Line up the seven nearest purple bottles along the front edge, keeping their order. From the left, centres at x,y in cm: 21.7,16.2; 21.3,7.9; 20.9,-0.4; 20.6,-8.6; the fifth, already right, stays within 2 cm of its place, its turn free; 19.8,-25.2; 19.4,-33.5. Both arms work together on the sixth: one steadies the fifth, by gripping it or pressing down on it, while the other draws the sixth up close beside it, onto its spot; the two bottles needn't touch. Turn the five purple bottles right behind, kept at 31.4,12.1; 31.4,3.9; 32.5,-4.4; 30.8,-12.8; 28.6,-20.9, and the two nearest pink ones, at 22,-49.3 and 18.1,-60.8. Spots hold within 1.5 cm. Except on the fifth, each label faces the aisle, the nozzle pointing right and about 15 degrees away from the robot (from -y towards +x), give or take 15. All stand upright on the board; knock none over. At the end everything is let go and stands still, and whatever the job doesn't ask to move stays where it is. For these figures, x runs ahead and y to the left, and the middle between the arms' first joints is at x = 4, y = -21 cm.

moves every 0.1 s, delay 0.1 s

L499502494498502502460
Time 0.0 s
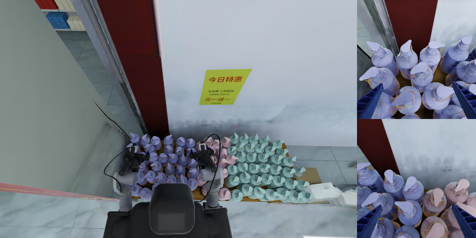C561 R539781338485560579598501518103e551775234 L434784336513560579599498486103e422776230

L498504489497504504460
L494508476494508508460e463492491
L492512465490512511476e452488487
L491517457488516514488
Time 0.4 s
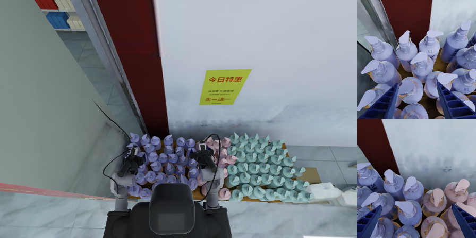C561 R539781338485560579598501518103e551775234 L432786329514567573597504477054e414774227

L492519454488519514500
L490522452488520513500
L489524453488520512500
L490524456489519509500e466476476
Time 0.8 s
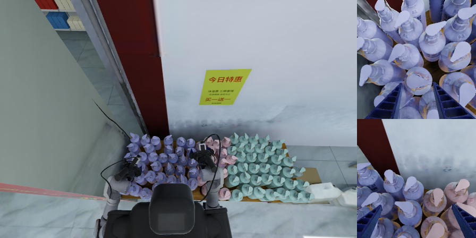C561 R539781338485560579598501518103e551775234 L429795310518581555584516449046e399768220

L490523459490518508500e468474476
L492518470493513506500
L497512481496508502500
L499506491498504501500
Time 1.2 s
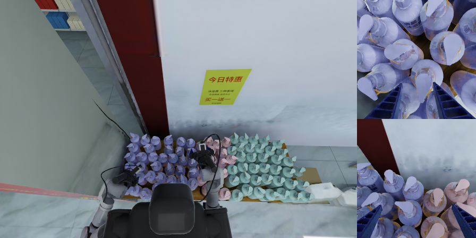C561 R539781338485560579598501518103e551775234 L426803296521589541569516429046e390761213

L498502497e495495499
Le495496501
hold
hold
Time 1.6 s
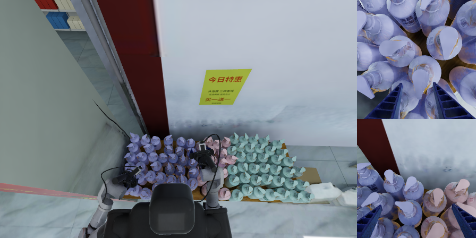C561 R539781338485560579598501518103e551775234 L425804294521589540567516428046e388759211

hold
L503510501500501497500
L504520502501501495500
L503522501500501495500
L502519501500501496500
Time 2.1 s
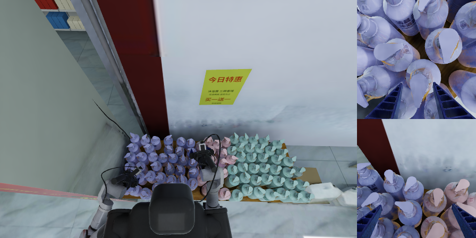C561 R539781338485560579598501518103e551775234 L426808295526588540567514427046e389759209

L501510501
L501504499
hold
hold
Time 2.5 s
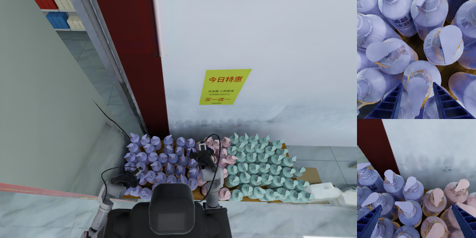C561 R539781338485560579598501518103e551775234 L427812295528587540567512426046e390760207

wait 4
L499500500500500501460
L499500500500500501460
L501500500500500500467
L501499500500500500471
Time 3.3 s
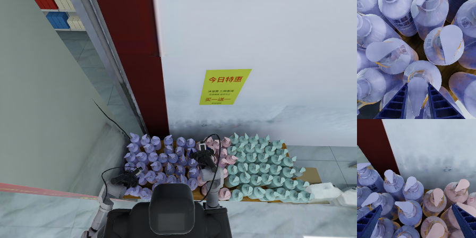C561 R539781338485560579598501518103e551775234 L427812295528587540567513426029e391760207

L501499500500500500471
L500500500500500500471
L500496500500494500490
L500492500500489500490
L501493500501479499490
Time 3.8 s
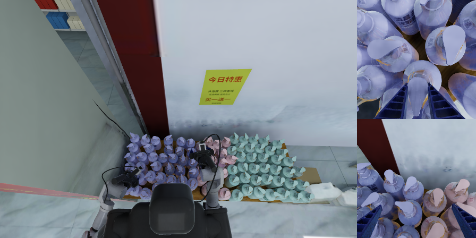C561 R539781338485560579598501518103e551775234 L426812295525588541571512431029e393761207

L502495502501470499490
L504496501501467499490
L504495503502466500490
L504495503502465500490
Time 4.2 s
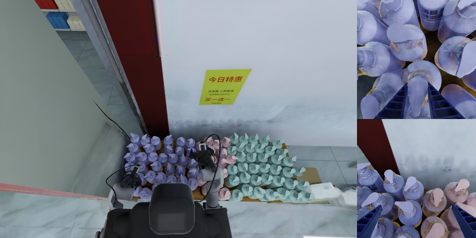C561 R539781338485560579598501518103e551775234 L425811295503588547595513470029e405768206

L504496502501464499490
L504496503501466499490e525512524
L504497502501468499490e518509527
L501500503502478501490
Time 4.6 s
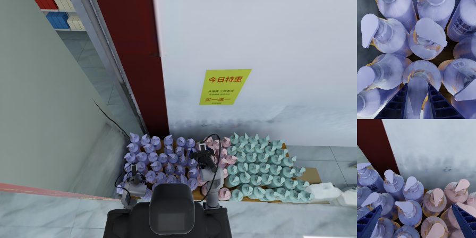C561 R539781338485560579598501518103e551775234 L425811295478588542596513523029e421775212

L502504503501486500490
L501503502500493500490
L500499502e495500504
Le492499502
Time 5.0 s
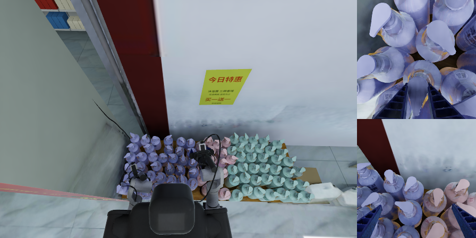C561 R539781338485560579598501518103e551775234 L426812295471588538590513541029e426776217

hold
hold
hold
L500499501502505495518
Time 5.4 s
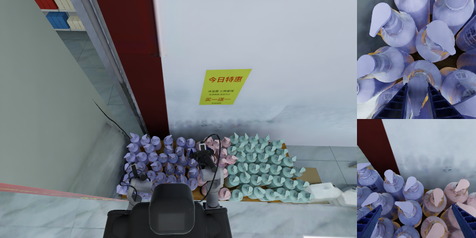C561 R539781338485560579598501518103e551775234 L426812295470588538590513541029e424776217

L501500501504510490518
L498500499496516481514e461491497
L498502496486522474500e450489520
L493498500481521476500e444485540
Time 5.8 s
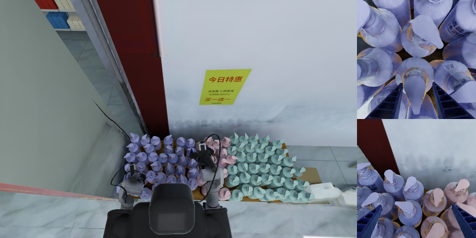C561 R539781338485560579598501518103e551775234 L428813295496592539597495523045e415774215

L493497500478519478500e437475550
L492496502486511487500e457480534
L491497502494503496500e483491514
L498500499
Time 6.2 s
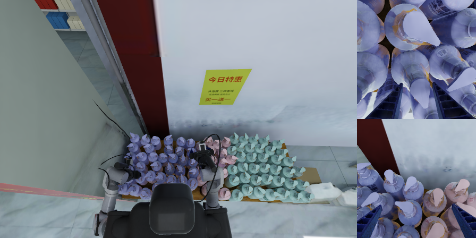C561 R539781338485560579598501518103e551775234 L427812295522596517597476506045e398768228

hold
hold
hold
hold
L500501499500500500460
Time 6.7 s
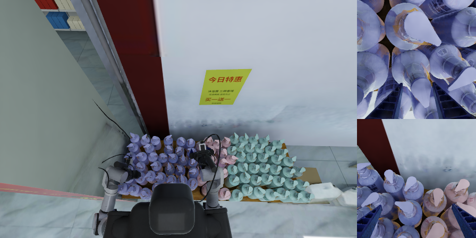C561 R539781338485560579598501518103e551775234 L427812295523596516597476506045e398767229

L500501500500500500460
L499501499500499500468
L499501499500499500471
L499501499500500500471
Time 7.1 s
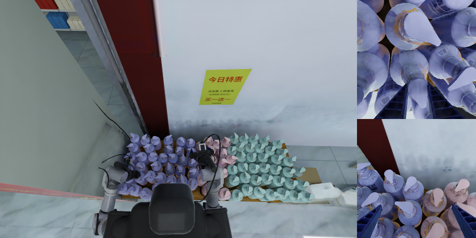C561 R539781338485560579598501518103e551775234 L427812295523596516597476506029e398767229

L500501500500500501471
L500497500500493500490
L499493500500486500490
L500494500500473500490e500500491
L500497502501462500490e506503488
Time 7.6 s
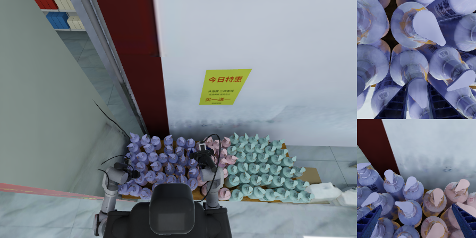C561 R539781338485560579598501518103e551775234 L426811295520596519594476523029e399768227

L501499500501459500490
L503498501501457500490
L504498501501457500490e493496500
L502498501501458501490
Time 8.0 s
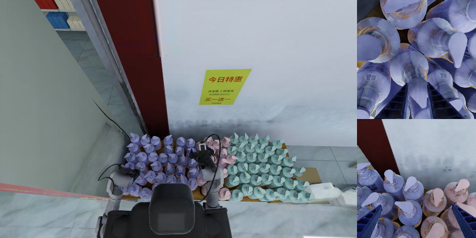C561 R539781338485560579598501518103e551775234 L426811295504597526560477576029e401769225

L501498502502458501490
L501497502502458501490
L501501501501469501490e473478530
L500504502501477501490e485485522
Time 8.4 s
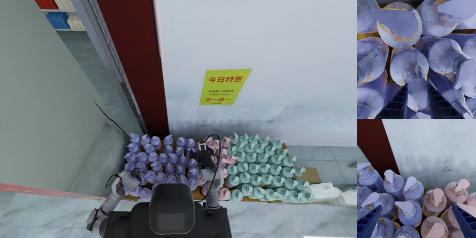C561 R539781338485560579598501518103e551775234 L426811294488596524509477597029e392764231

L500503502501491500490
L501500502
L500499501
hold
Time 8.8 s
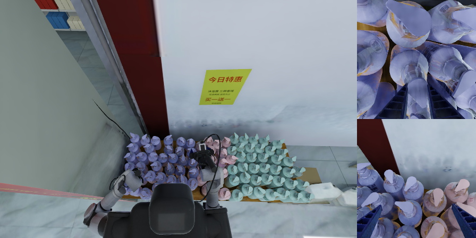C561 R539781338485560579598501518103e551775234 L426812295485596522496477597029e389760236

R503501496498501501460 L500499501500500500514
R506502491496502503460 L500499501500500500514
R514504482493505506463e522497498 L501495501504500496512e483485496
R521506473489508508483e529495496 L501492500507501493500e474477485
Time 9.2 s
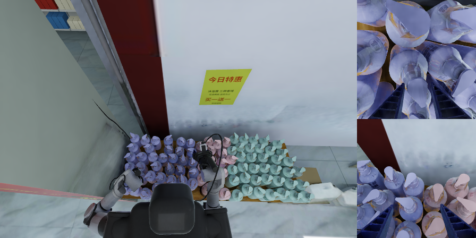C561 R540782335485563576599506515064e552775234 L426811295486596524495475597041e388759235

R531511461484512508494 L501484497509503490500
R535512454481515511500 L503478496511502487500
R538514449479518511500e542488488 L497485502509504496500
R541515448478520510500e571473476 L493495506506507504500
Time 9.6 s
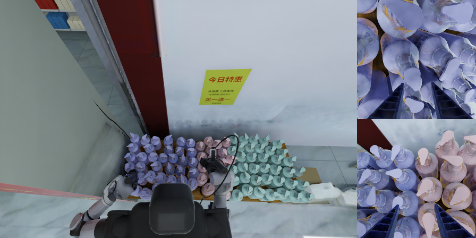C561 R551787318486578561597523492053e562772231 L427805295500593537495463593042e378751225

R543519445477520507500 L488498515509514512500
R543520444477522506500 L483498519512519518500
R541520444477523505500e540467468 L479500515513524524500
R542521444477523504500e533466468 L475501510514528528500
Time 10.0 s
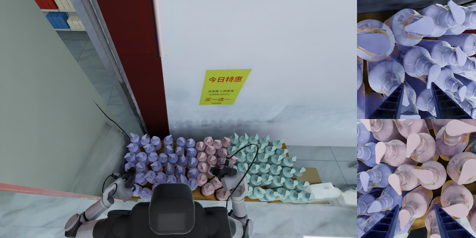C561 R567794294490593537585527455053e585761220 L420803303492585553525451583042e375745222

R540521446478523502500 L476503496511528530500
R538520448479524500500 L476505484509526530500
R530517456482520500500e514477481 L478506471505525530500
R525514464486516499500e512479485 L477507462502522532500e498475466
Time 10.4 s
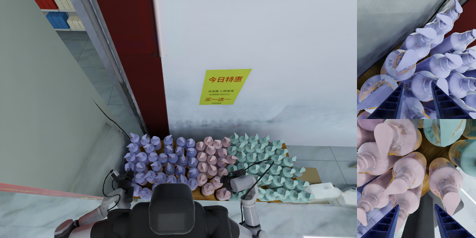C561 R582802273494599509563511423053e594751209 L409802302483566573575460553042e370735214

R517510476491510499500 L479506454499520532500e501477467
R510506485494506500500 L479507447495518531500
R504503493497503500500e510483497 L483506450492515527500
R502501498e513478497 L486504455492511524500
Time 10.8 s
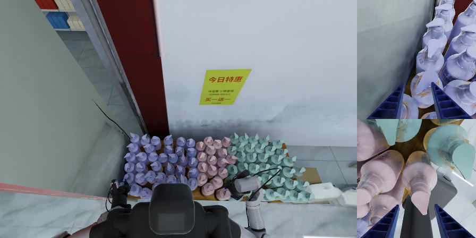C561 R588806264495600498552501414053e597746205 L400802285477556579596502527042e369725203

R501501498 L491502469494507516500
L495503478495504509500
Re506488499 L497500491498502504500
Re506488499 L499501496
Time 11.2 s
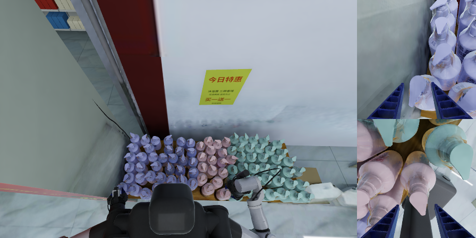C561 R588806264496600498552500414053e600741205 L396803274472556578596524517042e370721200

R501500498
hold
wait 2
R500515498500491501500 L498511504495502503500
R500530497499481501500 L495521510491503505500
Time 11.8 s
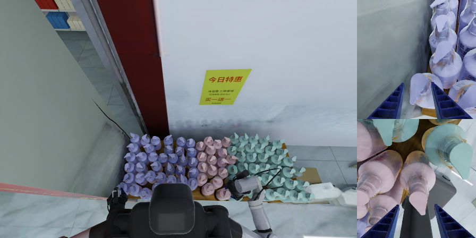C561 R588807264495600498554500416053e601738205 L396804274472558577595526515042e370721200

R500532495498487501500e504495505 L496518515494501503500
R499526498498496501500e505495506 L497515512496500501500
R501514497 L499508507
R500504499 L500502504
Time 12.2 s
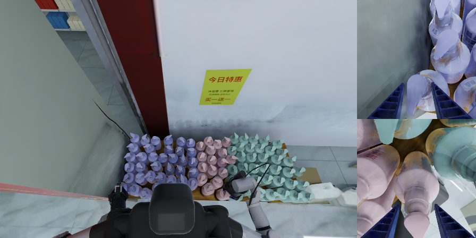C561 R588818262494600495566500425053e602737206 L394811277471564571594531511042e369726204

hold
hold
hold
R501500501501499500460 L501500501500500500460
R500500501501499500460 L500500500500500500460
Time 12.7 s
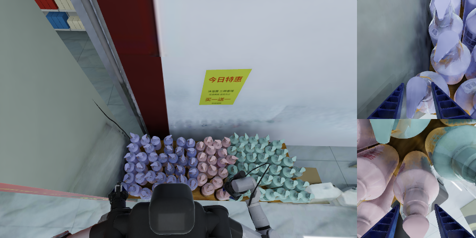C561 R588818262494600495566500425046e602737206 L394811278471564571594531511035e369726204

R500500500500500500461 L500500500500500500471
R500500500500500500466 L500500500500500500471
R500500500500500500466 L500500500500500500471
R500500500500500500466
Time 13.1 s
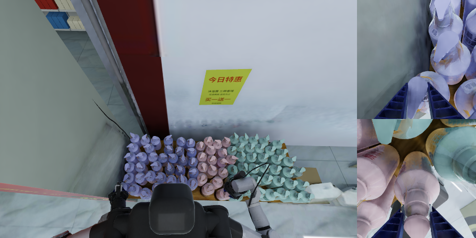C561 R588818262494600495566500425034e602737206 L394811278471563571594531511029e370728204

R500496500500495500490 L500496500500493500490
R500493500500490500490 L499492500500486500490
R500494501500478500490 L500493502501476500490
R500497501500468500490 L500494505502469500490
R499499502500458500490e511483516 L500495505503467500490
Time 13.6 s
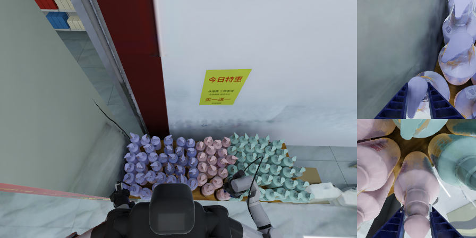C561 R588817262496600494583500444034e604734208 L394811276452565559588532536029e378741202

R499499502500451500490e511482516 L499495505503467500490e563566510
R499499501500449500490 L499499505502474500490e559549508
R499499501500448500490 L497502503502480501490
R499498501500448500490 L496501501501489502490
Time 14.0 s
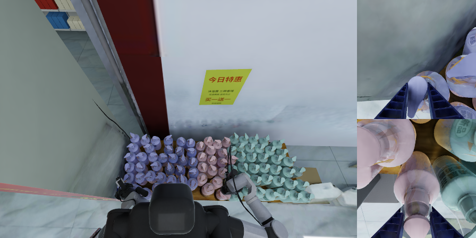C561 R588817262501600492599500513034e608728214 L394811277432564536566531568028e400765204

R500499501500448500490 L498499502501497501490e522507492
R499499501500448500490 L498498501e521504487
R499499500500449499490e504484501 L498499499
R499499500500449500490e503482499 L498499499
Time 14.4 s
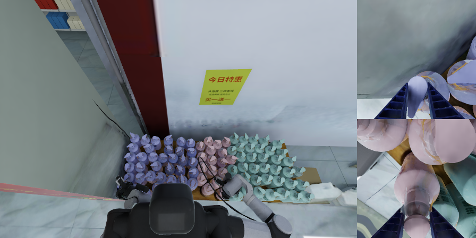C561 R589817263506600495560500580034e610720217 L394811278430564533562531572028e410769202

R499499500500449500490 L498498499e517502492
R500499499500457500490 L498498499e522503489
R500499498500464500490 L498499499
R500503499500476500490 L498499499
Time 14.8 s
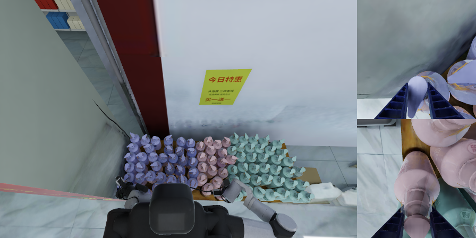C561 R588817263507600500494500600034e612711218 L394811278430564532562531572028e415769199

R501506501500486499490 L498498500
R500504501500493500490e501492510 L498498500e510501496
R500501502e501491510 L498499500e510501496
R500500502 L498499499
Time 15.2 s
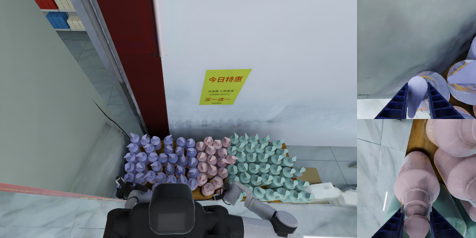C561 R588818263507600501475501597034e612707220 L394811278430564532562531572028e417770198

R500500502 L499498499
R500500502 L499498499
R500500502 L499499500
R500500502 L499499500
L499498500
L499498500
L499499500
L499499500
L499498500
L499498500
L498499500510504502514
L498499500520509503514
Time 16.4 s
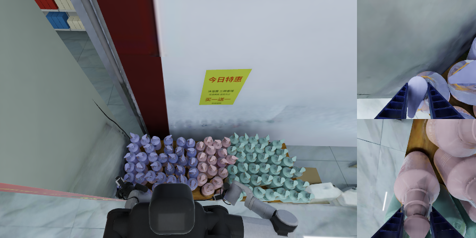C561 R588818263507600501475501597034e612706221 L393811278430562535562529573029e416767195

L500500498525514495512
L502503497527516487500
L500501495517512484500
L500504494505509483500
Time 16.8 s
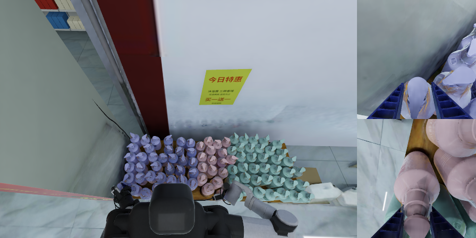C561 R588818263507600501475501597034e612706221 L394811279446551567575493565042e403750179

L499498500503505490500
L498498499
hold
hold
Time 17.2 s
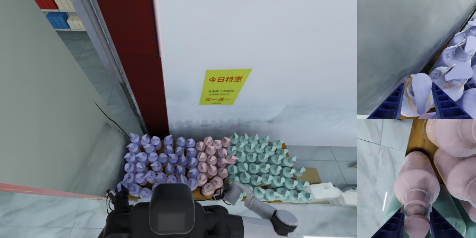C561 R588818263507600501475501597034e612706221 L394811278457554572578482560042e396741177

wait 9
L500500503499500500500
L500500505498499501500
L500499506
L503501505
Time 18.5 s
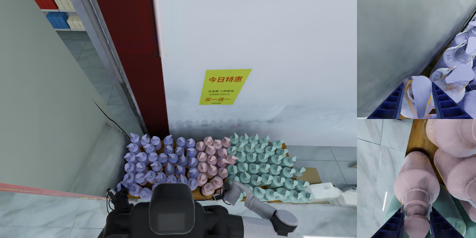C561 R588818263507600501475501597034e612706221 L393811279456555571578484561042e395741178

L502501502
L501502500
hold
hold
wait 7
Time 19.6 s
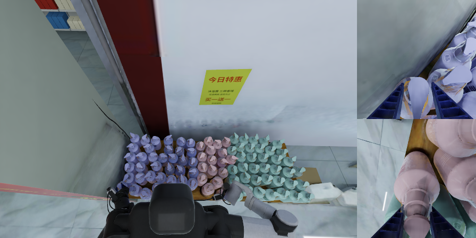C561 R588818263507600501475501597034e612706221 L393811280456555571578483561042e395743179

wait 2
L500500500500500500460
L500500500500500500460
L500500500500500500471
L500500500500500500471
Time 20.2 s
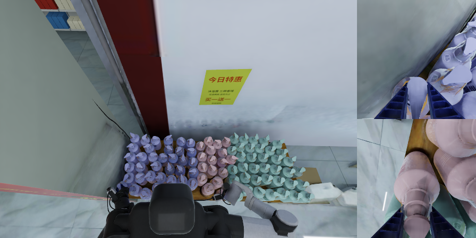C561 R588818263507600501475501597034e612706221 L394811280456555571578483561029e396744179

L500500500500500500471
L500496500500493500490
L499492499500487500490
L500493501501478500490
L500493504502472500490
L500494505502470500490
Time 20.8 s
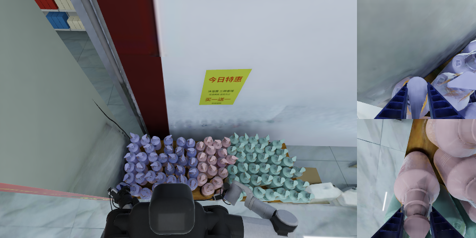C561 R588818263507600501475500597034e612706221 L393811278439556556559485579029e408755182

L499495504502470501490
L498498504502476501490
L497501504502482501490e511519536
L496500501501490501490e497509521
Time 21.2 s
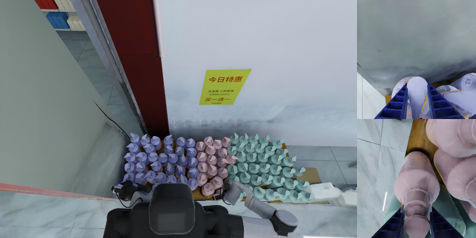C561 R588818263507600501475500597034e612706221 L394811279423556530525484595029e427770195

L498499503
L499499501
L498498501
L498498501
L498498501
L498498501
L498498501
L499499501
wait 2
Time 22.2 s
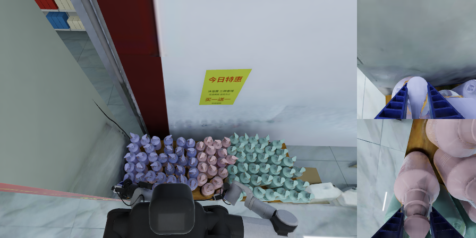C561 R588818263507600501475500597034e612706221 L393811279421556526520484597029e425772199

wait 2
L499499501501506500514
L499500501502512498514
L501500499502519495512
L503502498501524494500
L502502497501520495500e456465472
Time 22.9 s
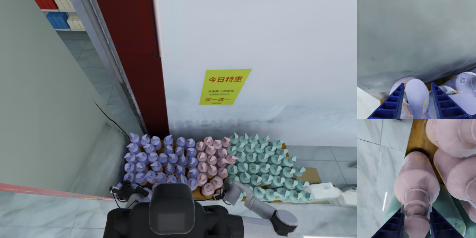C561 R588818263507600501475500597034e612706221 L393811281431558544540479589041e416766191

L501502496500514496500e466470482
L500502497499507498500
L500502496
L501502497
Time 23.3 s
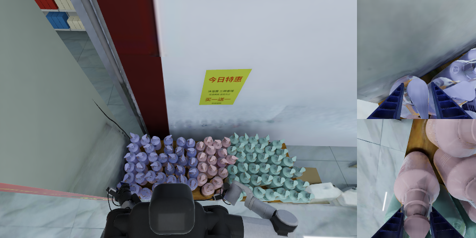C561 R588818263507600501475500597034e612706221 L393811280442560556554477581042e404756184

L501502498
L501502498
L501502498
L501502498
L501502498
L501502498
L501502498
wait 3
L500501499500500500460
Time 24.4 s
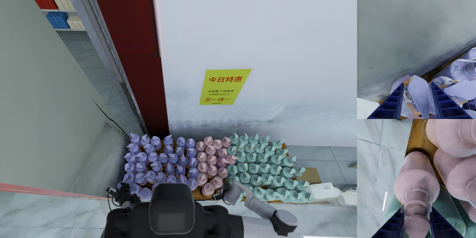C561 R588818263507600501475500597034e612706221 L393811280442560555554477581042e404755184

L500500500500500500460
L500500499500500500471
L500501499500500500471
L500501499500500500471
L500497500
L500494500
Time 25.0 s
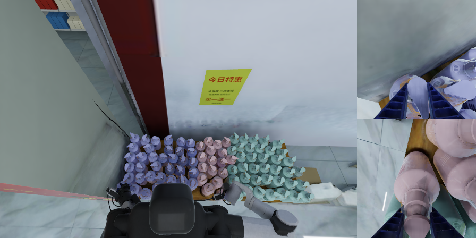C561 R588818263507600501475500597034e612706221 L393811280442560555554477581029e405756184

L501494493500492500490
L501494489500484501490
L504495488501477500490
L503496486502472501490
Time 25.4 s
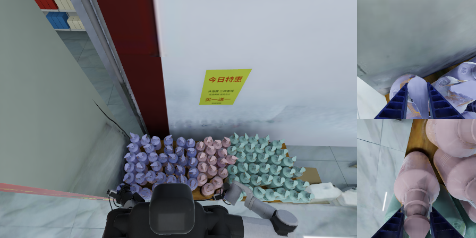C561 R588818263507600501475500597034e612706221 L394810275434561544539478589029e412760185

L503500490501475501490
L502504495501480500490
L499501499502489501490
L498499500500497501490
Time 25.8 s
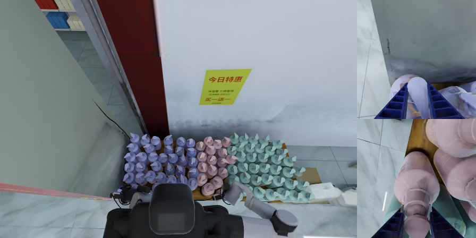C561 R588818263507600501475500597034e612706221 L395811271423561521509477597029e428769194

Le496501503
hold
hold
hold
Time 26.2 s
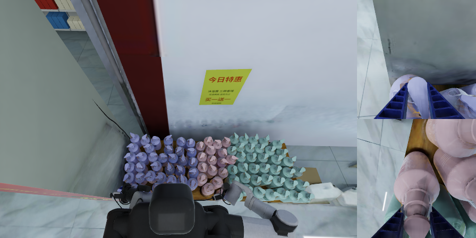C561 R588818263507600501475500597034e612706221 L395811271423560520508478597029e428770195

hold
hold
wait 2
R500499501500500500519 L500499501501500500518
R500499501500500500519 L500499501501500500518
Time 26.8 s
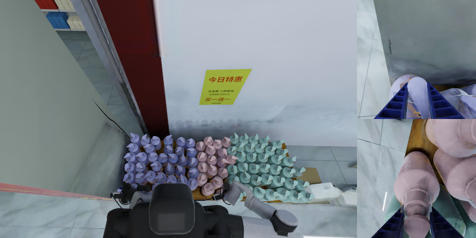C561 R588818263507600501475500597035e612706222 L394811270423560520508478597030e428770195

R500492501500500499516 L503496500500500497515
R500486500e499474519 L507493499500501493500
R499474498497500495500e497465529 L512486497500501489500
R499464496494500492500 L515480495500501487500
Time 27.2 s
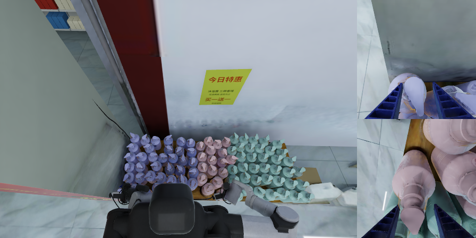C561 R588814263509600501476501597051e612700225 L396808271427565521508477597045e427770195

R497476501497502495500 L509487499501502493500
R498493501500505498500e501506497 L502497502500504499500
R494499499502514501500 L499503503498510503500
R492498500503520501500 L498504505498515505500
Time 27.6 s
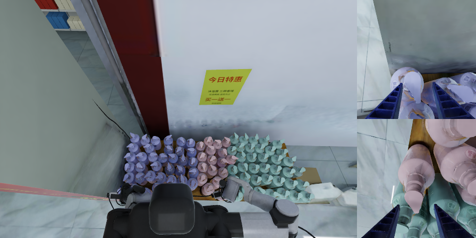C561 R588806264514599497483505598051e611696231 L398804271432569525511477597045e426769193

R489497502504528501500e504530488 L497504506497519507500
R486498503504534502500 L497505507497522508500
R483497505505540502500 L498506508495524509500
R484497505506546501500 L498506508494525510500
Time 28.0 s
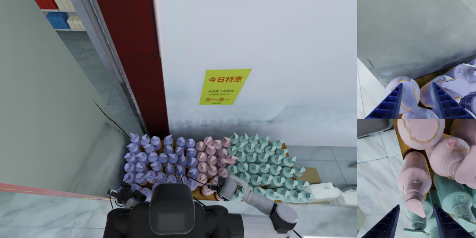C561 R583805265512599498530499596051e612706227 L396804275434562543541482589045e414762187

R482498505506547502500 L499505509494526510500e468475488
R482499505505547503500 L501505508493525509500e469474491
R483499506505547502500 L501504507493523507500
R483499506504547502500 L502503508494522505500
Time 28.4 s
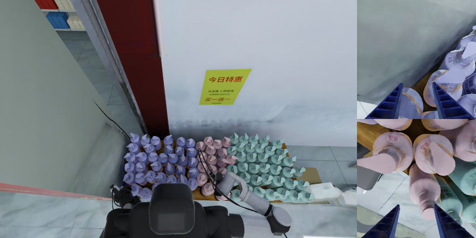C561 R576804267508600500586493551051e611720226 L396805279445558561573497569045e400752184

R482500506503547502500 L504502508495521503500
R482500506503547502500 L505501507495521502500
R482501506503546503500e496511505 L506500507495521502500
R483502506503546502500e498506505 L506499507496521502500
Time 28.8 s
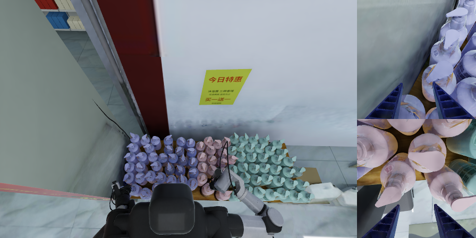C561 R568805270505600501598496481051e608731227 L399806283464560571591505542045e385739187

R485502504501541501500 L507498507497522502500
R485503503501537502500 L507499506498522503500
R489503503501530501500e498504503 L505500506500521504500e487471507
R491502502500523501500e502495506 L504499506502520505500
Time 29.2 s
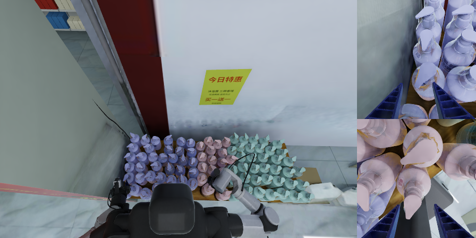C561 R561806273503600502569499428051e606736228 L403804287487561578599509509045e374725193

R495501501500514500500 L502499504503517506500
R497501499500508500500 L502500503504515506500
R498501499500504500500 L501501503504512506500
R499500498e505486505 L499501502504509506500
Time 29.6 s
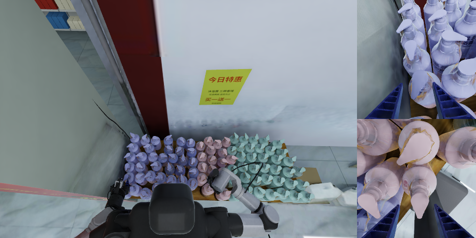C561 R559806274502600502553501415051e606735229 L405803290503555584597518485045e373719193

Re507482507 L499501501503505503500
R501500498 L498502499501502502500
R500500498 L498502499
L499502498
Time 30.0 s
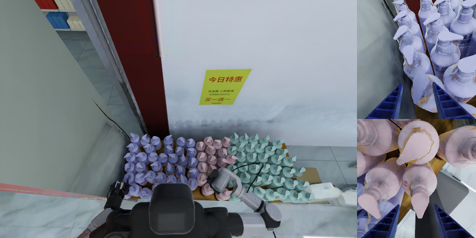C561 R559806274502600502552501415051e608731231 L405802291507552585595524478045e374720191

L499502498
L499501499
L499502498
L499502498
L499502498
L499502498
L499502498
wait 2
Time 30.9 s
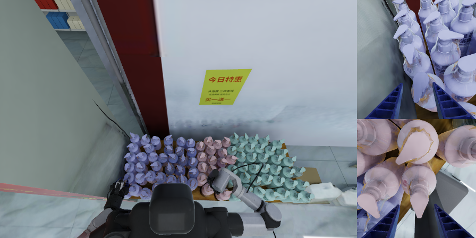C561 R559806273502600502553500415051e608731231 L405803291507552585595524478045e374720192

hold
R500515498500499500500 L501510507498501497500
R500530496500498500500 L502520513496502493500
R499532494 L502519515496502494500
R499527497 L502517512497502497500
R499515500 L502509507
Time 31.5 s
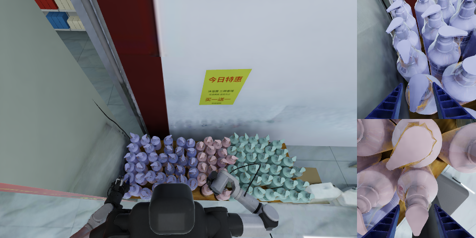C561 R559816272503600502554500416051e606735229 L405810295512555582596515476045e372723196

R499505499 L500503502
hold
hold
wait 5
R500500501500500500460 L500500500500500500460
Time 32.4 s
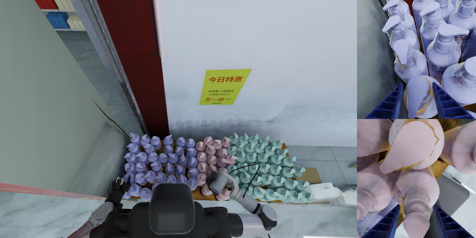C561 R559818272503600502554500416051e606737228 L406811296513556582595515474045e371725198

R500500501500500500460 L500500500500500500460
R500500500500500500462 L500500500500500500468
R500500500500500500466 L500500500500500500471
R500500500500500500466 L500500500500500500471
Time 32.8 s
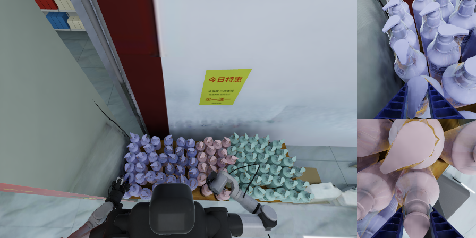C561 R559818272502600502554500416034e606737228 L406811296513556582595515474029e371725198

R500500500500500500466 L500500500500500500471
R500497500500494500490 L500496500500496500490
R500493500500489500490 L500492500500492500490
R500494501500477500490 L501493502500484500490
R500496503501466500490 L502494504501477500490
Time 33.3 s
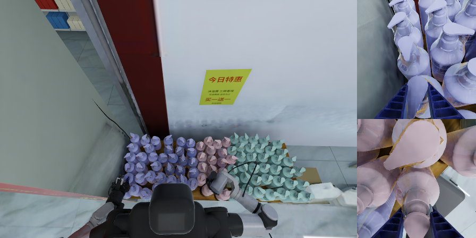C561 R559817272502600502565500424034e606735229 L404811295504557582598515484029e372727198

R500498502500456500490 L505494504502473499490
R500498502500448500490 L505494504502471498490
R499499502501446500490e501494511 L504494504502470499490
R500499502501446500490e501495509 L503494504502469499490e562564505
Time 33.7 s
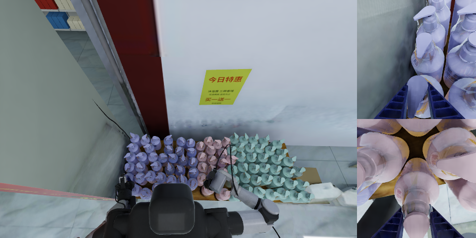C561 R559817272500600503599500484034e608731235 L404811295470558576595516525029e384747197

R499498501500446500490 L502494505503469500490e567558515
R500497502500446500490 L500496504502469500490
R499498502501445500490 L499496503502471500490
R499498501501445500490 L499496503502473500490
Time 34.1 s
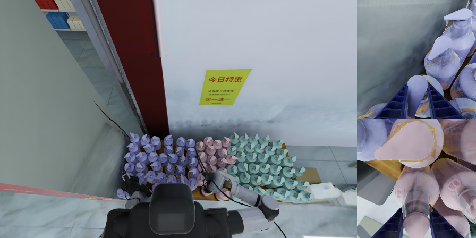C561 R559817272498600502578501563034e608727238 L404811294440557556575515565029e410769203

R500498501501446500490 L497498502501481501490
R500498502501447500490 L498502502501488501490
R500498502500454499490e501494502 L496501501501494501490
R500498502500461499490e501496501 L498499502
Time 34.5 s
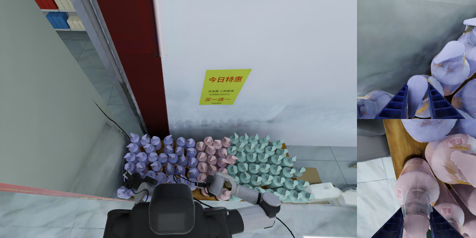C561 R559817272497600500508501600034e609723241 L404811295428557540557515581029e423775212

R500502502501475500490 L498498500
R500505502501485501490 L499498500
R501503501500493500490 L499498500
R502500501 L499498500
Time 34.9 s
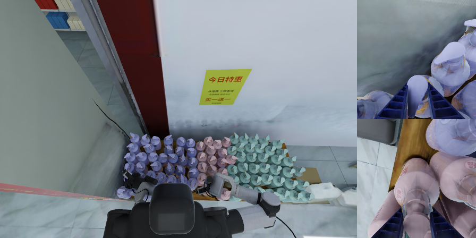C561 R559818272496600499474500596034e609722241 L404811295428556540556515581029e423775212

R502500501 L499498500
R502500501 L499498500
R502500501 L499499500
R502500501 L499499501
R502500501
R502500501
R502500501
R502500501
R502500500
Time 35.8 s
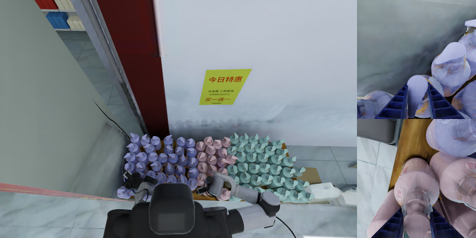C561 R559818273497600499473500596034e609723241 L404811295428556540556515581029e422775212

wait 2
L499500501502507494518
L499501501504515487518
L500501498502526477514
L503502496500535470500
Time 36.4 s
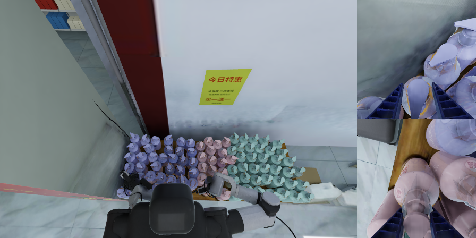C561 R559818273497600499473500596034e609722241 L404812297444564552570503571044e413770205

L500497497500532475500e418428464
L500497495498528479500e427425481
L498497495497516488500e458453494
L494500496498504497500
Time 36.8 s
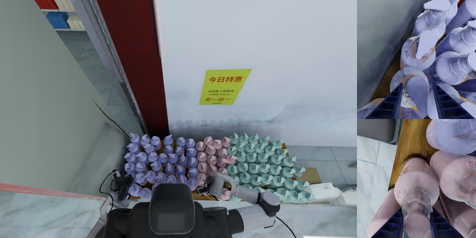C561 R559818273497600499473500596034e609722241 L406811297490575565589478539045e386748194

L500503496
L500504495
L500504496
L500503496
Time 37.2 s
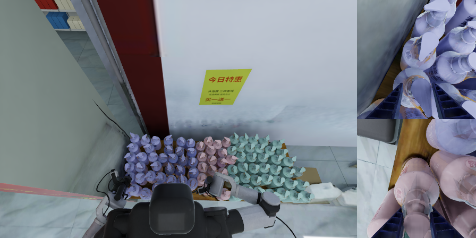C561 R559818273497600499473500596034e609722241 L405811297492576565590477538045e384745193

L500504496
L501504496
L501504496
L501504496
L501504496
L501504496
L501503497
L501502498
L500501498
hold
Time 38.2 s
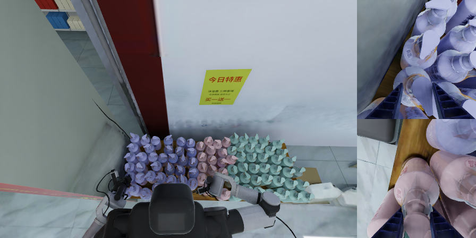C561 R559818273497600499473500596034e609722241 L405812296492576564590477538045e384745193

hold
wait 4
L502500501
L504500502500499499500
L504500503
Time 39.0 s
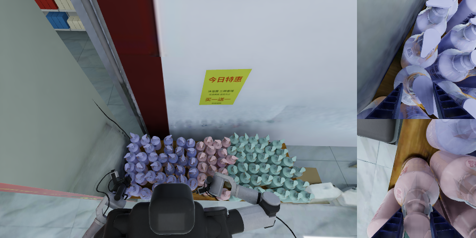C561 R559818273497600499473500596034e609722241 L405812296492577564590477538045e384745193

L504500503
L502500502
hold
hold
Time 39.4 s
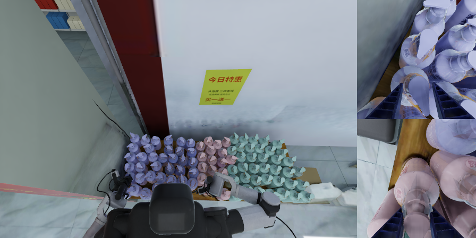C561 R559818273497600499473500596034e609722241 L406812296492577564589477538045e384746194

hold
L501500500500499499460
L501500500500500499460
L501500500500500500468
L500500500500500500471
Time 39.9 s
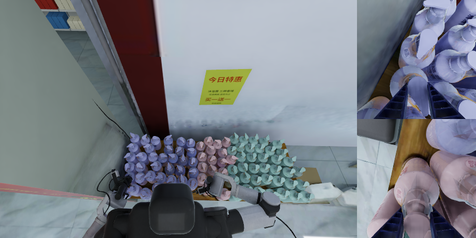C561 R559818273497600499473500596034e609722241 L406812296493577564589476539029e385747194

L500500500500500500471
L500500500500500500471
L499496499500493500490
L499492499500487500490
L501493500501476500490
L501494502502466500490
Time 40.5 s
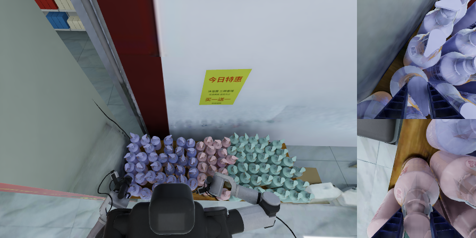C561 R559818273497600499473500596034e609722241 L404811295482578560582478554029e391753195

L505495503502463499490
L505495504502463499490
L502496504502463499490
L501497504502463500490
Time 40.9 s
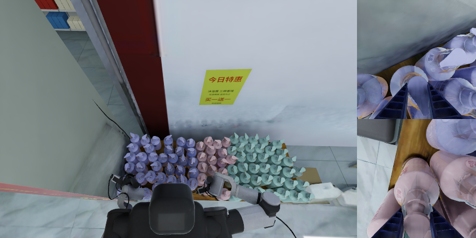C561 R559818273497600499473500596034e609722241 L404811294452577541541478589029e413771207

L500501505501472500490
L501504505501482500490
L498502502501491501490
L499499502
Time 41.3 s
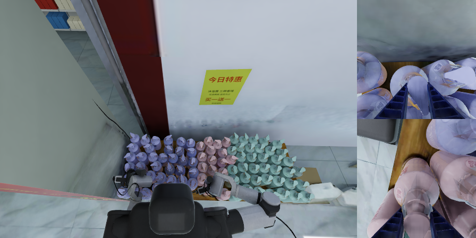C561 R559818273497600499473500596034e609722241 L404812294441577523507477597029e428777220

L499499501
L499499501
L499499501
L499499501
L499499501
L500499501
L500499501
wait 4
R500500500500500500519 L500499501500500500524
R500500500500500500519 L500498501500500500524
R500493501500500500516 L501495500502501503519
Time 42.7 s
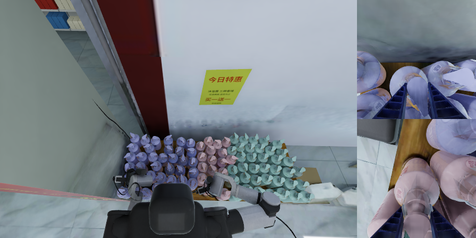C561 R559818273497600499473500596043e609722241 L404811295440577523506476597040e428777220

R500486501 L504493498503501505500
R501473503500500498500 L508488495504502507500
R501464502499499497500 L510481495506502508500
R497476505500502498500 L508489496499506506500
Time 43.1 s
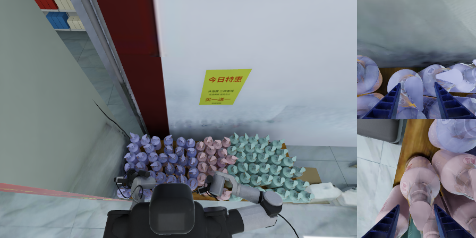C561 R560811272499600496474503597052e609719242 L405805295434569529509469595051e429777218

R494492506501506499500 L503499497491510504500
R486498505501513500500 L499500499482519508500
R481498506501520500500 L499499500476527510500
R473498508500528500500 L498498501471533512500
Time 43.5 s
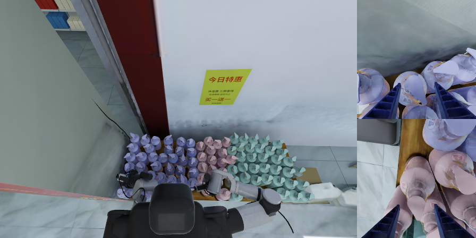C561 R556806273500600497489503599052e607721246 L406803295433567533534488593051e428777217

R468497509500534500500 L497498502468538513500
R461496511501540500500 L497499504470541511500
R457497512500545500500 L496500505472542509500
R455498512500546500500e465523533 L495501504478538505500
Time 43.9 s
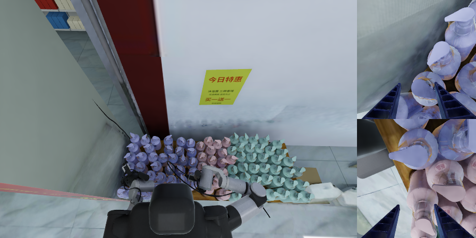C561 R542805276499600497545503589052e598736256 L406802297442571540578534553051e422776217

R456498511500547500500e466515531 L496502503482533501500
R457498511499547499500 L497502499486529498500e478492491
R456499510499547500500 L499503497489526495500e482492488
R455500511500547500500 L502505490490523492500
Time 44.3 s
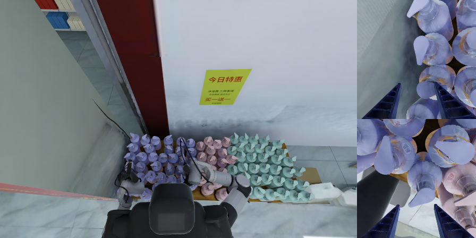C561 R523805280497600497593504536052e583745268 L406803298464581546591541500051e410773216

R456500511499547500500e466508518 L503503486490522491500
R457501511499546499500e467504517 L507504478488522490500
R456502510499546499500 L510504472486522490500
R460502509499541500500 L512503467486521492500e465478493
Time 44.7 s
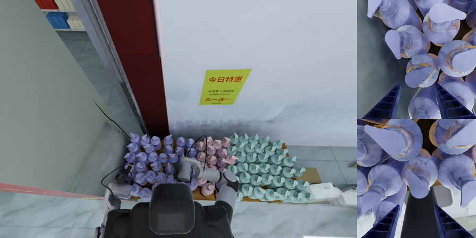C561 R505805284496600498593503464052e568750274 L410804292492591540589524462051e401768212

R465502508499537500500e472503508 L512503465486520493500e463474494
R472502508500530499500e479497509 L512503466487519495500
R477502506500522499500 L510502469489516496500
R485501504500515500500 L508501477492511497500e479480498
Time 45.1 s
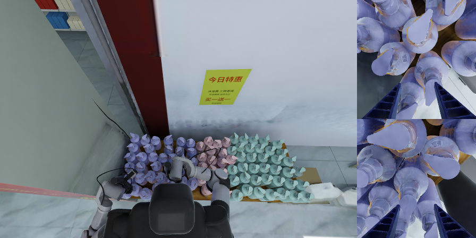C561 R491806287496600498564501423052e557752277 L416805279510597522575507435051e390760210

R491501503500509500500 L504501484494507498500e476478500
R496500503500504499500e500490509 L502502490496504500500
R498500501e502489509 L501502495
R501500503 L501501497
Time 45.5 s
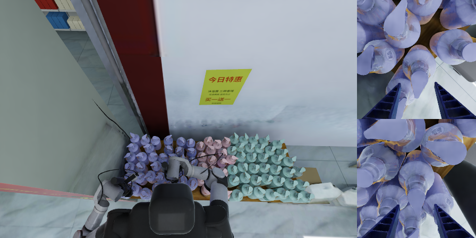C561 R488806288496600498554500416052e554752278 L417805274513598515570502428051e384755210

L500501497
L500501497
L500501497
L500501497
L500501497
L500501497
L500501498
hold
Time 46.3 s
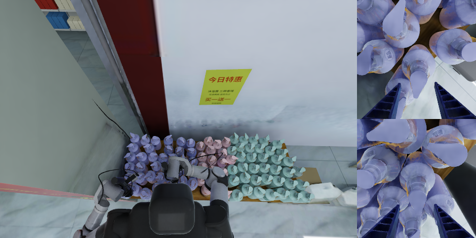C561 R488806288497600499554501416052e555751279 L417805274513598515569501428051e384755211

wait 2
R501515500501499499500 L500516498497499501500
R503530500501498498500 L501531498494497504500
R504532498500498497500 L503532499494497504500e494498513
R502526498e501495504 L503526500495499503500e489493515
R499514498e501492507 L499514500498500502500
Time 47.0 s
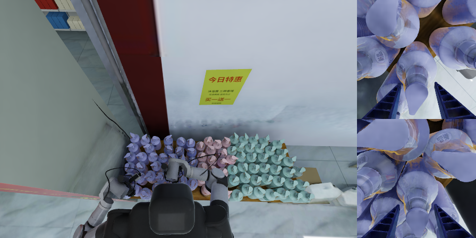C561 R489816289499600500556500417052e555752277 L418816273508599508572500430051e384755214

R502504501 L501504500
hold
hold
hold
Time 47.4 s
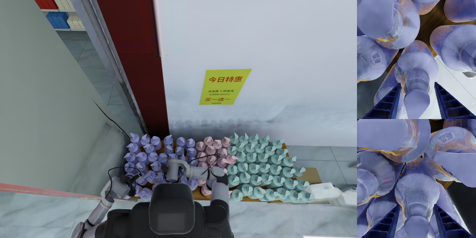C561 R489818289500600500556500417052e556750279 L418818273507599507572500430051e383754215

R500500499500500499460 L500500500500500500460
R500500499500500499460 L500500500500500500460
R500500499500500500462 L500500500500500500462
R500500500500500500466 L500500500500500500466
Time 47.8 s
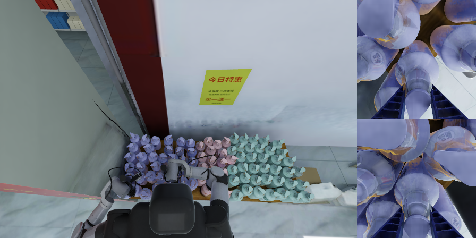C561 R489818289500600500556500417034e555750279 L418818273507599507572500430034e383754215

R500500500500500500466 L500500500500500500467
R500500500500500500466 L500500500500500500467
R500496500500494500490 L500497500
R500493500500489500490 L500495500
R499494501501477500490 L500495501500495500490e488488507
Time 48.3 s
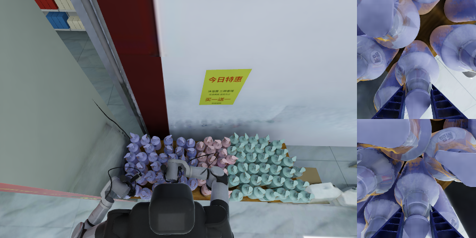C561 R489818288500600499561499421034e555749280 L418818273507600507572500431033e382754215

R499497501501467501490e498480515 L500495502501490500490e487487507
R498498501500457501490e495477517 L501497501501479500490
R500498503501448500490 L503499500500467500490
R499498503501447500490 L503499499500456500490e510511498
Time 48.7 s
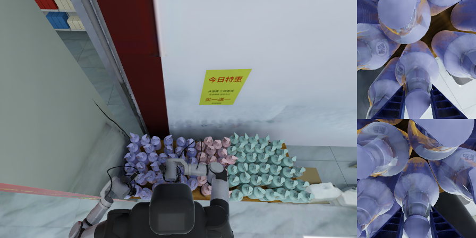C561 R489817288500600499594500466034e554743284 L418817272505600508588500452033e381753216

R498498501501447500490 L503498500501449500490e511511498
R497498501501446500490 L502498500501448500490
R497499501500446500490 L502498500501447500490
R498499501500446500490 L501498500501446500490e500501504
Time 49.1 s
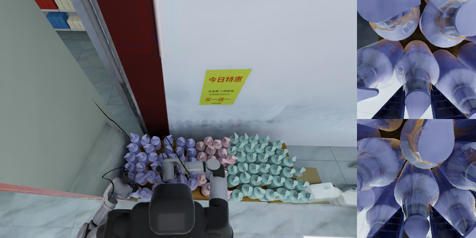C561 R489817288500600500588500547034e550737288 L418817271497600509596500528034e387759215

R498498501500446500490 L500498499501447500490
R498498500500446500490e495495502 L499498499501446500490
R497498500500447501490e498497501 L499499498500445500490e488490511
R499498500500455501490 L497499499500445500490e488490510
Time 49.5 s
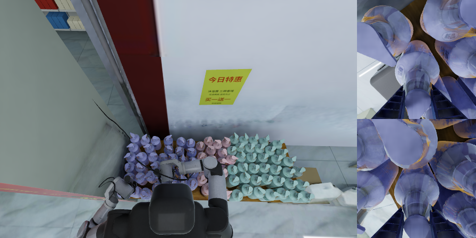C561 R489817288501600499525500597034e547733290 L418817270491600504546500589034e386758217

R499498501501462501490 L496499499500444500490
R500502502501474500490 L497499499500452501490
R499505501501484500490 L497499499500461500490e495495504
R499503501501493500490 L498502500501475500490
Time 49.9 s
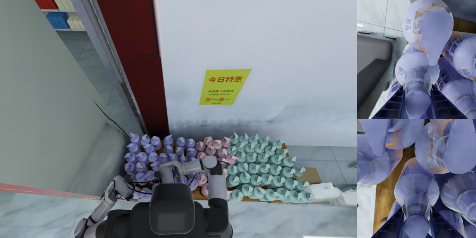C561 R489818288500600500477501597034e547731291 L417817269491600496472501596034e384756219

R498500501 L498506501501486501490
R498500501 L500504501500493500490e497497502
R498500501 Le494494503
R498500501
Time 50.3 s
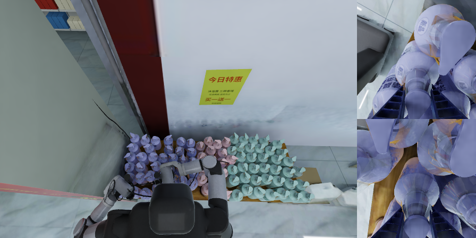C561 R489818288501600500474500596034e546731291 L416818269491599495453500588034e383755219

R498500501
R498500501
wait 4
R500499500500500500517 L500500500500500500519
R500499500500500500517 L500500500500500500519
R500493500499500500514 L500493500501500499516e486484503
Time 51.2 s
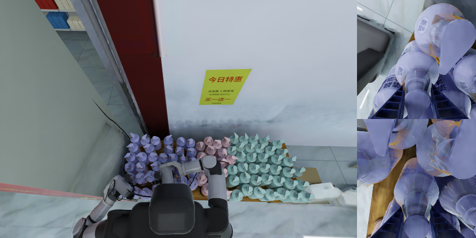C561 R488818289500600501473500596042e546731291 L416818269491600495453500588042e382754219

R501486499 L500486500502500497500e480477503
R502473499 L501473502509501491500
R503464498500500501500 L502464502514500485500
R505476500500505501500 L510478498508500487500e492475467
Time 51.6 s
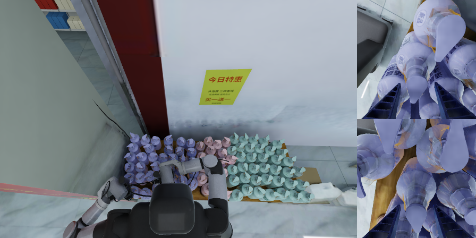C561 R488811289499600500473500596050e547728292 L418810270503600504454498589051e376746216

R510491500499509500500 L520496497501500490500e499493490
R520495498498519499500 L536502495501512487500
R528493498498529500500 L547501493504521485500
R534492498497537500500 L538499492507532491500
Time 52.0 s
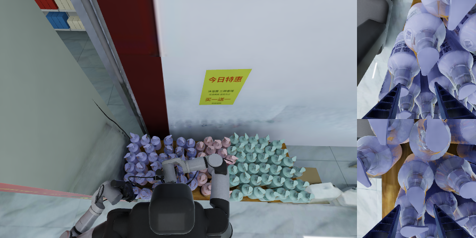C561 R492806289498600500495500600050e553725292 L429806269523597508465501594051e374741209

R538492498497542500500 L528497493511543496500
R539493499497543499500 L515497497510537499500
R539494498496543499500 L507499499507527501500e498501513
R539496498497543499500 L502500500503513502500e501504506
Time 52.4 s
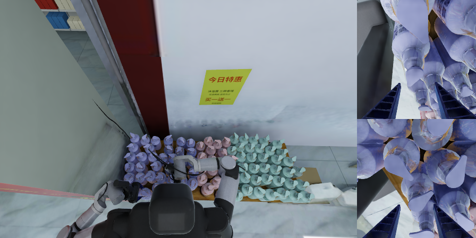C561 R507803290497600498556503583050e569725288 L439805267532595505518488598051e373740213

R539497497497543499500
R534498496496538500500
R530500497497533500500
R520500497498522500500
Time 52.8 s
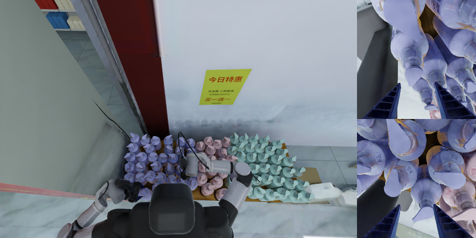C561 R522802290495600497593505536050e584723280 L439805267531595505524487596051e373741215

R513500496498512500500e513503488
R506500496499506500500e506504493
R504500497
R503499498
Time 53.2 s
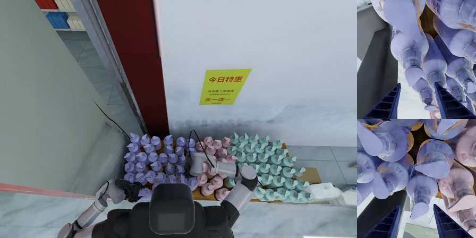C561 R526802290494600497598506520050e589723276 L440805267531595505524487596051e373742215

R503499498
R502499497
R502499497
R502499497
R502500497
R502500497
R502500497
R502499497
R502499497
R502500498
R502500498
R502500498 L499516498497497505500
R502500498 L498531496493494511500
R502499498 L502531496492497510500
R501499498 L504526499494500508500
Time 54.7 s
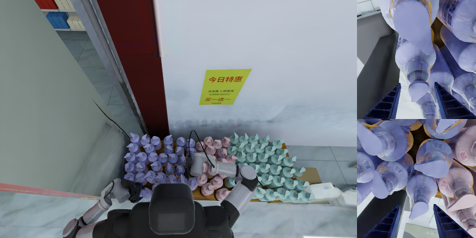C561 R526802289495600497598506520050e589723276 L439813266521598500520495598051e376747219

L502514501497500505500
L501504500
hold
hold
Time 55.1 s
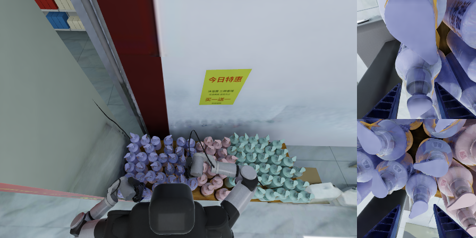C561 R526802289495600497598506520050e589723275 L440818265515599497520500598051e379752224

hold
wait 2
L500500501500500500460
L500500501500500500460
L500500500500500500462
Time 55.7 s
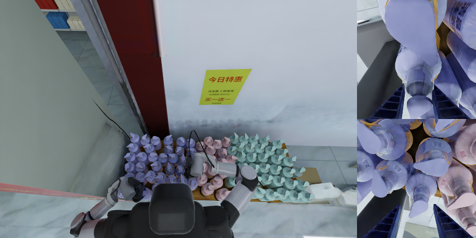C561 R526802289495600497598506520050e589723275 L439818265515599496520500598035e379752224

L500500500500500500467
L500500500500500500467
L500500500500500500467
L500497500
L500494500
L500494502500489500490
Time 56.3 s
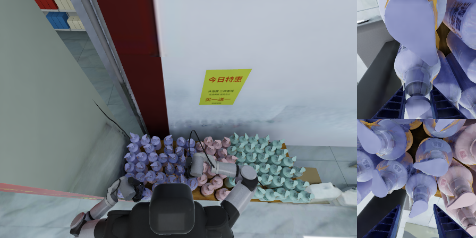C561 R526802289495600497598506520050e589723275 L439818265515599496519501598033e379752224

L501495505501479499490e498496491
L499497506501470499490e500499484
L497497507501464500490
L497501507501468500490
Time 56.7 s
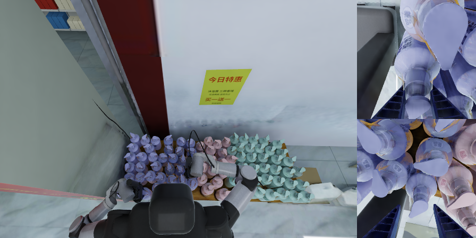C561 R526802289495600497598506520050e589723275 L438817267515599502483501598033e379752219

L498504505501474499490
L498502504501486499490
L501499502501497499490
L501499502
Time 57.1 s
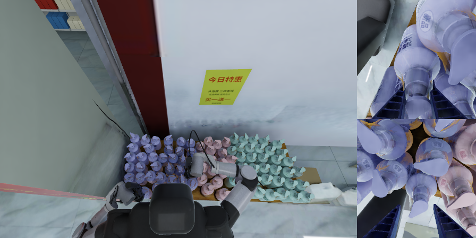C561 R526802289495600497598506520050e588723276 L437818268514599507455500589033e383754213

L501499502
L501499502
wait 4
R483501499501500499500 L500499501500500500514
R465501497502500498500 L500499501500500500514
R458509496503499498500 L499492500499500499511
R460517497504499497500 L499486498
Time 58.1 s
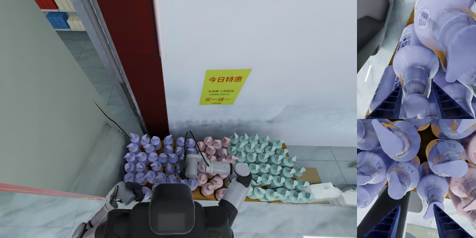C561 R516803288496600499598504519050e581726280 L438817269515599507454500589045e382754214

R479512498 L496473498495501497500e482482517
R496504500 L496463496491501494500e475474524
R503501502 L506476503496499494500
R502501502 L522492503499497493500
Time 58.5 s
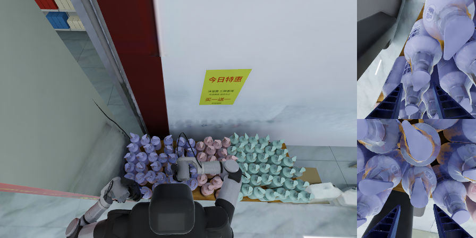C561 R508806287498600501598502521050e572730285 L438806268522598499455511589045e378749220

R502501502e501492503 L547496498497498489500e510514515
R502501502e501491503 L563495498497499486500e516520522
R502501501 L567496495499502488500
L565498493500503490500
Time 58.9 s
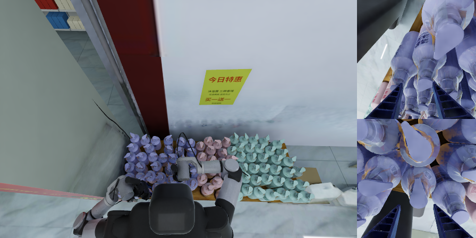C561 R508806287499600501598501521050e572729285 L459804269537593498455520587045e383755226

L551500492500502493500
L535503493500500496500
L516503495
L504501496e498499504
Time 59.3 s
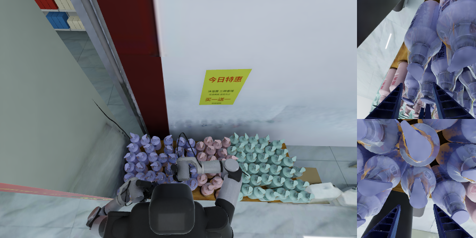C561 R509806287499600501598501520050e572729285 L477803267546589499458523588045e393764230

L498502498e496497504
L498502497
L499502497
L499502497
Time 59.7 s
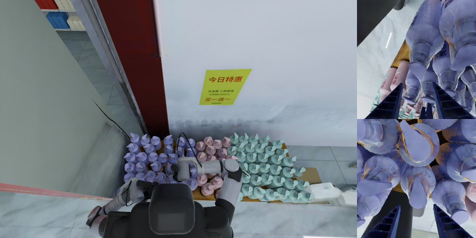C561 R509806287499600501598501520050e572729285 L478803267546589499458523588045e393764230

L498502497
L498502498
L498501498
L498501498
L498502498
L498502498
L498502498
R502514499500499500500 L500512497498494502500
R503529498500497499500 L502522495497488502500
R503531495499498499500 L505521493498492501500
R500526496 L504518495500496501500
R500514498 L502510497
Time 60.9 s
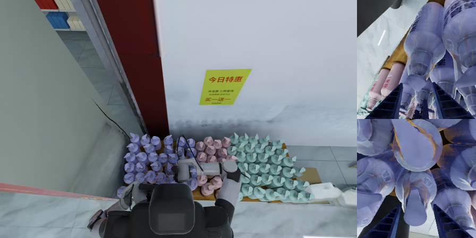C561 R510816287499600502598500522050e572733284 L479810266544590504447522582045e395766225

R499504498 L500504495
L500502498
L500502498
L499501498
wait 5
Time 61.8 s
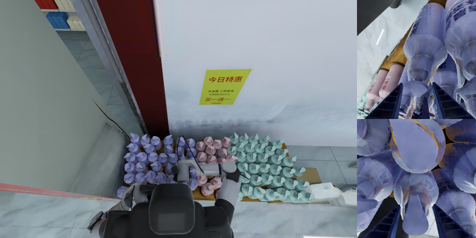C561 R510818287499600501597500522050e571734283 L479812266544590504447522581045e395766223

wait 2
R500500500500499499460 L500501500500501500460
R500500500500499499460 L500501500500500500460
R501500500500500500464 L500500501500500500468
R501500500500500500466 L500500500500500500470
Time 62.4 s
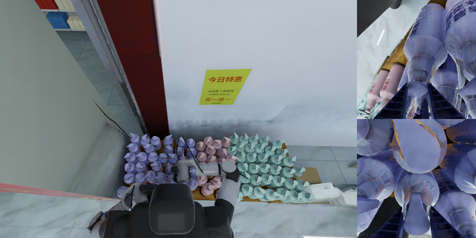C561 R509818287500600501597500523034e571734284 L479812265544590504447522582029e395766223

R501500500500500500466 L500501500500500500471
R501500500500500500466 L500501500500500500471
R501498500
R501495500
R499494493500510500490
R497495487500519500490
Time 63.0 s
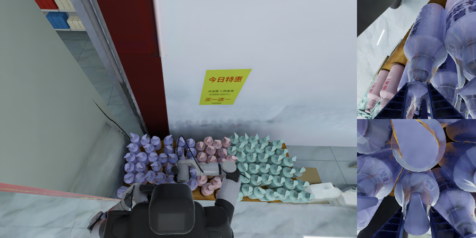C561 R510818286500600501598500520034e571735283 L479812265544590504447522582029e395766223

R493498476500533500490
R489499468500547500490
R485498467500551501490
R485498471500552501490
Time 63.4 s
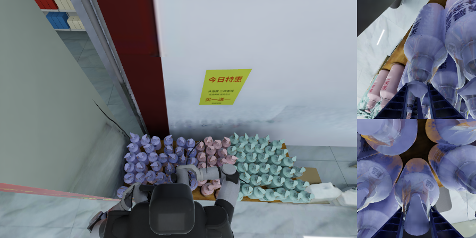C561 R507817276502600501593499463034e571741280 L479812266544589504447522582029e395766223

R484498477501552501490
R484498480500551501490
R487502488500537501490
R490505494500524501490
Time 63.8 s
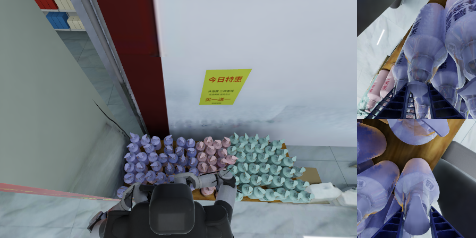C561 R501817268502600500542499409034e568751273 L479812266544589504447522582029e395766223

R495503498500512501490e497498503
R498500500e500493508
hold
hold
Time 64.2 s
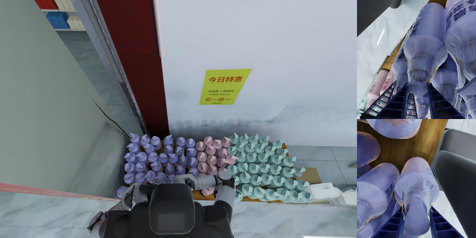C561 R499818267501600500527499404034e567752273 L479812266545589504447522582029e395766223

hold
R500500501501500500519 L500500500499500500524
R500500500501500500519 L500500500499500500524
R500493500500500500515e498487513 L498495500499500500519
R500487500e498481518 L498489501498500498500
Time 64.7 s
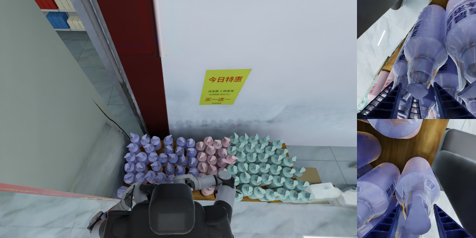C561 R499818267501600500527500404051e567752273 L479812265544590503447523582050e395766224

R500474502 L497481502497501497500
R500465500 L495475502497501497500
R508475506502491501500 L491480508501504498500
R516489511503482501500e518468512 L487489512504508499500
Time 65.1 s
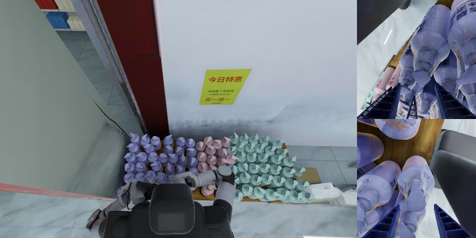C561 R500808267501600500530500405051e567744279 L477805265547588497450529582051e392764227

R533494518504470498500e529457510 L479493517510512501500
R545493525506459495500 L472493521515515502500
R549496526506458493500 L471497518515515505500
R547500526506457492500 L472502516515512508500
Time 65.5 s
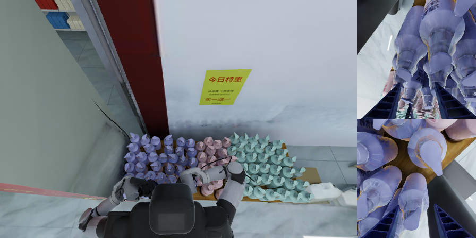C561 R514805275503600507572503431051e579729281 L468803271545589502467515593051e385758229

R537503519504468494500 L481503511511508507500
R526503513503479495500 L488502506506505506500
R512502506501489497500 L495500503503503503500
R503500501
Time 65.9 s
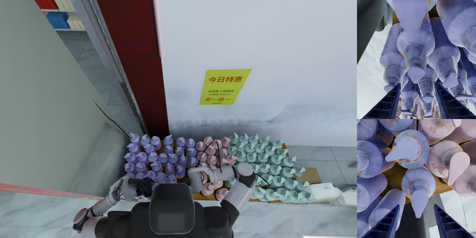C561 R528805282506599515595499468051e587721278 L460805275537592509477500597051e381753229

Re502504497 L501498500
Re502504497 L501498500
L501498500
L501498501
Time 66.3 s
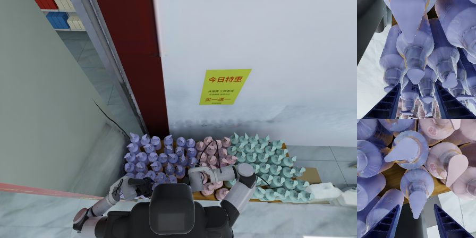C561 R528805282507599515595498469051e588721277 L460805275537593509477499597051e381753230

L502498501
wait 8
R501516500500504501500 L501517499498501504500
R502532500501508502500 L503533498497501509500
R503534496499506501500 L504534497496500509500
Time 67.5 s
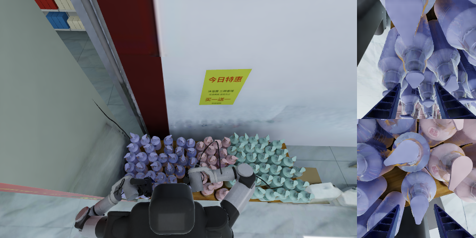C561 R528809283506599516594500465051e588723276 L461809276533594509478499598051e383755231

R502528497 L504529498497501507500
R501515500 L501516500498501504500
R501505498 L500505499
hold
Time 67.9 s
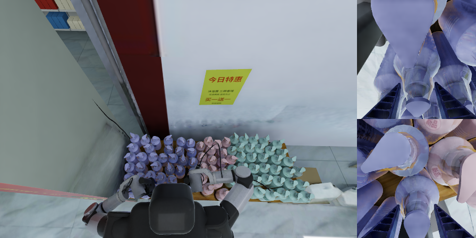C561 R529818283506599515592500462051e588729274 L462818275525597506479500598051e388760235

hold
hold
R500500499500501500460 L500500499500500500460
R500500499500501500460 L500500499500500500460
R500500499500500500462 L500500499500500500462
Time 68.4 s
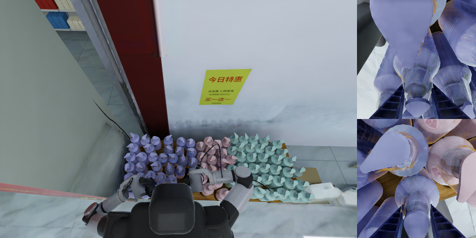C561 R529818283506599515592500461036e588729274 L462818275525597505479500598036e388760235

R500500499500500500466 L500500500500500500465
R500500499500500500466 L500500500500500500466
R500500500500500500466 L500500500500500500466
R500497500 L500498500
R500495499 L500495500
R499494498500493500490 L495494496500496500490
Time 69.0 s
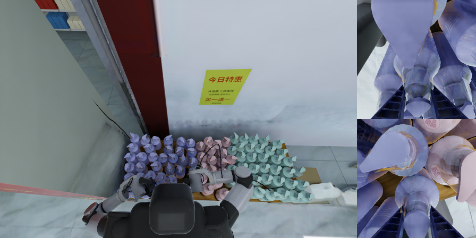C561 R529818282506599515592500461034e588729274 L461818275524597505479500598034e388760234

R497495499500486500490 L491494495501493499490
R495497494500470500490 L491501487501492499490
R493498490500456501490 L495505481501492499490
R492498487500449501490 L499502485500496499490
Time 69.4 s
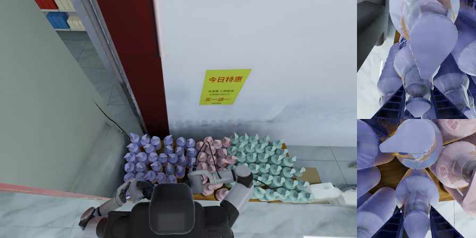C561 R527817280501599515600500495034e588727275 L458818271524597508469499595034e386758229

R492498487501446500490e503496499 L501500492
R492498486501445500490e503497499 L500500497
R491498485500446501490
R491498485500445501490
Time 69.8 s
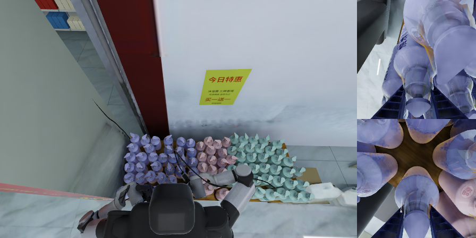C561 R524817274489599511571500570034e588724276 L458818269524597509467500594035e385758225

R492498485500445500490
R493499486500449500490
R492498487500452501490e493497506
R495502491500467500490e496504502
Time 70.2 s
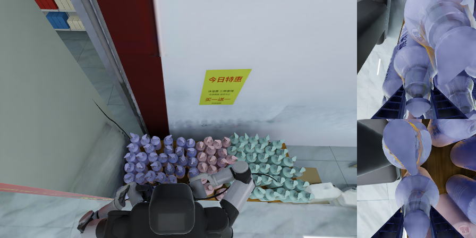C561 R521817268484599500498500600034e586719279 L458818269524597509467500594035e385758225

R496505494500481500490
R498504498500491500490
hold
hold
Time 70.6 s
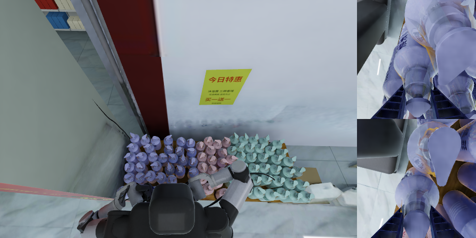C561 R520818266485599495473500596034e584720280 L458818268524597509467500594035e385758225

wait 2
R499500501500500501517 L500500500500500500518
R499499501500500500517 L500500500500500500518
R501492501500500500514 L499492500499500499515
R502485501 L498486500498500499500
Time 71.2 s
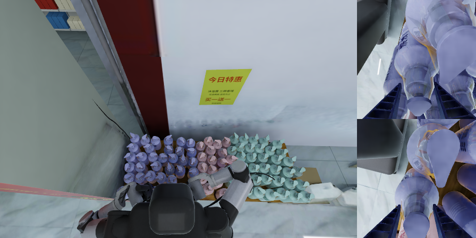C561 R519818266485599495472500596049e584719280 L458817268525597508467501595050e384757225

R503472501498500500500 L496471503495501495500
R503462501496500500500e510474496 L495460501491501491500
R508470512500500500500e515477491 L510476511495492496500
R515482519503501499500 L529495516497484502500
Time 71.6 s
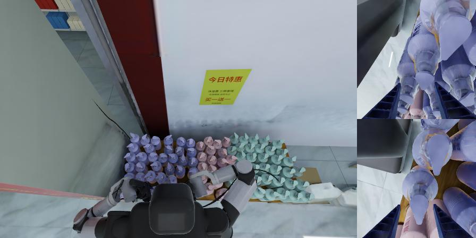C561 R521807266485598492472504596049e588711279 L458806267532595498466514593051e383755231

R531483529506501497500 L548500519496479507500e552531559
R541479538509501497500 L552500527495475512500e571525575
R545481542509501497500 L531498534497486517500
R545485541509501497500 L505497537498497521500
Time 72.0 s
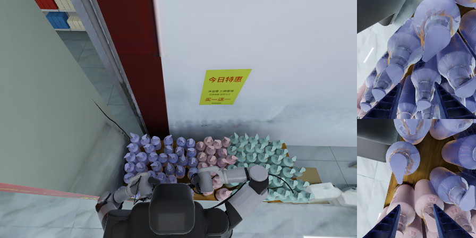C561 R535799279488599501472496596049e597701269 L475806275520598499437513577051e402762253

R535490533507502498500 L484498544499507524500e519445575
R525494522503501499500 L475499545498514524500e520446557
R512498511 L480500537499511518500
R505499504 L488501525500508511500
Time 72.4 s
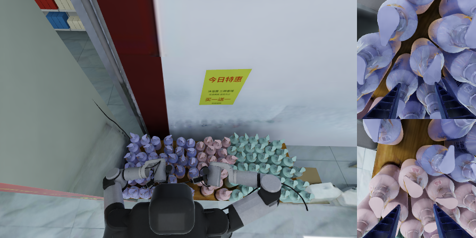C561 R548796290491599508472490596049e603695259 L470805290488599496445497583051e413745280

L496501510499504505500e507486510
L499500504e502490506
L499500504
L500500502
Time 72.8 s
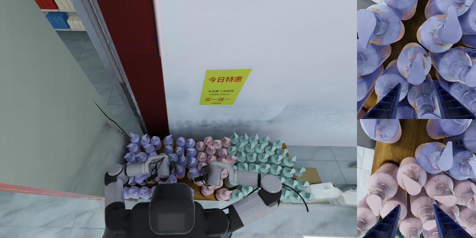C561 R548796291491599508473489596049e603694259 L468805294481598496449494586051e415741284

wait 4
L499515499500501496500
L497531496500503492500
L495533494499502492500
L498527496499501493500e483500492
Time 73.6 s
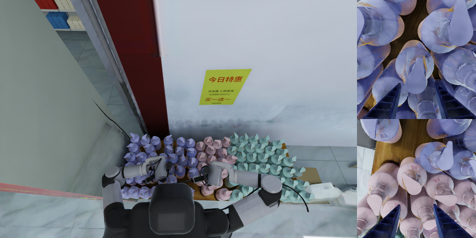C561 R548796290491599508473490596049e603694259 L468813294488599497451497587051e411743281

L499514498499500497500e491495499
L497504499
hold
hold
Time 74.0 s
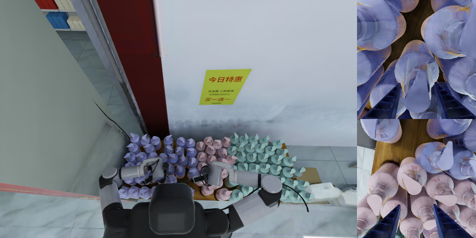C561 R548796290491599508473490596049e603694259 L467818293492600496451500587051e407743279

hold
L501500500500500500460
L501500500500500500460
L500500500500500500462
L500500500500500500466
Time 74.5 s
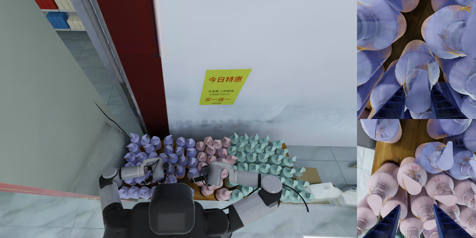C561 R548796290491599508473490596049e603694259 L467818293492600496451500587034e407743279

L500500500500500500466
L500500500500500500466
L500496500500504500490
L500493500500508500490
L500494501501518499490
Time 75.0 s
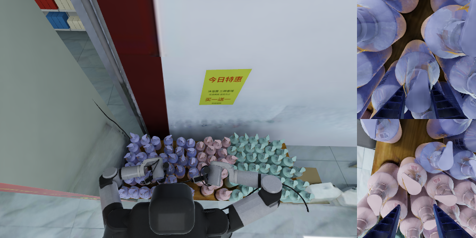C561 R548796290491599508473490596049e603694259 L467818293492600495455501589034e407742280

L501496503501526499490
L501498502500535500490e500485508
L501498502501543500490e500484509
L499498503501547500490
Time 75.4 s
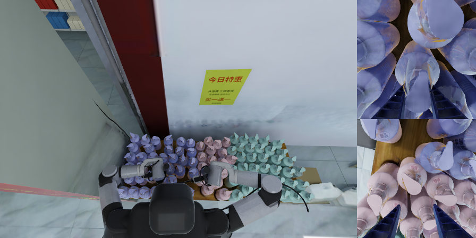C561 R548796290491599508473490596049e603694259 L467817293491600499499501600034e407738282

L500498502501550500490
L501498502501550499490
L501498502500550499490
L501498502500550500490e497497500
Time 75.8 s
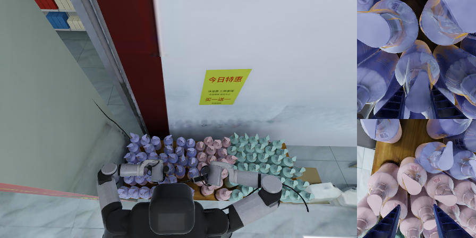C561 R548796290491599508473490596049e603694259 L467817293494600505568501573034e406733284

L501498502501550500490e497499499
L502498502501550499490
L502498502501550499490
L501498502501550500490
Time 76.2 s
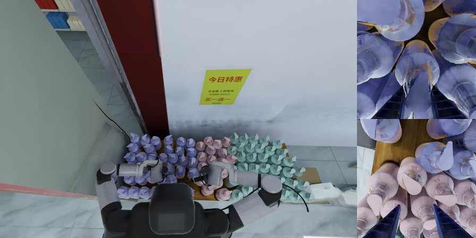C561 R548796290491599508473490596049e603694259 L467817293499600508600500504034e405730285

L501498501500550500490
L501497501500548499490e496496499
L500498502501545499490e495499498
L501498502500536499490
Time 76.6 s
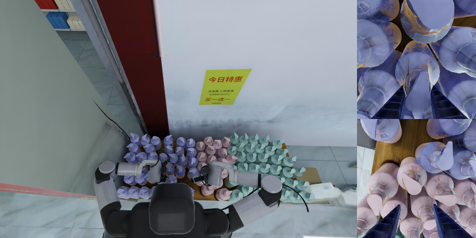C561 R548796290491599508473490596049e603694259 L467817293505600506575500434034e405727286

L502498502500529500490
L501501503501519500490
L501505502501511499490
L501503501501505499490
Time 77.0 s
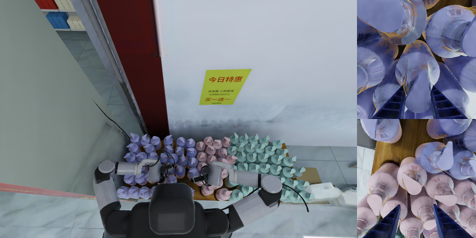C561 R548796290491599508473490596049e603694259 L467818293507600503546500411034e404725286

hold
hold
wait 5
L501500501500500500514
L501500501500500500513
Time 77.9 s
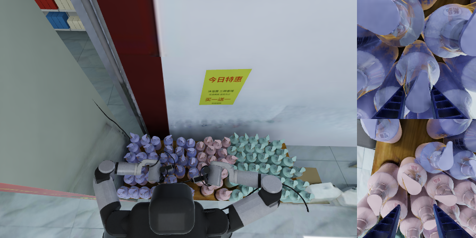C561 R548796290491599508473490596049e603694259 L468818293508600504543500410034e404725286

L500493500499500502511
L499486499499501505500
L499473499498501516500
L498463498496500526500
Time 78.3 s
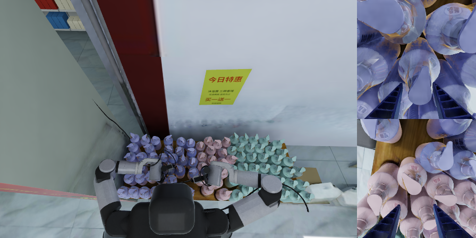C561 R548796290491599508473490596049e603694259 L466814293500600502543502410046e407723288

L492471504500499519500
L481485507503498510500
L466493505504498510500
L458494506506497512500
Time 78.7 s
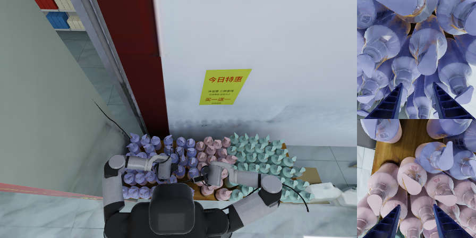C561 R548796290491599508473490596049e603694259 L461804295476597504544514411046e419718292

L463499505505498510500
L471503503503499507500e497488501
L484502501501499504500e501489501
L494500500
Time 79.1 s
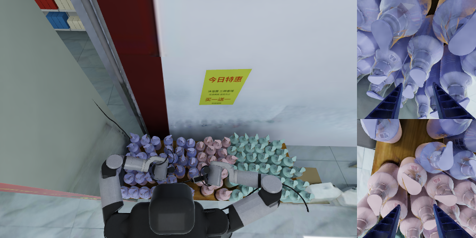C561 R548796290491599508473490596049e603694259 L448804297465593509544525414046e416714292

hold
hold
hold
hold
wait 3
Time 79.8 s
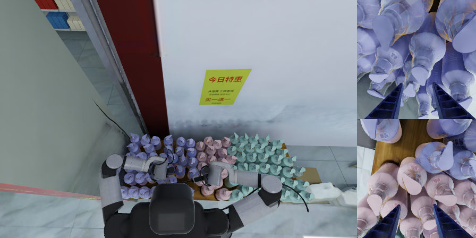C561 R548796290491599508473490596049e603694259 L447804297464593509544525414046e416714292

hold
L498509500
L496519500501501499500
L495521499
L496518499
L498510500
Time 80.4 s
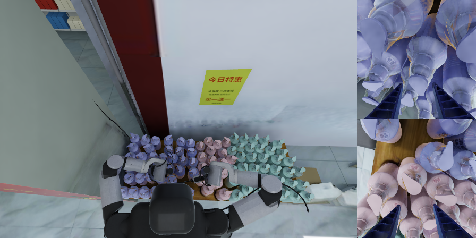C561 R548796290491599508473490596049e603694259 L446810297465593510543526414046e416716292

L499503500
hold
hold
L500501500500500499460
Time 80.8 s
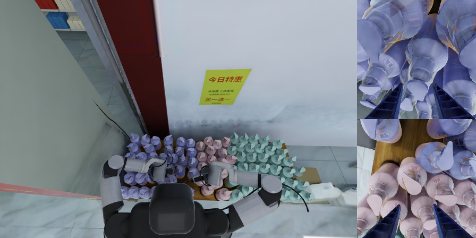C561 R548796290491599508473490596049e603694259 L446812297465593510544526414046e416718292

L500501500500500499460
L499500500500500500468
L500500500500500500470
L500500500500500500470
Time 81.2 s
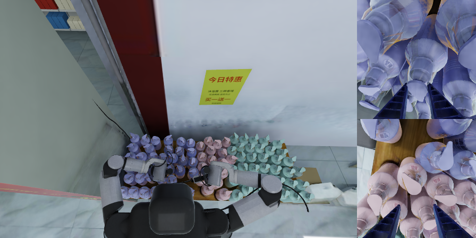C561 R548796290491599508473490596049e603694259 L446812297465593510544525414030e416718292

L500500500500500500470
L500496500500494500490
L500492500500489500490
L500494502501477500490
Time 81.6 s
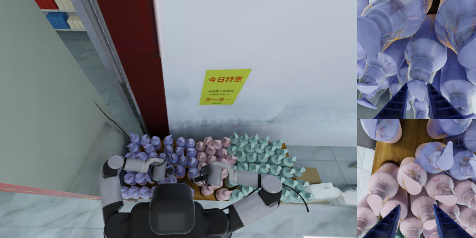C561 R548796290491599508473490596049e603694259 L446812297465593507548525416029e416718292

L500497501501467500490
L501498502500462500490
L502498501500461500490
L502498503501461501490
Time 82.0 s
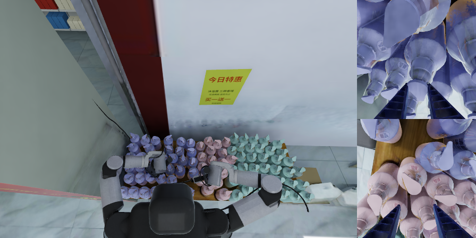C561 R548796290491599508473490596049e603694259 L446811296466593490582525449029e415719291

L501499502500461500490
L500499502500462500490
L500498503500463500490
L501501503500473500490
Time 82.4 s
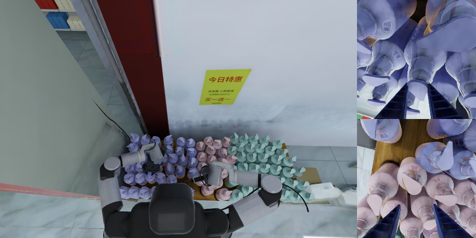C561 R548796290491599508473490596049e603694259 L447811296476593473597526501029e412721290

L500505503500483500490
L501503500500492499490
hold
hold
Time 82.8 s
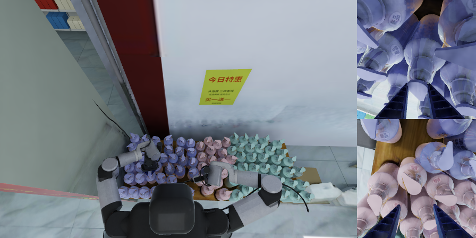C561 R548796290491599508473490596049e603694259 L447812297482593468594526522029e410722289

hold
hold
L500501500508500502518
L498502500517500504518
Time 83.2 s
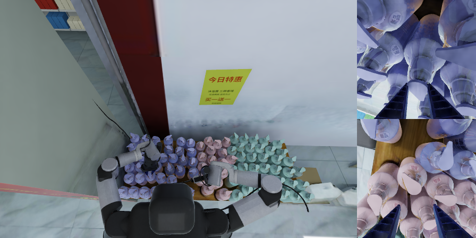C561 R548796290491599508473490596049e603694259 L447812297482594471594525523030e409722289

L497502500527501508515
L498498500534500512500
L501498496527502511500
L500499495518503509500
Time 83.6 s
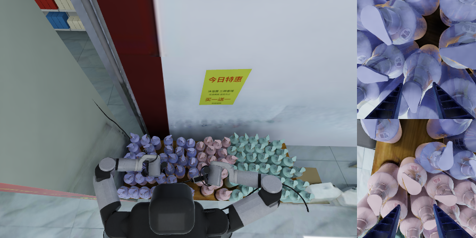C561 R548796290491599508473490596049e603694259 L446812299470595510590524537046e407719289

L499499499509502505500
L499499499
L498498502
L498499501
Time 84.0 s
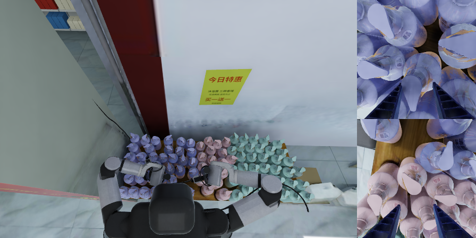C561 R548796290491599508473490596049e603694259 L447813297466592521589524538046e411720290

L498499501
hold
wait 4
L498499500506499499500
L496499500511498498500
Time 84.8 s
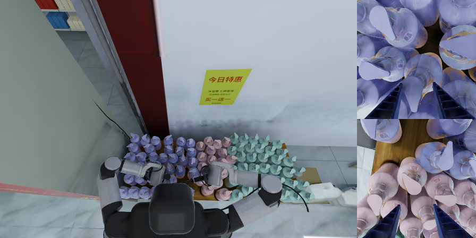C561 R548796290491599508473490596049e603694259 L446812298466591524589524539046e411720290

L494501497510498498500
L494501497508498498500
L496501497504499499500e500496501
L498501498e502495502
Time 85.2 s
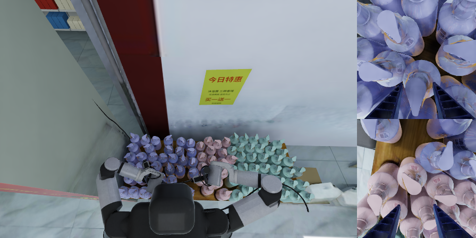C561 R548796290491599508473490596049e603694259 L445812298468588535589515544046e410722289

hold
hold
hold
L500500499500500500460
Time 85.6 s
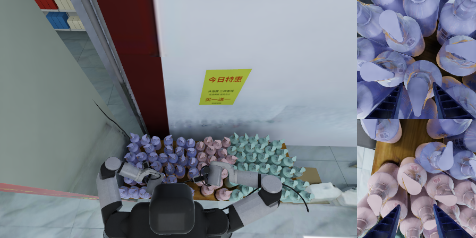C561 R548796290491599508473490596049e603694259 L445812298468588536589515544046e410720289

L500500499500500500460
L500500499500500500467
L500500499500500500471
L500500499500500500471
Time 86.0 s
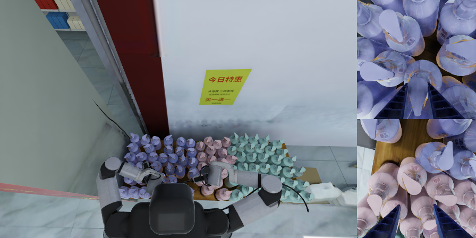C561 R548796290491599508473490596049e603694259 L445812298468588536589515544029e410720290

L500500500500500500471
L500497500500494500490
L500493500500488500490
L502494502500475500490
L503496503501463500490e517500506
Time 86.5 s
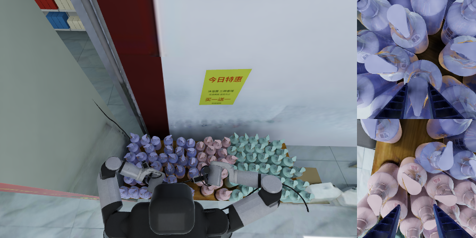C561 R548796290491599508473490596049e603694259 L445811296463588530581516556029e412721290

L503498503501458500490e517499505
L502497506502458500490
L502498507502457500490
L501499504500457500490
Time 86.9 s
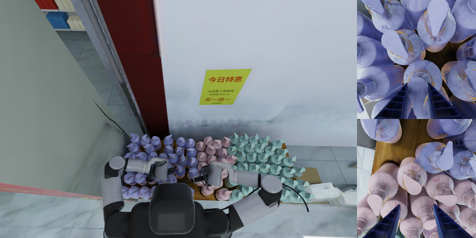C561 R548796290491599508473490596049e603694259 L446811296453588504535515592029e417722291

L500499504500458500490e502497501
L500499504501459501490e500494501
L499501506501471501490
L498504506501482500490
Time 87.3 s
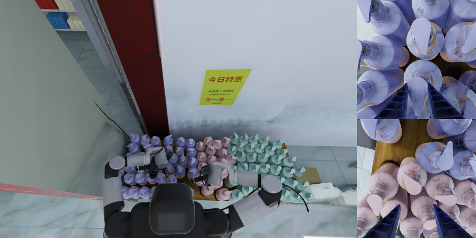C561 R548796290491599508473490596049e603694259 L446811296458588477478515596029e418723291

L499503502500491500490
hold
hold
hold
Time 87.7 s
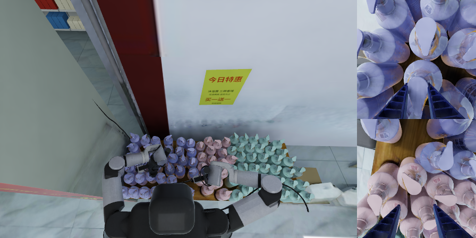C561 R548796290491599508473490596049e603694259 L446812297461588472467515593029e417723291

hold
hold
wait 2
L500499500500500500527
L500499500500500500527
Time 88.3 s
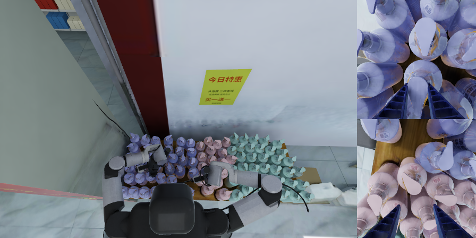C561 R548796290491599508473490596049e603694259 L446812297461588472467515593031e417723291

L502496501500500499522
L503492502500500499505e502486503
L504484503e503480505
L504478505
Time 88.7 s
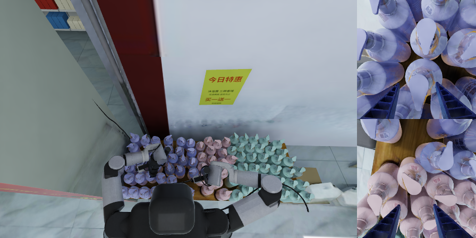C561 R548796290491599508473490596049e603694259 L447809298461588472467516593055e418720292

L504468501500500502500
L504460499500500504500
L504465499501501504500
L503473498501501504500e511471503
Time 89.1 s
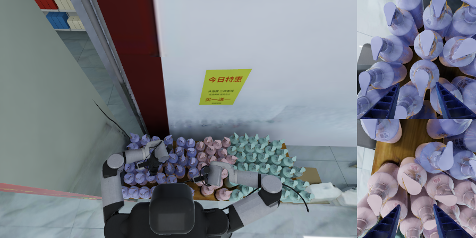C561 R548796290491599508473490596049e603694259 L448796298457586472467514593055e419712293

L502486498e508478502
L499496502
hold
hold
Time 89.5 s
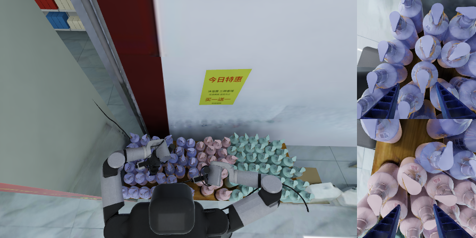C561 R548796290491599508473490596049e603694259 L448790298454585473467513594055e422706294

hold
hold
hold
hold
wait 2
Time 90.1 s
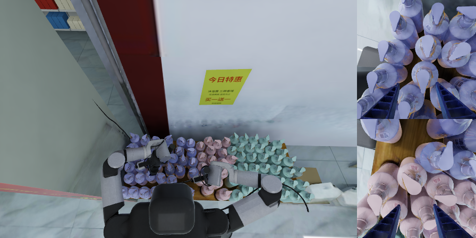C561 R548796290491599508473490596049e603694259 L448790298455585473467513593055e422706294

hold
hold
hold
hold
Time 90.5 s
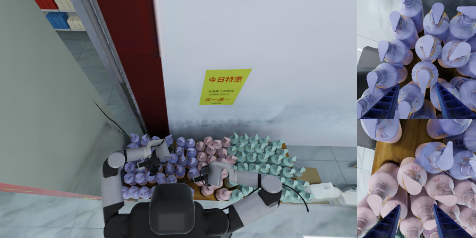C561 R548796290491599508473490596049e603694259 L448790297455585472467513593055e422706294

hold
hold
hold
hold
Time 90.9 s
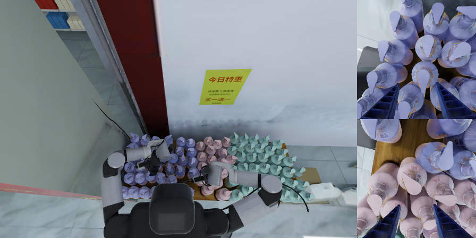C561 R548796290491599508473490596049e603694259 L448790297455585472467513593055e422706294

done
